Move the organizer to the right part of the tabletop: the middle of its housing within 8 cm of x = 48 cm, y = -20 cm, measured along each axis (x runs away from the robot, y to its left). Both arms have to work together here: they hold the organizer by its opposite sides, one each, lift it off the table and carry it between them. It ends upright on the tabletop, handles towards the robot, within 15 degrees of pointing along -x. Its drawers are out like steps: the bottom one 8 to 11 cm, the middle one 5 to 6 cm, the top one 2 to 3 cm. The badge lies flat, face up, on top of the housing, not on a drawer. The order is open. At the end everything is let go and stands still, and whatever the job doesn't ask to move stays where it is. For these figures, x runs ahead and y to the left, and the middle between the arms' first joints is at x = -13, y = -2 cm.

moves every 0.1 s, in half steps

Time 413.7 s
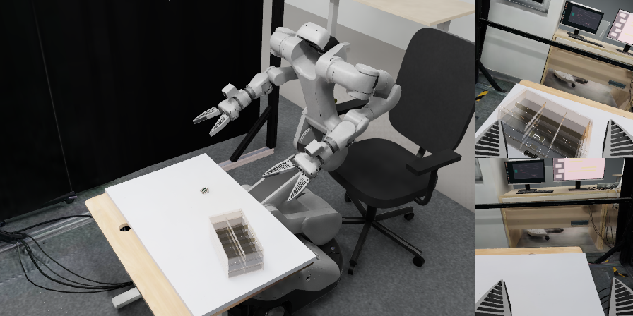C533 R462757701421534449446501584119e604718778 L534759595422531446437466570119e658719701

R505516486500498500481
R510532475500498500481
R511546462501496503492
R512552457
R513554456500494500500
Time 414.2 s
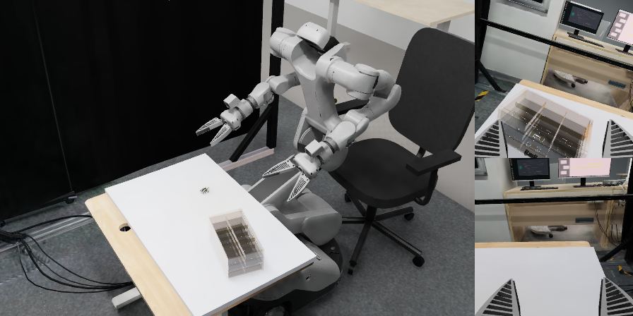C533 R465768694422534447444500583099e603721778 L534759595422531446437466570119e658719701

R513552456500494500500
R513552453501494503500
R513554453
R508534467
R508534467499496502500
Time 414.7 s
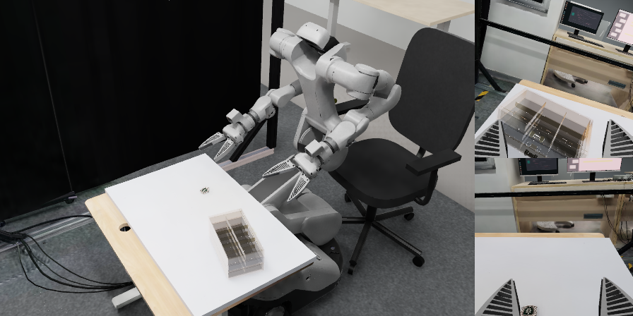C533 R469780684424534444441500581099e600727776 L534759595422531446437466570119e658719701

R511544459501494503500
R514554454501494503500
R508534467
R506532470
R508534467499496502500
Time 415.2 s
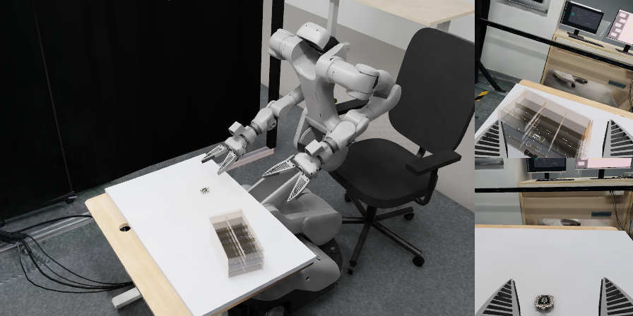C533 R472791676426533442438499579099e596732774 L534759595422531446437466570119e658719701

R508534467
R508526471
R506520477502498501500
R502510487
R501510488
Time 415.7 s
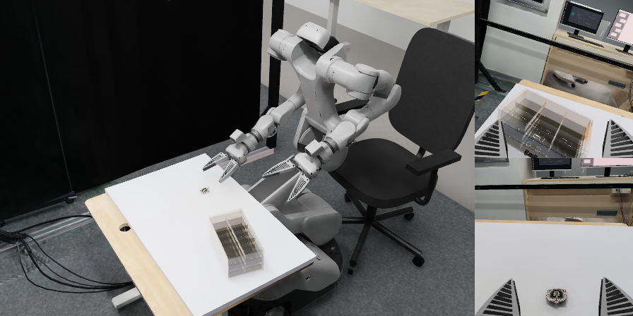C533 R473797670427533441437498577099e594735772 L534759595422531446437466570119e658719701

R503514488
R503512488499498502500
R502506489
R502506489
R502506489
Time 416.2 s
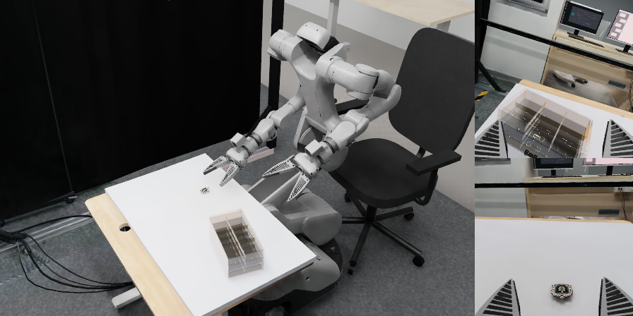C533 R474800669427533440436498577099e593736771 L534759595422531446437466570119e658719701

R502506489
R501506491
R502502494
R501498496
R501496496
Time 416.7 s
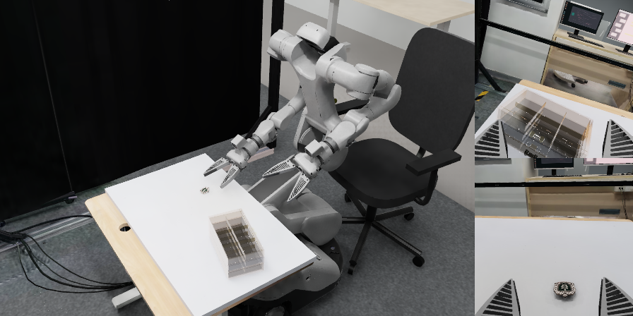C533 R474801667427533440436498577099e592738770 L534759595422531446437466570119e658719701

R499498497
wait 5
R489506495
R477514491
R470522491
R470524494
R475520495
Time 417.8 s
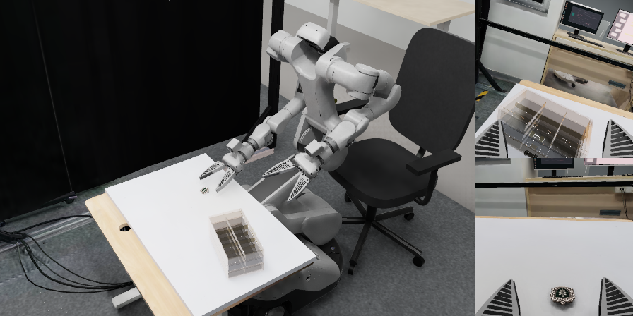C533 R469804665427532440436498577099e589741767 L534759595422531446437466570119e658719701

R484514499
R490514500
R490516500
R490516500
R492510502
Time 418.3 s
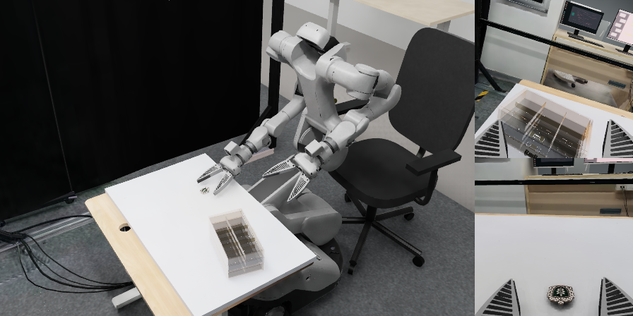C533 R467807664427532440436498577099e587744765 L534759595422531446437466570119e658719701

R492506502
R493508500
R493510500
R493510500
R493506503
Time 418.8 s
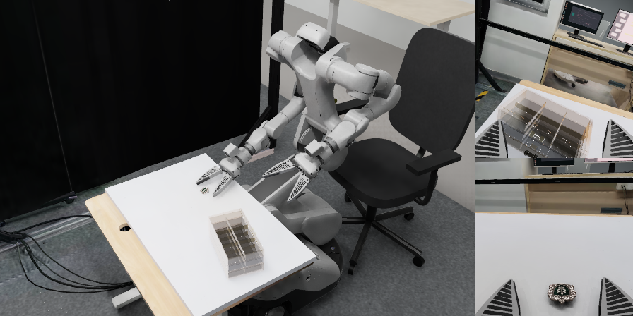C533 R466809663427532440436498576099e585745764 L534759595422531446437466570119e658719701

R494504505
R494502505
R495502504
R497502505
R497502505
hold
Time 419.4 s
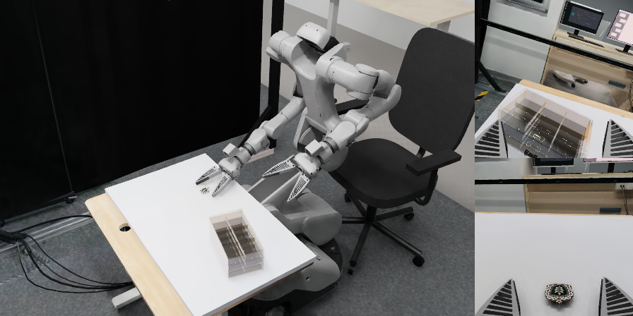C533 R466809663427532440436498577099e585745764 L534759595422531446437466570119e658719701

hold
hold
hold
R500502500500498500460
R502504501500498500460
R499502502500500500460
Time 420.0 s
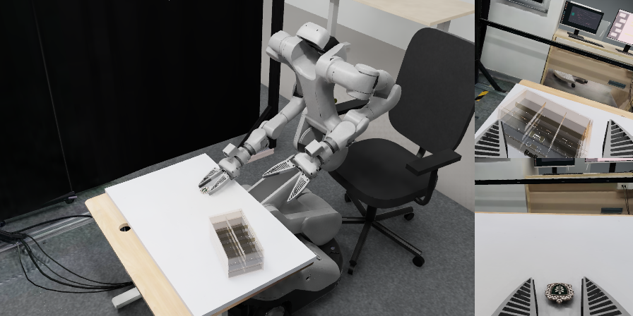C533 R466810663428532439435499576050e585745764 L534759595422531446437466570119e658719701

R499504502500500500468
R499504502501500498477
R499504502501500498491
R499504502501500498491
R501504503500500500491
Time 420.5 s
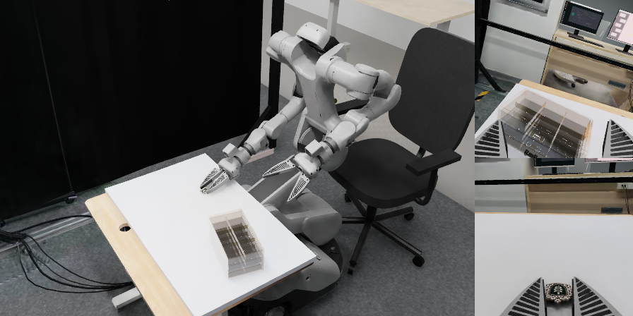C533 R466810663428532439435499576032e585745765 L534759595422531446437466570119e658719701

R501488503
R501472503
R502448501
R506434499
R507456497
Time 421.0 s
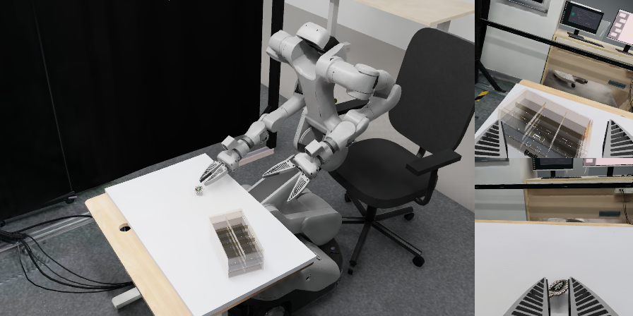C533 R465800664427532439436499577021e587743766 L534759595422531446437466570119e658719701

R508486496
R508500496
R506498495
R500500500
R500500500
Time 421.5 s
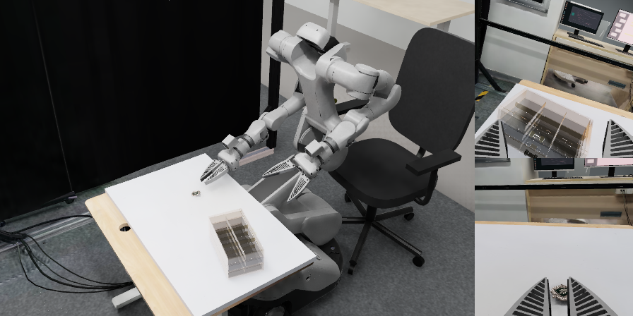C533 R465799664428532439435499576021e588743766 L534759595422531446437466570119e658719701

hold
hold
R496490519500502500540 L487508513498504499481
R494480537500502500540 L473518525496508499481
R493472553500500500540 L462526535496512499493e533512445
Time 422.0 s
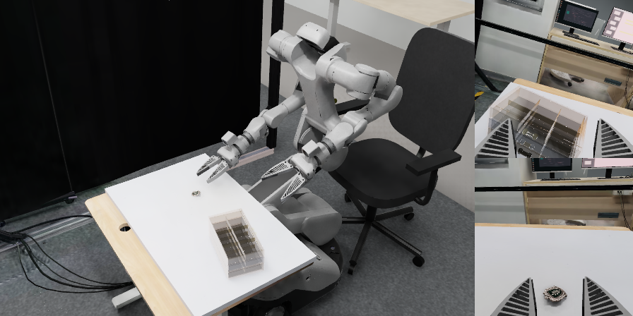C533 R464796669427532439436499577063e589741769 L531761598420531448440467573098e659720698

R492468562500500500522 L456530540494516498500e535518432
R494470562500500500511 L450528546494518498500
R497470561 L452528542493516500500
R496466563 L450528541493516500500
R493466563 L449530543494516498500
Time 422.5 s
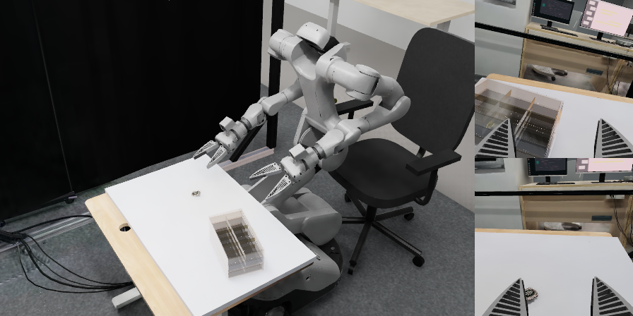C533 R461787684427531439436499577079e592735777 L518769609414530458450471582099e663725687

R499480540 L465516527496510499500
R499480538 L466516528494512501500
R495472550 L458524537493514500500
R494468559 L449530543494516498500
R500482536 L466516525496510499500
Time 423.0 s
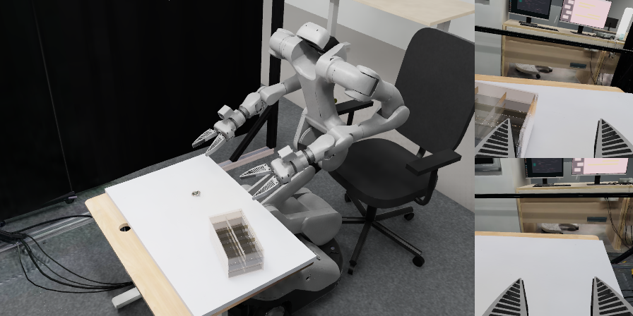C533 R460781696427532440436499577079e594730782 L508775617410529467460475588099e660733680

R501488523 L466518528496510499500
R498484525 L457528538494514498500
R495480528 L449530543493518500500
R496484517 L466516525494512501500
R498492506 L466516525494510501500
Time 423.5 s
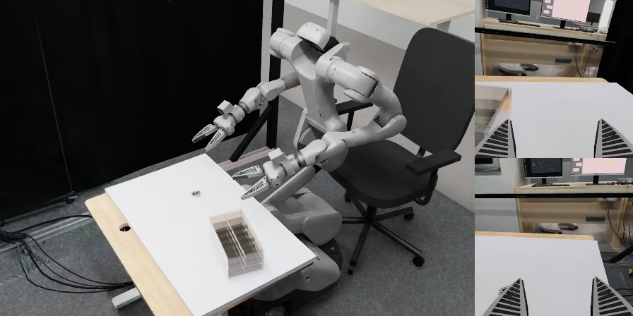C533 R460779701427532439436499577079e595728784 L499781625407528476469479593099e656739673

R499494502 L457524538494514498500
R499496502 L449528543494516498500
R497496501 L468518526496510499500
R497496501 L468522526496510499500
L457526538494514498500
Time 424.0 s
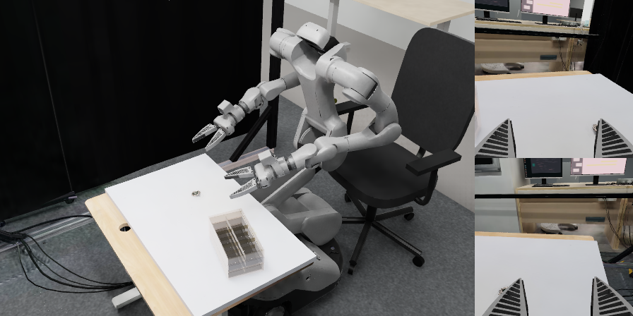C533 R460778702427532439436499577079e595728784 L489787634405529485479483596099e650745668

L449528543493518500500
L466518525496512499500
L466518525494510501500
L457526538493514500500
L449530543493516500500
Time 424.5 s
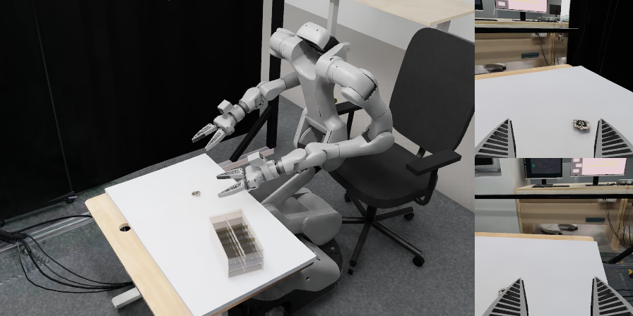C533 R459778702427532439436499577079e595728784 L479793643404529494490487599099e643751662

L465516522496510499500
L469514520496510499500
L466520528496510499500
L468522526496510499500
L471514521496508499500
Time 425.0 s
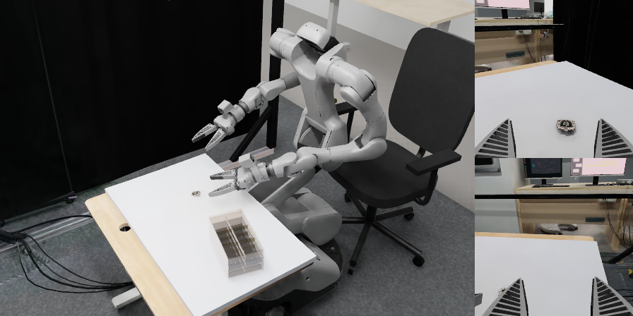C533 R459778702427532439436499577079e595728784 L470799651405530502500490600099e634755657

L476510518497508501500
L487506508
L488504507497504501500
L488504511
L488504511
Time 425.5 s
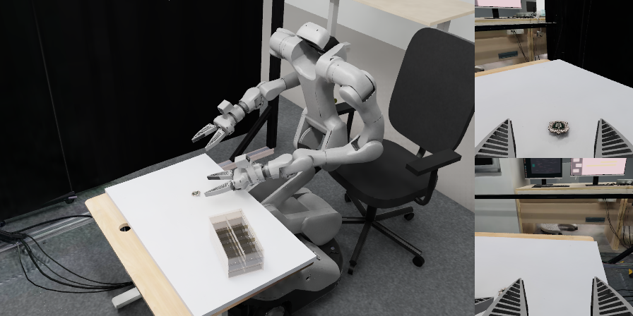C533 R459778702427532439436499577079e595728784 L467801654405530506503492600099e630757655

L490502508499502502500
L491502503497504501500
L491502506
L493504507
L494508505
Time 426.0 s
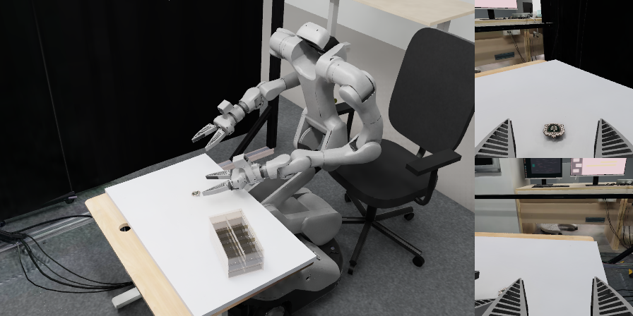C533 R459778702427532439436499577079e595728784 L465802655405530507505493600099e628757655

L494504501
hold
hold
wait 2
L487508501500502500500
L476516500
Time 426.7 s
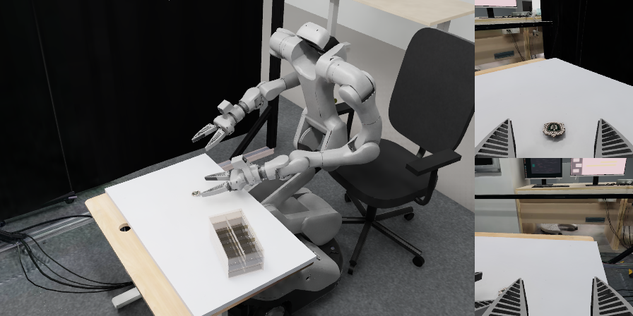C533 R459778702427532439436499577079e595728784 L463804655405530508506493600099e626758654

L468518500500504500500
L470516501
L474512502
L483504503
L487504501
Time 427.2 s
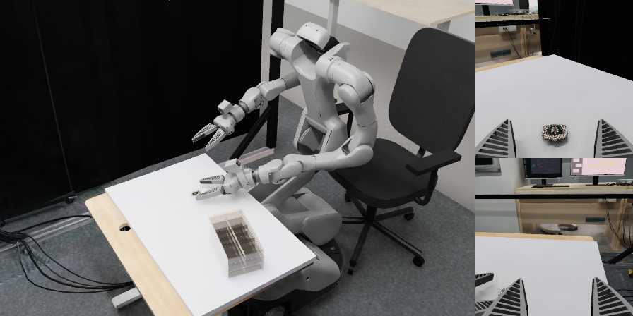C533 R459778702427532439436499577079e595728784 L457808655405531509507493600099e620760652

L490506500
L490508500
L492502502
L493502503
L494504501
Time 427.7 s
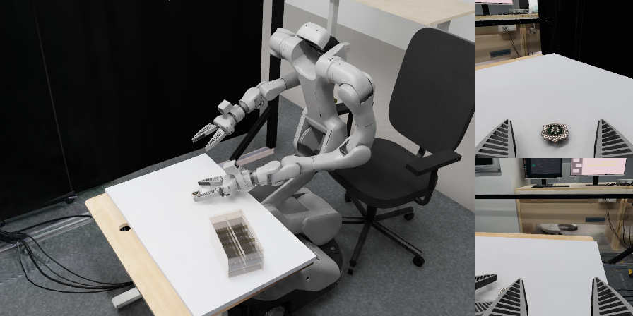C533 R459778702427532439436499577079e595728784 L456810656405531509507493600099e618760652

L493506500
L492506502
L494502501
hold
hold
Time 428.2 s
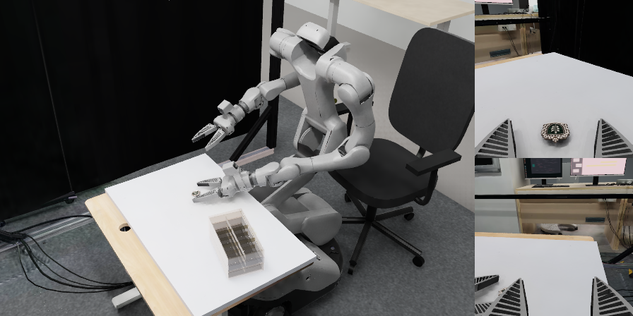C533 R459778702427532439436499577079e595728784 L455811656405531509507493600099e617760652

hold
hold
L497500501502502501460
L497502501500502500460
L500504500500500500460
L501504503500500500467
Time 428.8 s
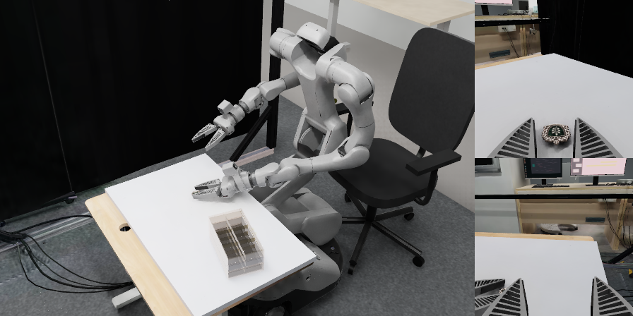C533 R459778702427532439436499577079e595728784 L454811655405530509508493599040e617760651

L501504503500500500476
L501504503500500500490
L502504501500500500490
L502502501500500500490
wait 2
L502488501
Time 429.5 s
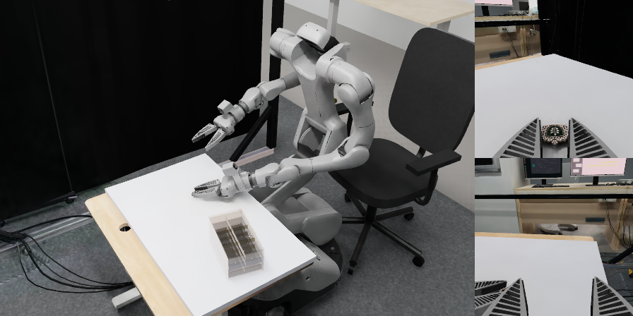C533 R459778702427532439436499577079e595728784 L454810656405530509508493599032e617760652

L502474501
L502446501
L502430501
L500454500
L500484500
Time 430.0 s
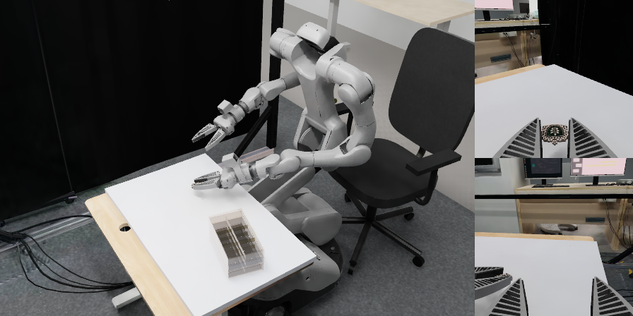C533 R459778702427532439436499577079e595728784 L454800656405529509507493599032e619760653

hold
hold
hold
L508488484
L515478467
L524470451
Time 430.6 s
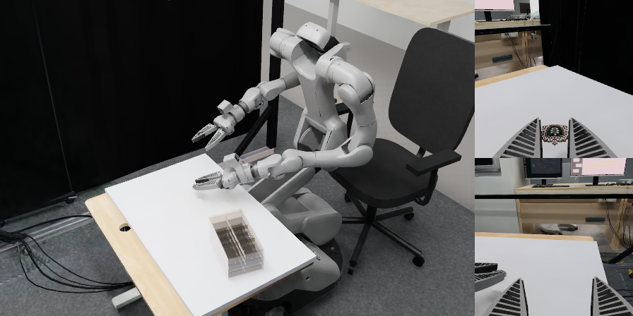C533 R459778702427532439436499577079e595728784 L456797651405530509508493599032e621759651

L527466446
L528466444500498500490
L530466445
L530466445
L530466445500498500490
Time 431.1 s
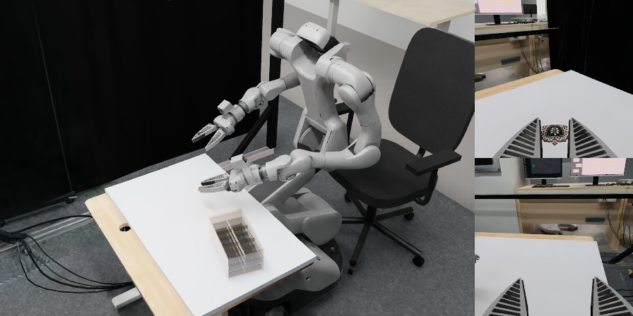C533 R459778702427532439436499577079e595728784 L464789636405530508506494600032e627757647

L518476466
L518476466
L525470452
L528464444500498500490
L519476465
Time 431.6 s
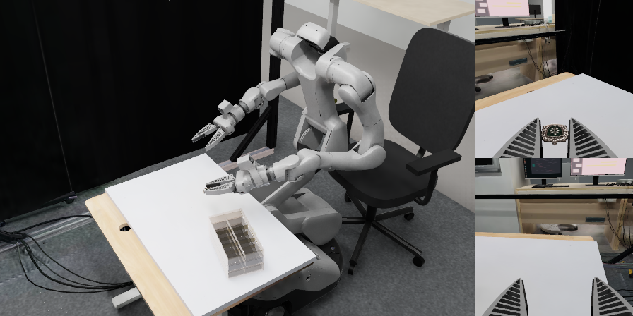C533 R459778702427532439436499577079e595728784 L470782624405530506505494600032e631755644

L519480465
L527478450
L531474441500498500490
L520482463
L520488463
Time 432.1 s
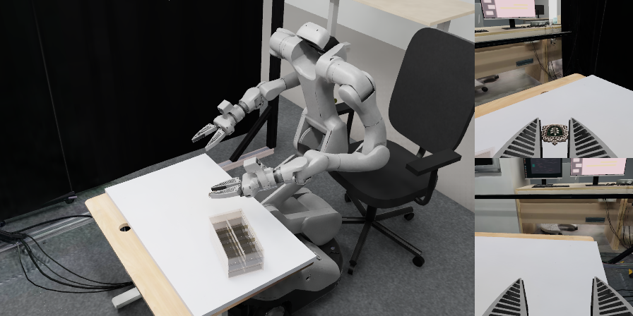C533 R459778702427532439436499577079e595728784 L476777612405530505503494600032e635753640

L526488448
L530488438502498501490
L518490459
L518494459
L526496445
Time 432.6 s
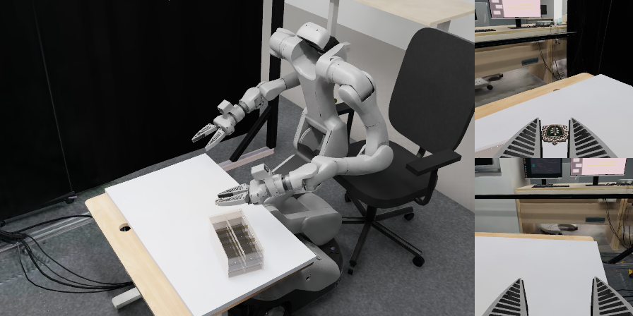C533 R459778702427532439436499577079e595728784 L483776599405530505502493600032e638751638

L528496434500498500490
L518494456
L518496456
L526498445499498502490
L528498434
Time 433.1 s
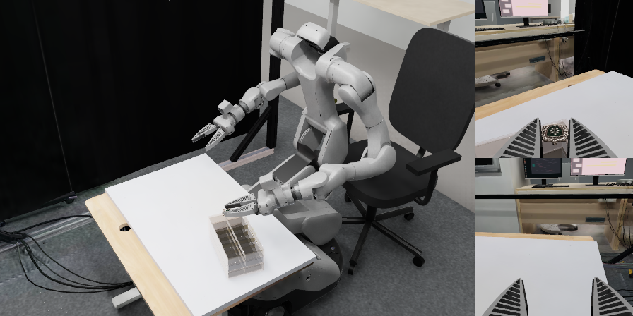C533 R459778702427532439436499577079e595728784 L490777585405531503501493600032e640748634

L517496458
L519496455
L523496445
L525496442499498502490
L515494460
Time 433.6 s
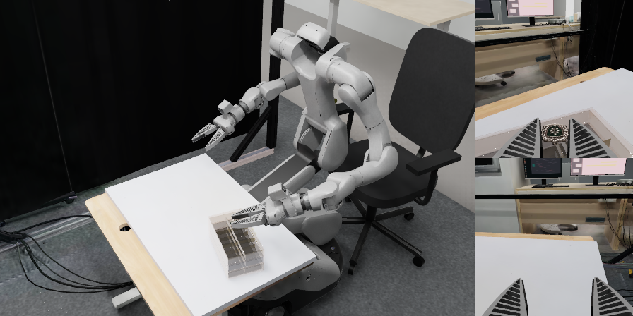C533 R459778702427532439436499577079e595728784 L496778573405531502500493600032e640746630

L510504471
L508510474
L507510476
L505504482
L502506489
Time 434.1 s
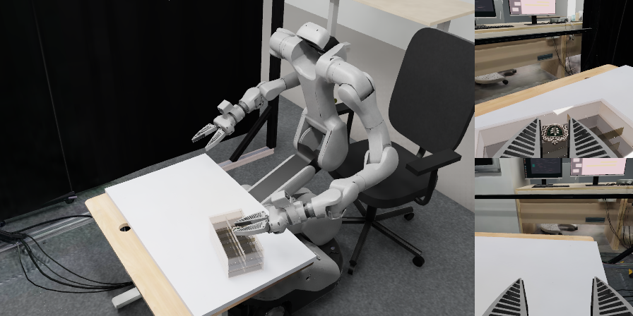C533 R459778702427532439436499577079e595728784 L498781568405531502500493600032e640746628

L499506494
L498506496
L498506496
L498506499
L498506499
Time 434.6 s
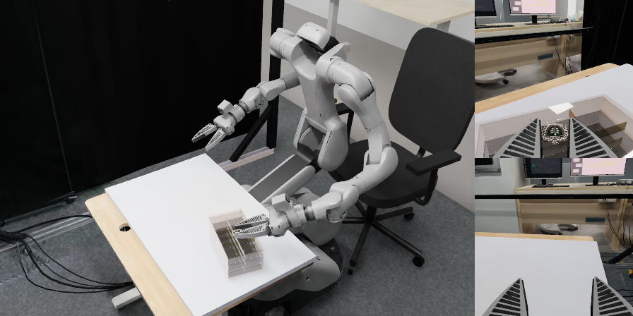C533 R459778702427532439436499577079e595728784 L498784567405531502500493600032e640746628

L499506497
hold
hold
hold
hold
hold
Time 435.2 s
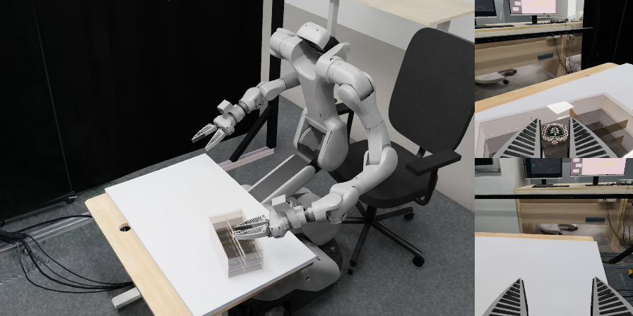C533 R459778702427532439436499577079e595728784 L499785567405530502500493600032e639746628

R508502481500496500500 L497498501500498500540
R518502464497494501500 L497498501500498500540
R527506443496492499500 L501486496500500500535
R528506434494490501500 L504474491500500500514
R527504436494490501500 L504464491502500501506
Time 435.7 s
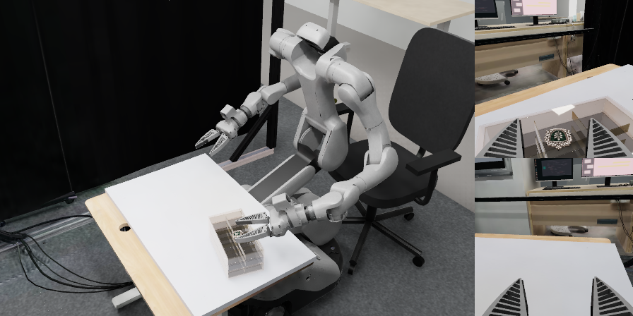C533 R465779690431530434431501572079e594730783 L499781566405530501499493600079e640746628

R527504436494492501500 L507466476501498503500
R526504433493492503500 L513468456501496506500
R527506431493490503500 L514468447501494506500
R517504458496494502500 L506476466
R517502458496494502500 L510490461501496506500
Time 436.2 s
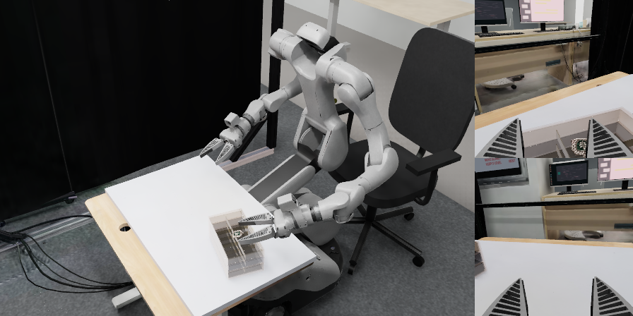C533 R471781676435526428426504568079e592733780 L502776556404527498496493600079e639744625

R525504442494492501500 L518500442502494508500
R528504434493490500500 L520498429500492510500
R516502455494494501500 L512494450500496507500
R519502455496492502500 L512494450500496507500
R526502440496490502500 L517494436502494508500
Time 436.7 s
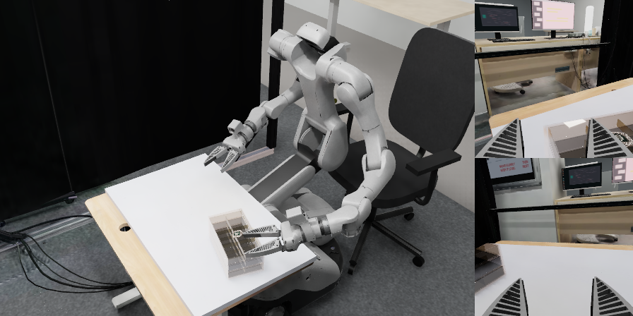C533 R476782665440523423423507563079e590737778 L506777544403522495493492599079e636744622

R530502431494490501500 L520496429502492508500
R520502453494494501500 L512494450500494507500
R517502454494494501500 L511502452499494509500
R526504440494492501500 L516512441500492510500
R528502430493490503500 L519518433502490511500
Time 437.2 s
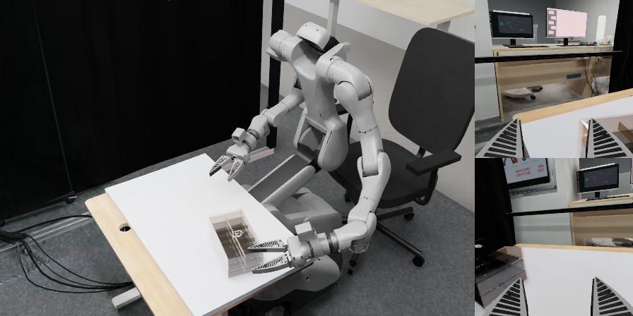C533 R483784650446518418418509556079e587741773 L512781528402516488486490599079e631744616

R516500455496494502500 L510506456502494508500
R514502454494494501500 L505518472e483486472
R523506438494490501500 L504536476e476482464
R525506428493488503500 L509548470
R514500454494494501500 L503522478
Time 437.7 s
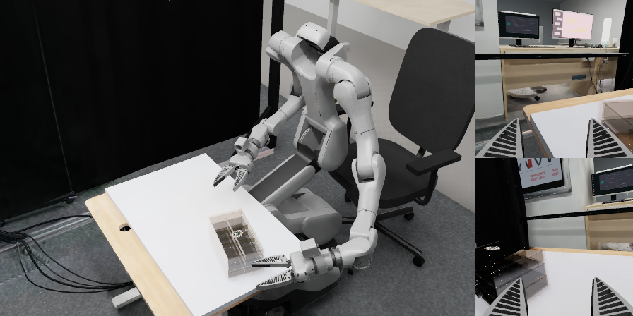C533 R488785637452514414414511550079e582747767 L514790521402513487485489598079e624741609

R500506454494494501500 L499516487
R493516439494492501500 L498524496
R488516432494492501500 L498530496
R475514444494494501500 L497514498
R467514460 L495498497
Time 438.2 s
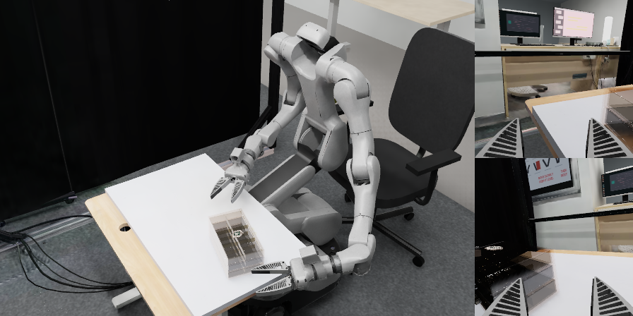C533 R485790624456511411411512545079e574753759 L514795521402513487485489598079e619740605

R466514472 L497496498e504490491
R469510479 L497496498e505488489
R475506483 L507498493
R479506488 L505498496
R483506493
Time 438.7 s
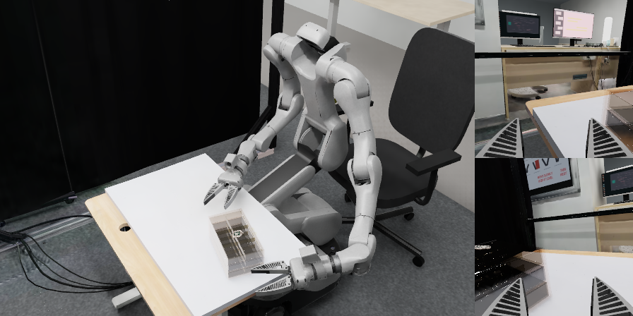C533 R479793620457510410411512544079e568756753 L514795520402513487485489598079e619739604

R485504494
R486502495
R488502497
R491502496
R491502496 Le501490491
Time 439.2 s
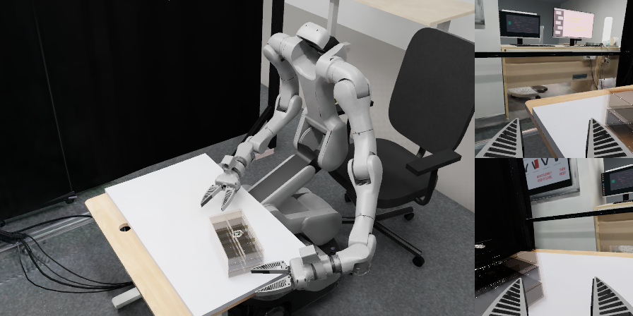C533 R476795618457510410411512544079e565757751 L513795521402513487485489598079e619738604

R489502498 Le502490489
R493500500 L506500495
hold
L498502503
hold
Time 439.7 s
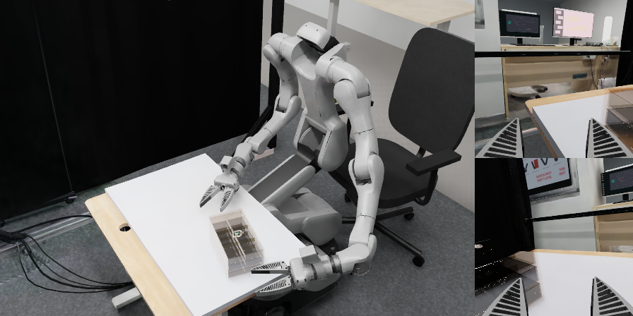C533 R475795618457510410411512544079e565757751 L514795520402513487485489598079e620737603

hold
hold
hold
hold
hold
R507500478 L492500519
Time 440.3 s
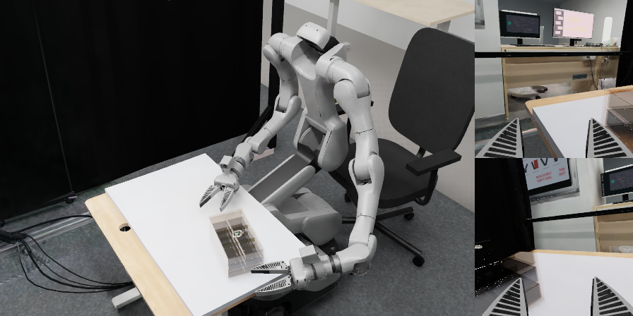C533 R475795618456510411411512545079e564757750 L513794521402513486485490598079e620738604

R514500459 L485500540
R521498444 L486506556
R520498446 L487510559
R517498458 L491510545
R511498469 L495508533
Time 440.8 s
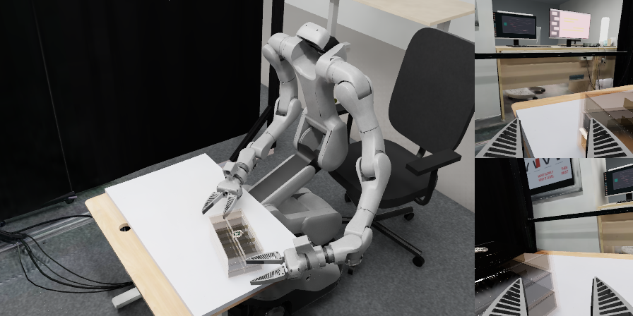C533 R478795608456510411411512545079e564757744 L510794531402512486485490598079e628741612

R510498478 L495504521
R515498479 L495504521
R517498482 L495502521
R520496485 L495504521
R522488486 L494496520
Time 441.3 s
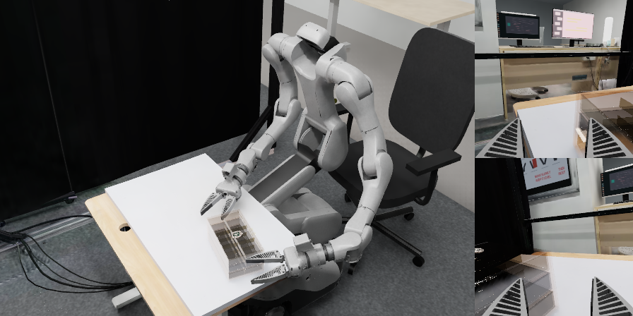C533 R476795606455510412412512546078e564757743 L510794531402513484483490598077e631742614

R522480486 L492486519
R525464485 L494472520
R526454486 L495464518
R526456486e509498516 L494464520
R526460486e507500514 L494468520
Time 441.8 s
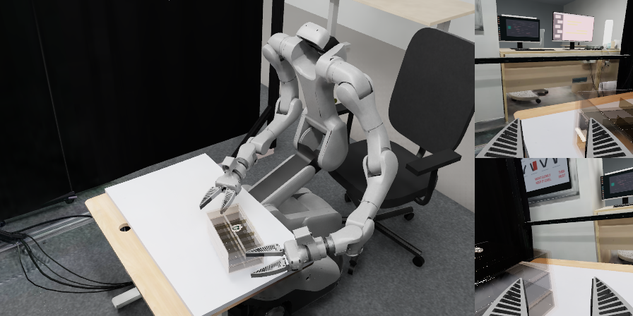C533 R476786606454510412412511547078e565757744 L510785531402512484482490598077e635740615

R525476488 L495484521
R525490488 L495498521
R525496488 L494504520
R525496488 L492502519
R526496486 L492502519
R526496486 L492502519
R525496488 L492502519
R525496488 L494502520
R526496486 L494502520
R526496486 L492502519
R525496488 L492502519
R525496488 L492502519
R526496486 L492502519
R513494499 L481502531
R499494512501496498500 L471502543
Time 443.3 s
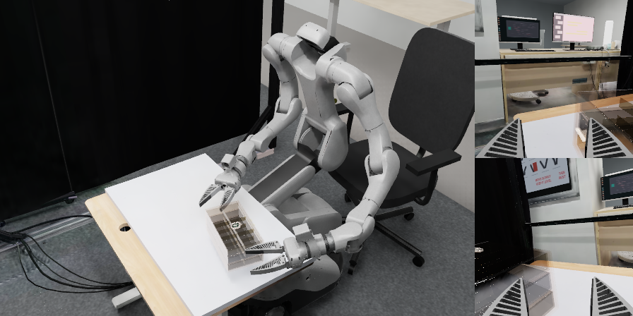C533 R475784607454510412412511547078e565757745 L509783532402512484482490598077e636740616

R481496528 L458504561
R471498539501498498500 L452506571502504501500
R478498529 L459506564
R478498529 L460506562
R472496534500498500500 L452504567501502498500
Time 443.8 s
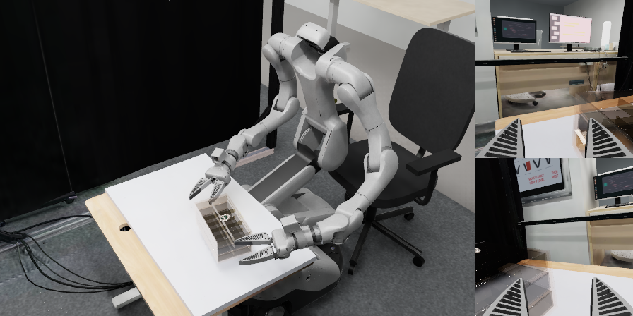C533 R464784618453512413413511548078e562758749 L499784543402512483482490598077e636743620

R467496538 L449502572
R467496538 L450502573
R467496538500498500500 L450504573
R466494535 L450502570503502499500
R465492534500498500500 L451500568
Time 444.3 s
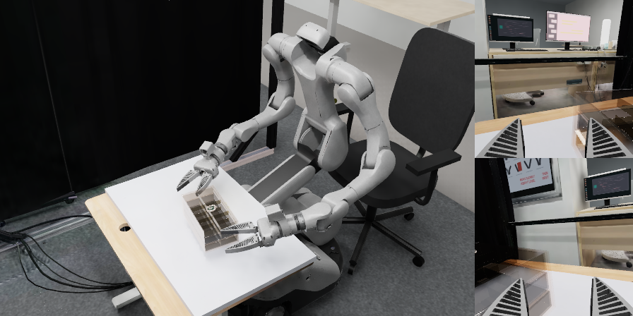C533 R451784630451512414414510550078e557760753 L488784556403513481480489597077e635747625

R461494536 L449500572
R464492536500498500500 L450498570502504501500
R465494534 L451498568
R463496533500498500500 L448496569503502502500
R463496533 L449496567e475522526
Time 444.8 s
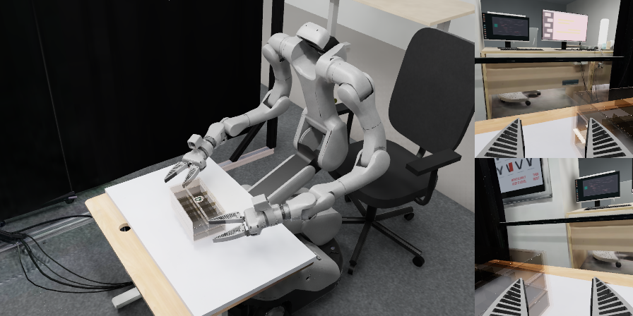C533 R437784643449513415415509552078e550761756 L477785570403513481479488597077e631751630

R463496533500498500500 L448494569
R462496535 L445494569
R463496533501498498500 L448494566502502501500
R463496533 L448492566
R462496535500498500500 L448492569
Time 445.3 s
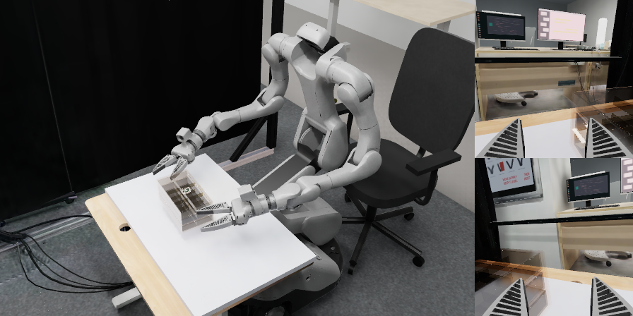C533 R425783653447514416416508554078e543761759 L466785582403513480478488597077e626755634

R463496533 L449492567501502503500
R461494532500498500500 L448492566
R459492532 L447492568
R463492530499496502500 L449494564503502502500
R461494532501496503500 L451496566
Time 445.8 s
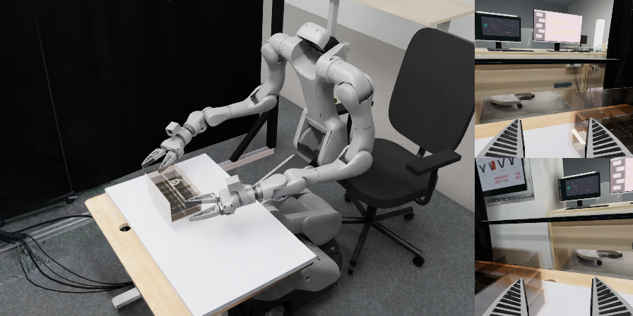C533 R411784667446515417417507555078e534761761 L454784596403512478477487597077e617758639

R459494532 L448498569
R468494526500498500500 L454498561
R476504518 L461508551502502501500
R483516510 L468518543
R492510502 L478510536
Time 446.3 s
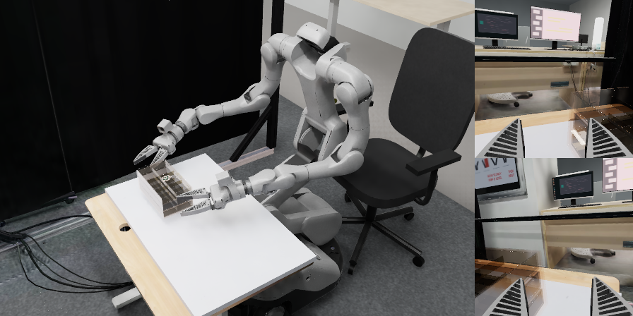C533 R401786675445516418418507556078e526760761 L446788606403512478476487596077e610760643

R501510496 L485510526
R506516492 L487516523
R507518493499498502500 L488518521
R511512488 L490508518
R513514485 L492504516
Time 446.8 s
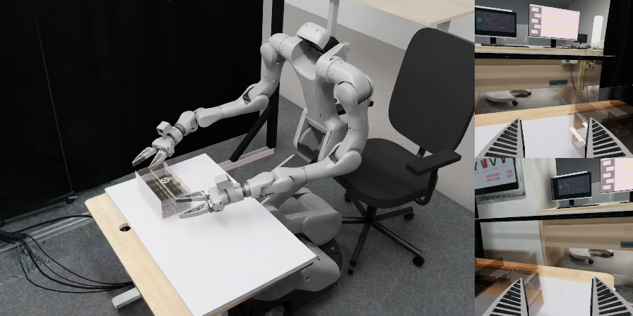C533 R399790677444514418418506557078e524760760 L444792608403512478476486596077e608761643

R511514483 L493504514
R513512485 L493504514
R514512483 L493504514
R514512483 L494504513
R514512483 L494504513
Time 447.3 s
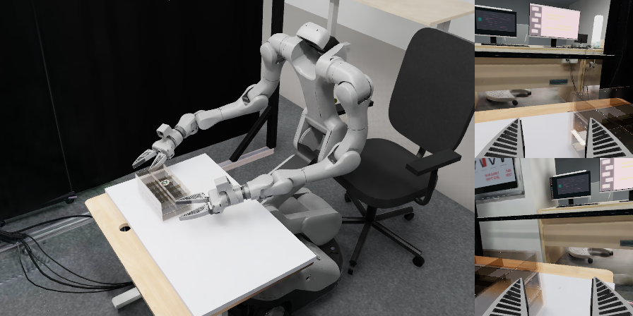C533 R399793677444514418418506557078e524760759 L444795608403512478476486596077e607761643

R513508485 L494502515
R514506483 L495502514
R516504484 L495502514
R516502484 L495502514
R516502484 L495502514
R516502484 L495502514
R516502484 L495502514
R516502484 L495502514
R516502484 L497502515
R516502484 L497500515
R516502484 L495500514
R516502484 L495502514
R516502484 L497502515
R516502484 L497502515
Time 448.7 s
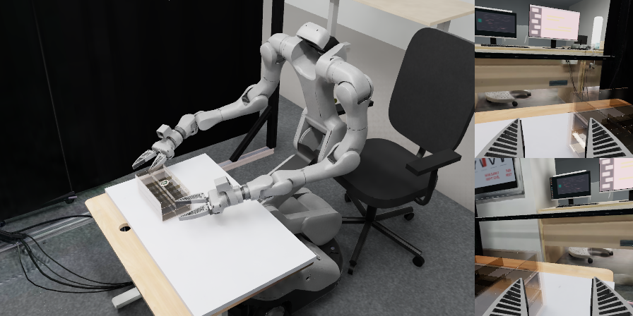C533 R399793677444514418418506557078e524760759 L444795608403511478476486596077e607761643

R504502501500494500477 L507500497
R493502517500494500477 L517500482
R496496538505506496490 L543496476
R509490550511514495500 L560490483
R544496545517518490500 L568488500
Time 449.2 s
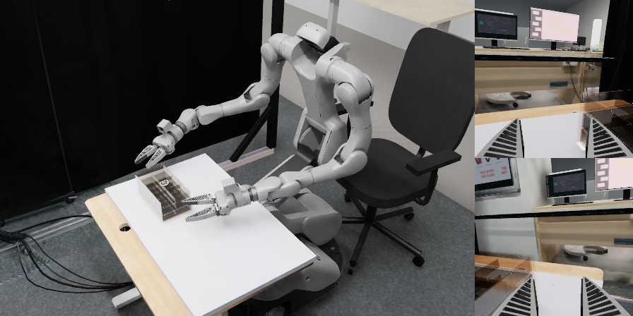C533 R399790683441518421421505561054e528759764 L452792603403511479478486597079e615759642

R563498543519520486500 L570486511
R562502533515516489500 L559490516
R562504533516518487500 L559490516
R565500537519522486500 L566486516
R558498532515518489500 L558490515
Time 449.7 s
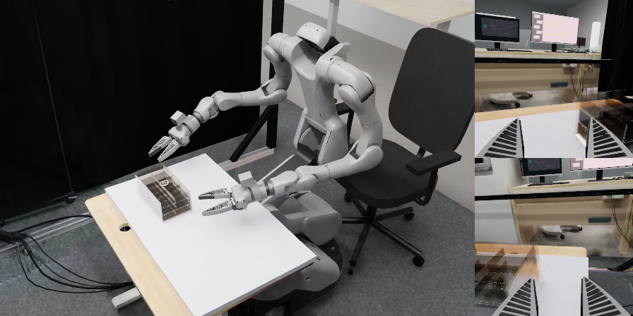C533 R413786691431534436433503574054e548758771 L467786606403511479478487597079e630756646

R555504526515518489500 L558490515
R556506521520522489500 L565486515
R552506509515516489500 L555490516
R556512497509512494500 L543494515
R566522485506512499500 L538490511
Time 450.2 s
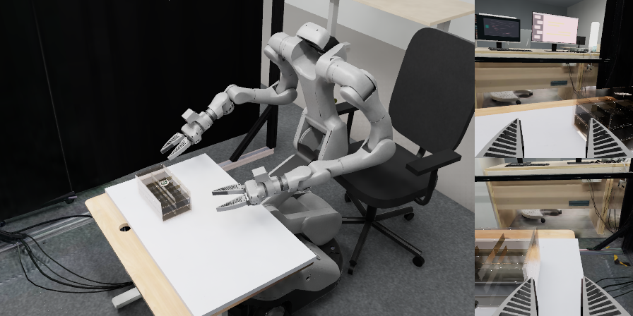C533 R425786692425544451445498583054e560756769 L480783608403511479478487597079e642751649

R559522485503508499500 L530490509
R546522476498504503500 L514496507
R543530459495502507500 L504498505
R547540452495502507500
R531528473
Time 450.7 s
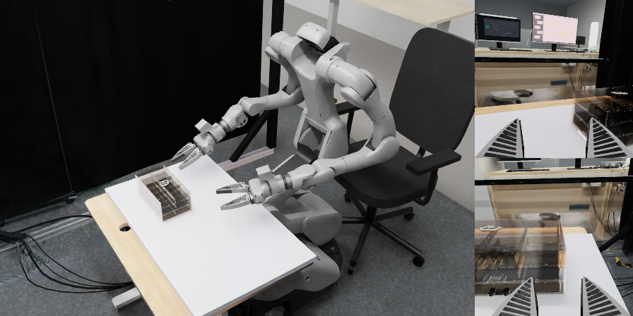C533 R436792683422539452447498585054e573752767 L483783609403512479478486597079e645749650

R527528470498500503500
R533534455497500508500
R539540447495500507500
R526528469
R523524470498500503500
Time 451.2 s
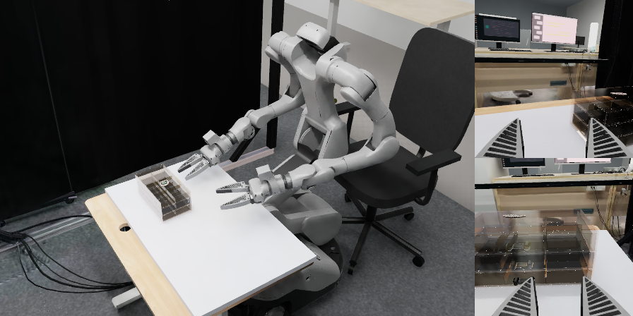C533 R443799673420534451447499585054e577751765 L483782609403512479478486597079e645749650

R524522461498500506500
R524522461497500505500
R517516471
R515514474499500504500
R511508483
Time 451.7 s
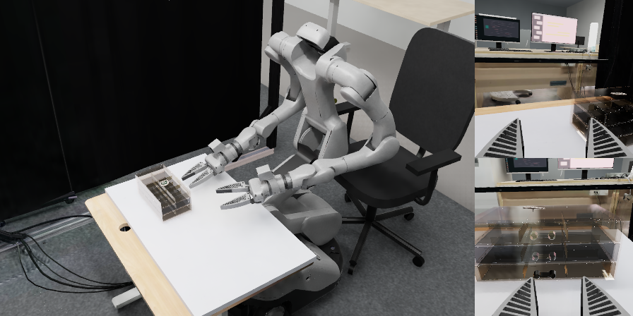C533 R447803666419530450447498585054e577751761 L483782609403511479478486597079e645749650

R509508487
R510506485
R510506485499500502500
R509504487
R509506487
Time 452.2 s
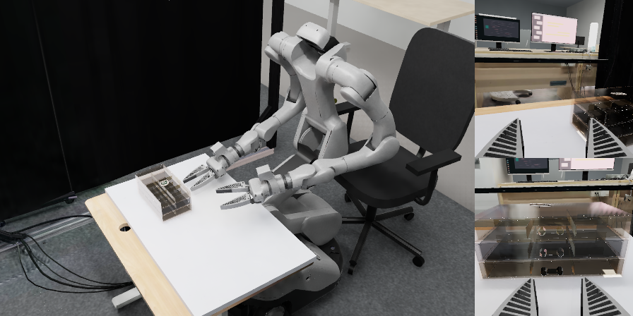C533 R448805664418529450447498585054e577751760 L483782609403511479478486597079e645749650

R509504487499500502500
R508504488
R508504488
R506502492
R503500495
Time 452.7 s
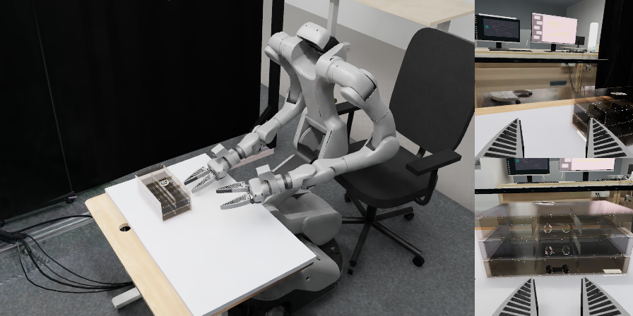C533 R449806662418528450448499585054e577751759 L483782609403511479478486597079e645749650

R503500495
R503500495
R504500498
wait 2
R488504492
R475508488
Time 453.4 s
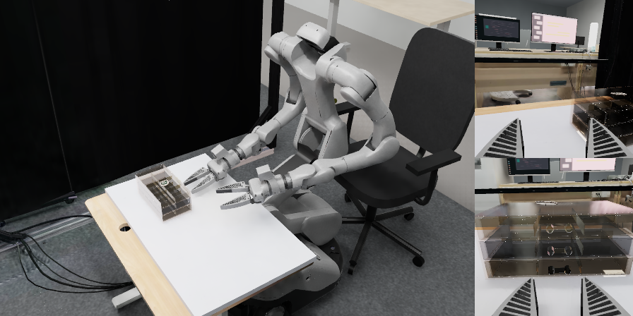C533 R449806661418528450447498585054e576752758 L483782609403511479478486597079e645749650

R478506490
R478506493
R478508493
R477508494
R482508495500498500500
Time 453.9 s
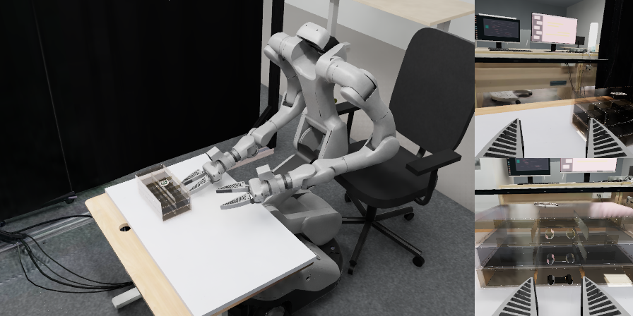C533 R444807658418527449447498585054e573754755 L483782609403511479478486597079e645749650

R485506497
R487502498
R487500498
R487504498
R487506498
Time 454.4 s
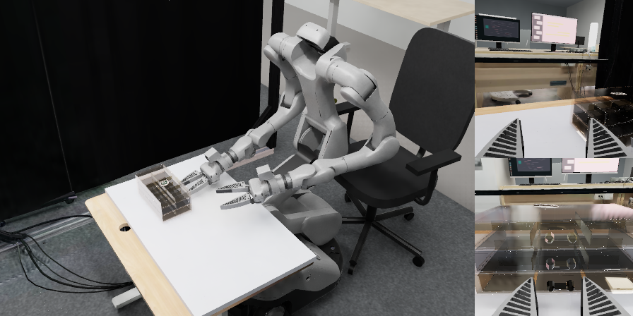C533 R442806656418527449446498584054e570755754 L483782609403511479478486597079e645749650

R488506499
R493506503
R495506504
R498506503
R498506503
R497506505
R498504503
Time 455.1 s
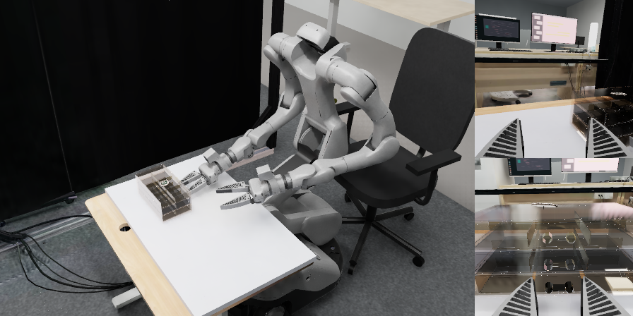C533 R441807656418527449447498584054e569755753 L483782609403511479478486597079e645749650

hold
hold
hold
R500500500500500500471
R500500500500500500471
R500500500500500500489
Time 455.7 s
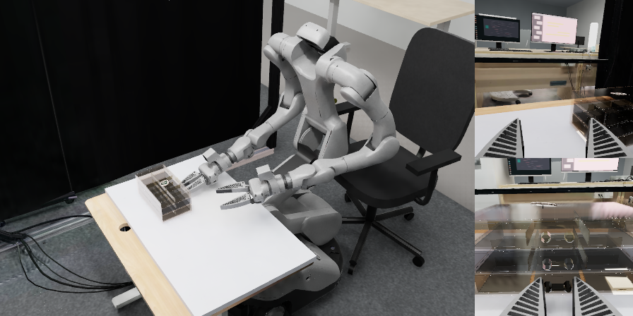C533 R440807656418527449447498585033e570755754 L483782609403511479478486597079e645749650

R500500500500500500493
R500500500500500500492
R500500500500500500492
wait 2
R513500509
R526500518
R548502533
R558502539
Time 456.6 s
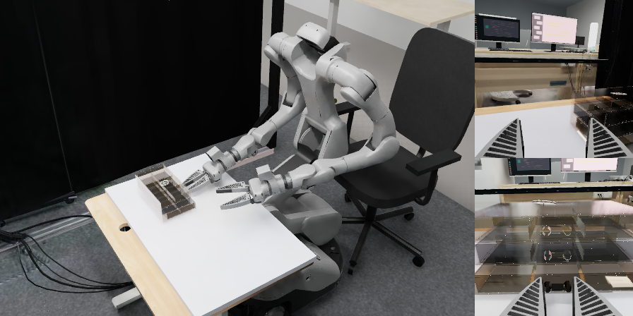C533 R446807660419527449447499585033e574753757 L483782609403511479478486597079e645749650

R545502530
R538500526
R537500523
R536502522
R530500520
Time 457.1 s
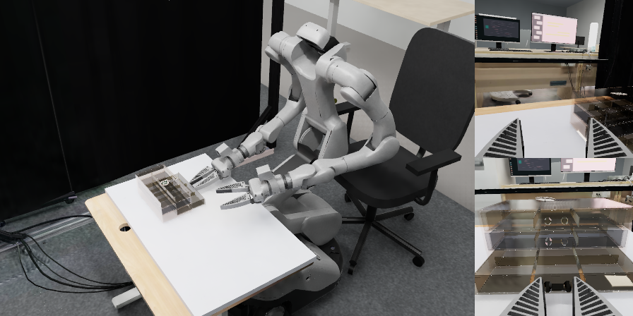C533 R454807666419527449447499585033e580749762 L483782609403511479478486597079e645749650

R526500515
R521500512
R518500510
R516500508
R514500507
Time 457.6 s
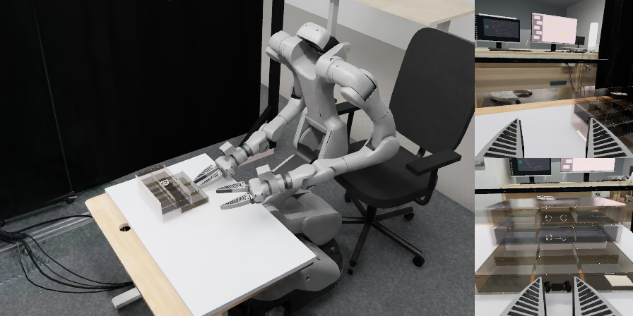C533 R458807668419527449447499585033e583747765 L483782609403511479478486597079e645749650

R514500507
R514500507
R513500506
R509500504
R506500502
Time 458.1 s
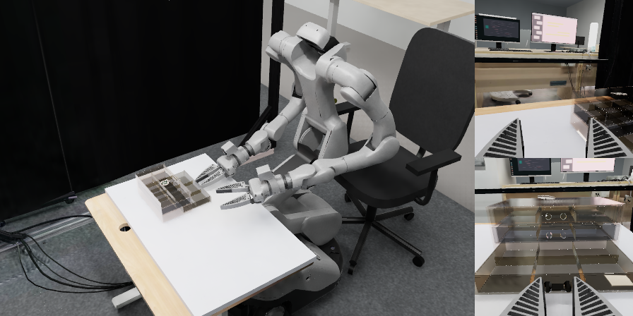C533 R459807670418527449447499585033e584746766 L483782609403511479478486597079e645749650

R504500501
R504500501
R504500501
hold
hold
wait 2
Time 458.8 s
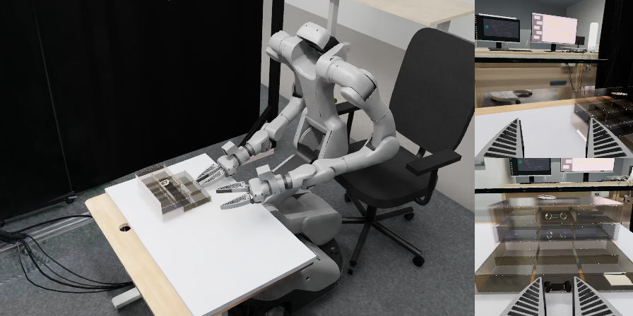C533 R460807670418527449447498585033e584746766 L483782609403511479478486597079e645749650

R500500500500500500523
R500500500500500500523
R500500500500500500515
hold
hold
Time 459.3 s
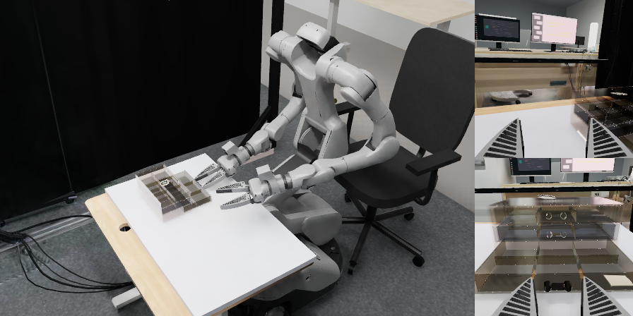C533 R460807670418527449447498585054e584745766 L483782609403511479478486597079e645749650

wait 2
R502482501
R503466502
R492454494
R480448484
R460468470
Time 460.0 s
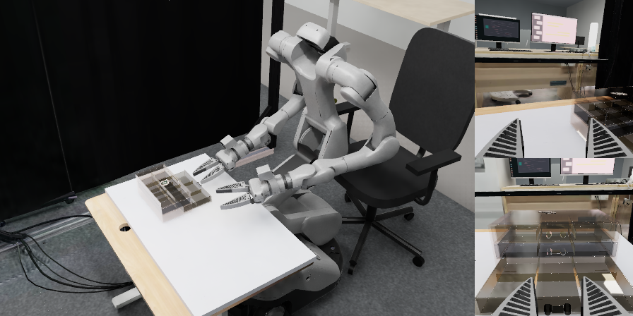C533 R458799668418528449447498585054e585745766 L483782609403512479478486597079e645749650

R445490460
R452498467
R454500476
R457502478
R461500479
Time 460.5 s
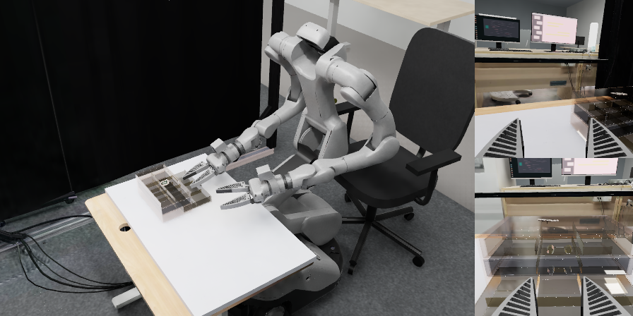C533 R448798661419528449446498584054e578751759 L483782609403512479478486597079e645749650

R468500483
R473500489
R477500491
R480502494
R482502495
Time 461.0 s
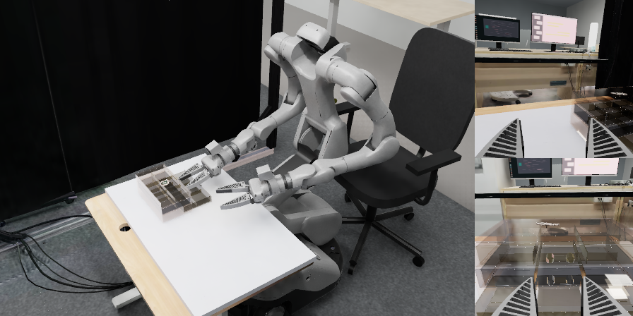C533 R443799658418527449446498584054e574753756 L483782609403512479478486597079e645749650

R485502494
R486500495
R485500497
R485502497
R488502499
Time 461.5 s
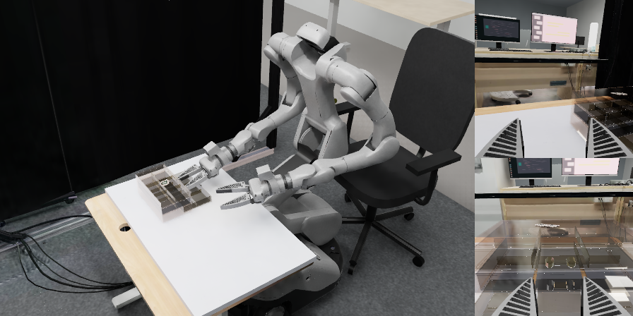C533 R441799656418527449446498584054e572754755 L483782609403512479478486597079e645749650

R493500500
R494500501
R494500501
R494500501
R494500501
R496502502
hold
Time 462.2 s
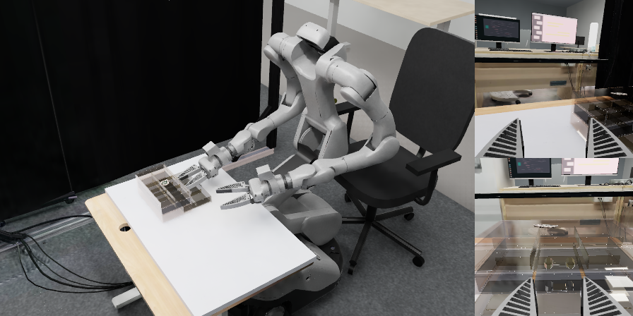C533 R441799656418527449447498585054e572754754 L483782609403512479478486597079e645749650

hold
hold
hold
R499500502500500500470
R499500502500500500470
R500498500500500500488
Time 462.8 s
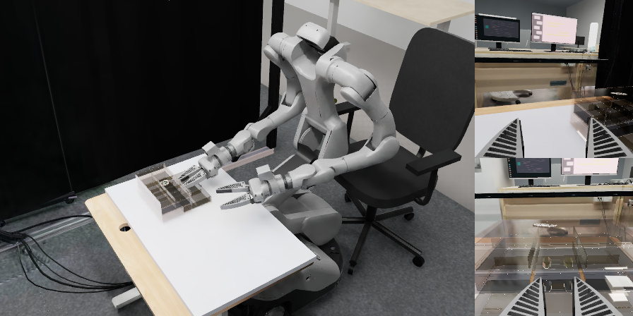C533 R440799656418528449447498585033e572754754 L483782609403512479478486597079e645749650

R500498500500500500492
R500500500500500500492
R500500500500500500492
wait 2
R512500508
R523500516
R534500521
R536500522
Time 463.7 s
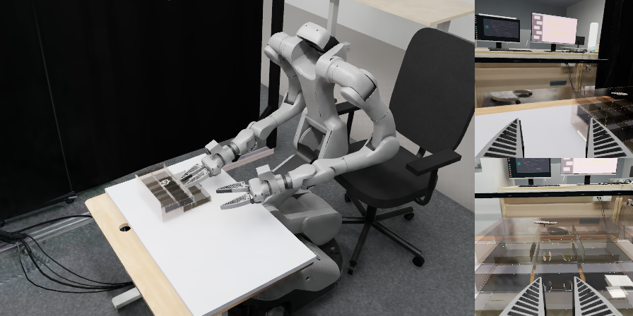C533 R444799659418528449447498585033e575752757 L483782609403512479478486597079e645749650

R533500520
R526500515
R519500511
R518500510
R516500508
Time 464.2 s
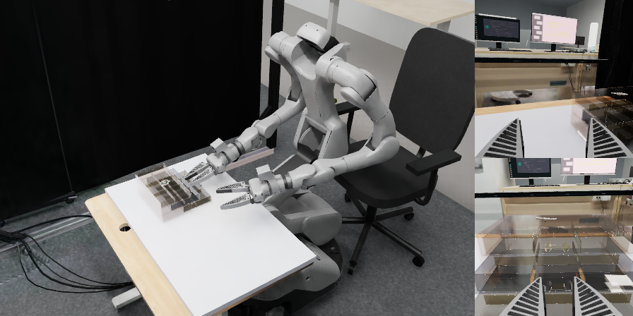C533 R449799663419528449447498585033e579750760 L483782609403512479478486597079e645749650

R514500507
R513498506
R513498506
R513500506
R511500505
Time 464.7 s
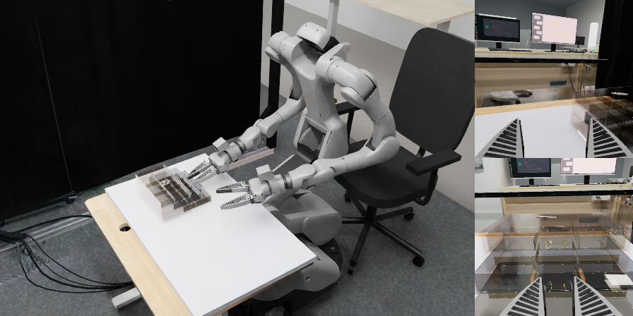C533 R451799664419528449447498585033e581749762 L483782609403512479478486597079e645749650

R508498503
R504498501
hold
hold
hold
hold
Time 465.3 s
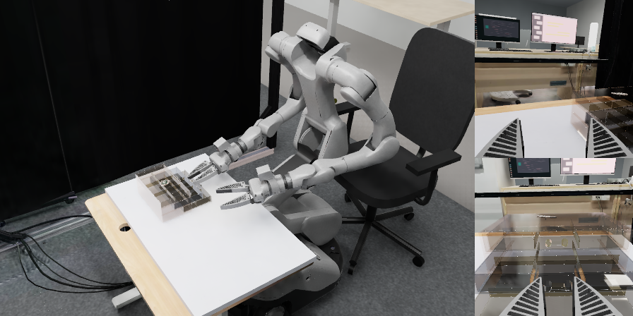C533 R452799664418528449447498585033e581748762 L483782609403512479478486597079e645749650

hold
hold
R501500498500500500522
R501500498500500500522
R501500498498500499515
hold
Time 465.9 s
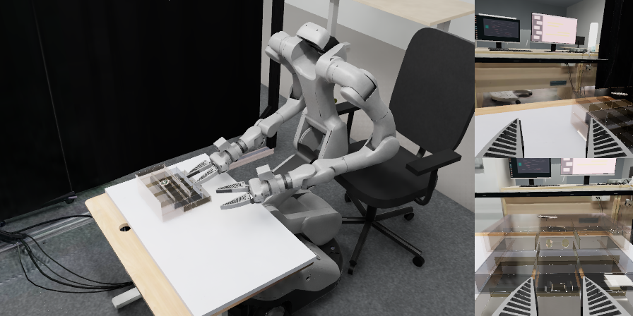C533 R452799664418528449447498585054e581748762 L483782609403512479478486597079e645749650

hold
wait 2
R502486501
R503470502
R495456497
R486448488
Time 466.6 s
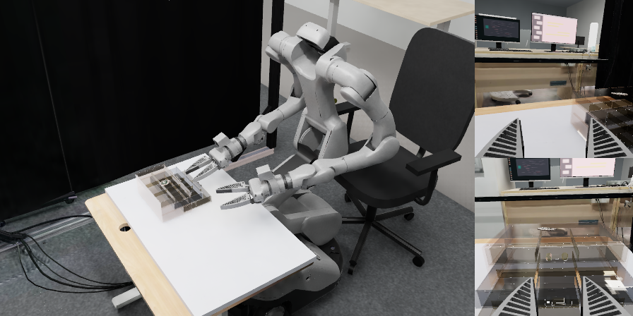C533 R451792664418528449447499585054e582748762 L483782609403512479478486597079e645749650

R473470479
R466492475
R467502477
R471504485
R475504490
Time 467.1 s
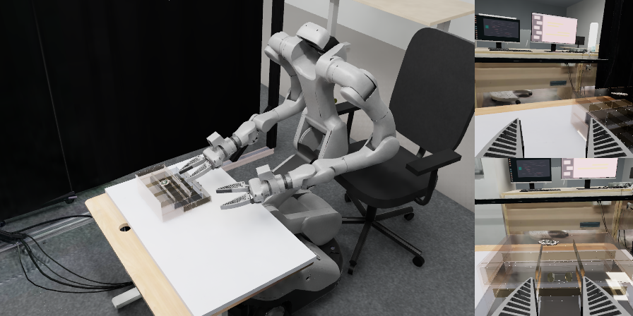C533 R445789659419527449447499584054e578751758 L483782609403512479478486597079e645749650

R480504491
R483504493
R485506497
R485506497
R485504497
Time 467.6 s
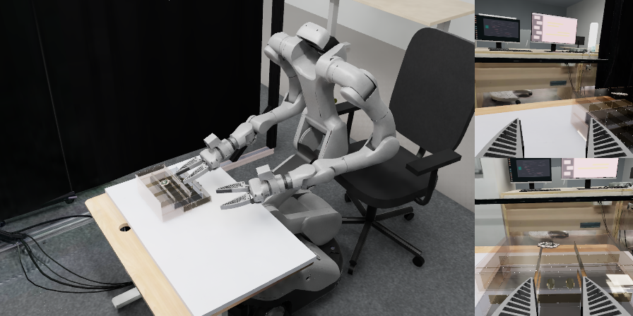C533 R442790657419527449446499584054e575752755 L483782609403512479478486597079e645749650

R486504495
R488506497
R490504500
R493504503
R495504504
R496502502
R496502502
R495502504
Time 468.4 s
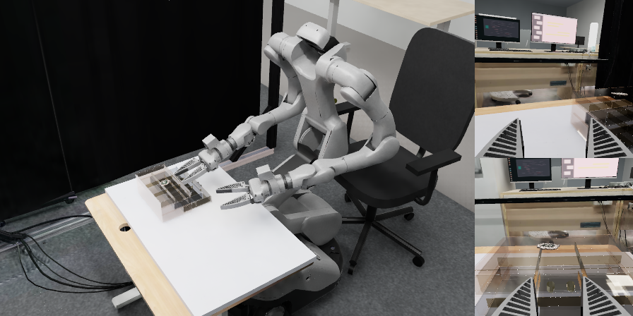C533 R441790656419527449447499585054e574753754 L483782609403512479478486597079e645749650

R496502502
hold
hold
hold
R500502500500500500471
R500500500500500500471
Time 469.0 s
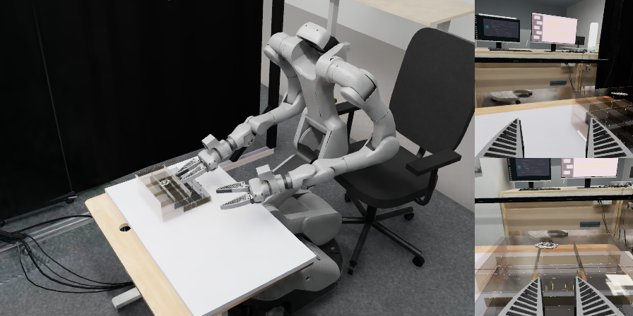C533 R441791656419528449447499585035e574753754 L483782609403512479478486597079e645749650

R500498500500500500488
R500498500500500500492
R500498500500500500492
R500500500500500500492
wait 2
R508498506
R515500510
R518500512
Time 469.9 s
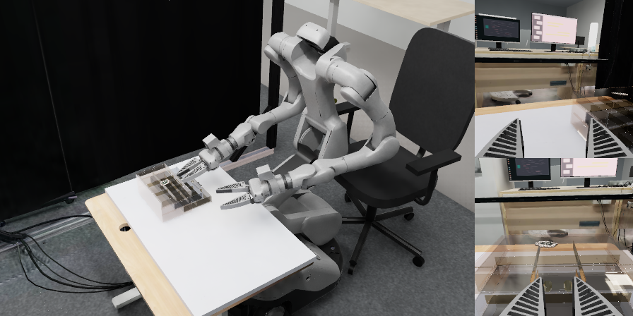C533 R441791657419528449447499585033e575753755 L483782609403512479478486597079e645749650

R513500509
R511500505
R511498505
R513498506
R513500506
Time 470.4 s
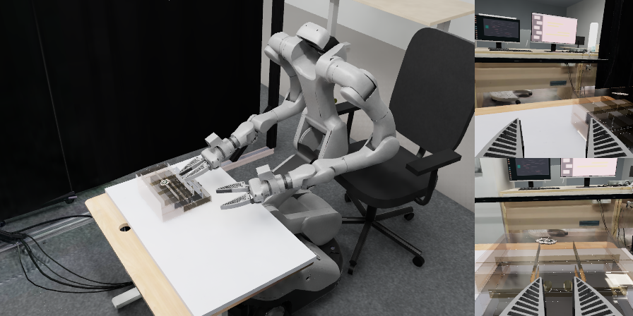C533 R444791659419528449447499585033e577752757 L483782609403512479478486597079e645749650

R513500506
R513498506
R509498504
R504500501
hold
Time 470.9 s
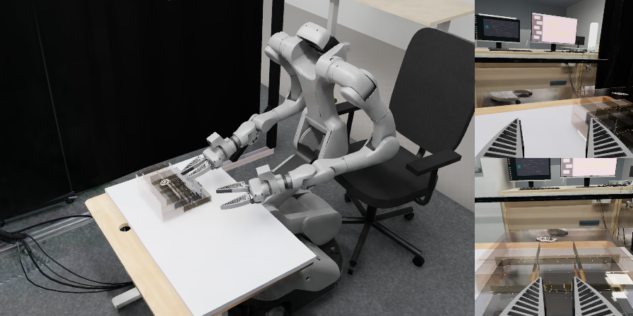C533 R445791660419528449447499585033e578751758 L483782609403512479478486597079e645749650

hold
hold
hold
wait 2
R501500498500500500540
R501500498500500500540
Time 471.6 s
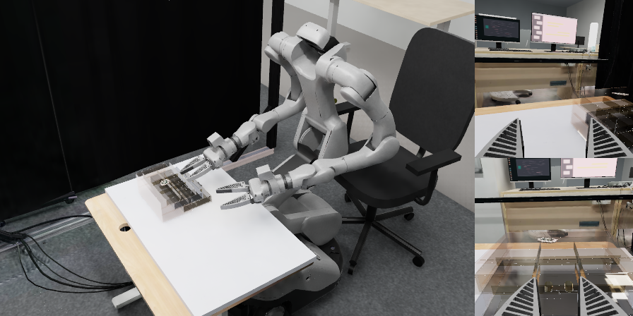C533 R446790660419528449447499585058e578751758 L483782609403512479478486597079e645749650

R500500500500500500540
R499500502500500500540
R499500502500500500540
R499500502500500500524
R499500502500500500509
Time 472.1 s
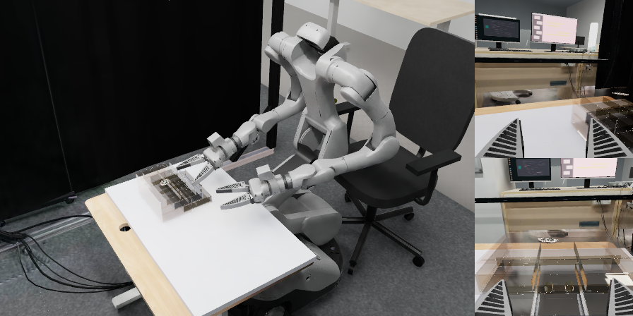C533 R446790660419528449447499585118e578750758 L483782609403512479478486597079e645749650

hold
R499500502
R499500502
R500500500
R517498511
R532494524
R548484533502500497500
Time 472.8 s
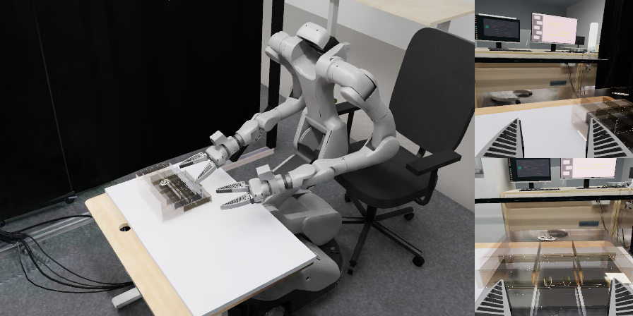C533 R450789663419528449447499585119e582748761 L483782609403512479478486597079e645749650

R556476536506500495500
R554480534507500493500
R551482532506500492500
R546482529506500492500
R539484524506500492500
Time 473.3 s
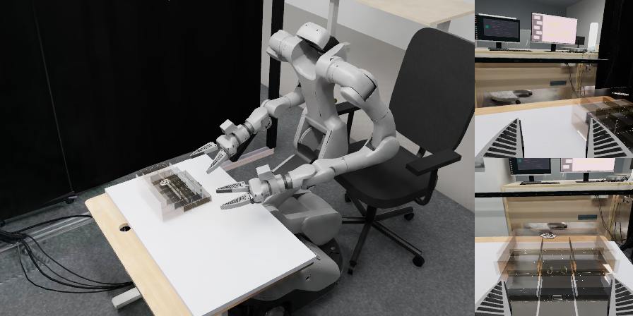C533 R461782671420534450447498585119e591739768 L483782609403512479478486597079e645749650

R531486519506500492500
R526490515505500493500
R516496508
R513498506
R514496507502500497500
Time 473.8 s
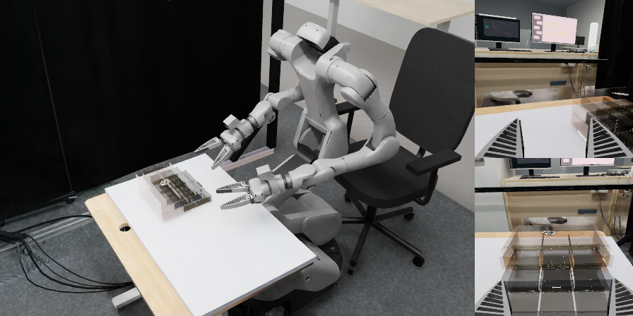C533 R465780674421538451446498584119e594735771 L483782609403512479478486597079e645749650

R514494507
R513496506
R511498505502500497500
R511496505
R509496504
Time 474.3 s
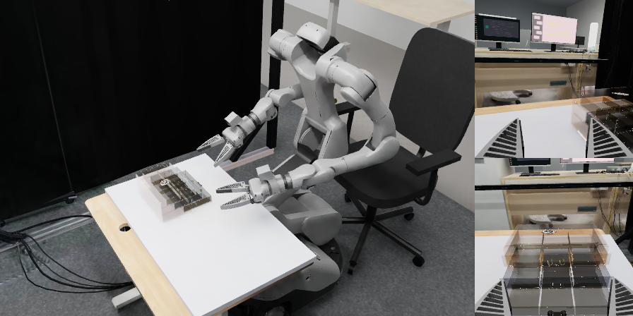C533 R467778675422540451446498584119e596733772 L483782609403512479478486597079e645749650

R509500504
R506500502
hold
hold
hold
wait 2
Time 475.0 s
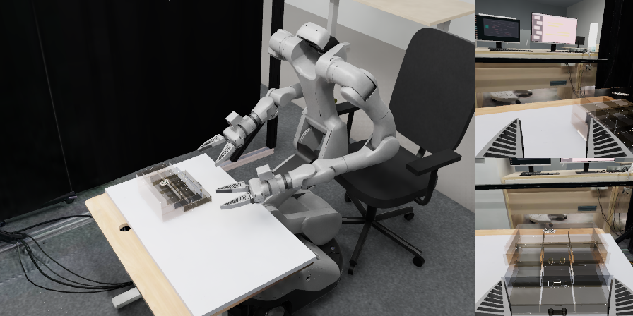C533 R468778676422540451446498584119e597732773 L483782609403512479478486597079e645749650

hold
hold
hold
hold
hold
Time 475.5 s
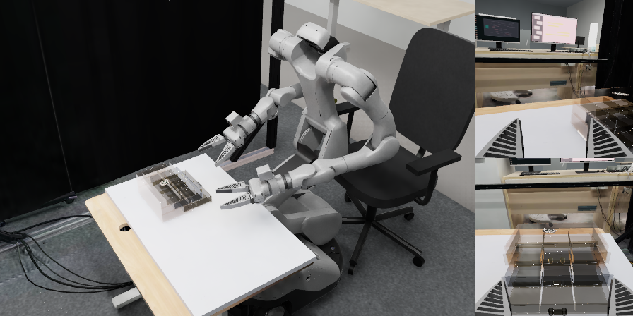C533 R468778676422540451446498584119e597732773 L483782609403512479478486597079e645749650

hold
hold
hold
hold
hold
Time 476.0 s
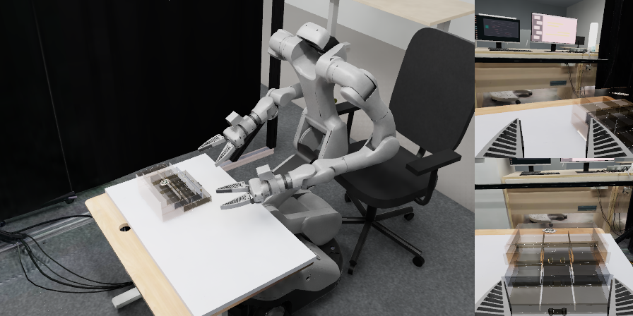C533 R468778676422540451446498584119e597732773 L483782609403512479478486597079e645749650

done
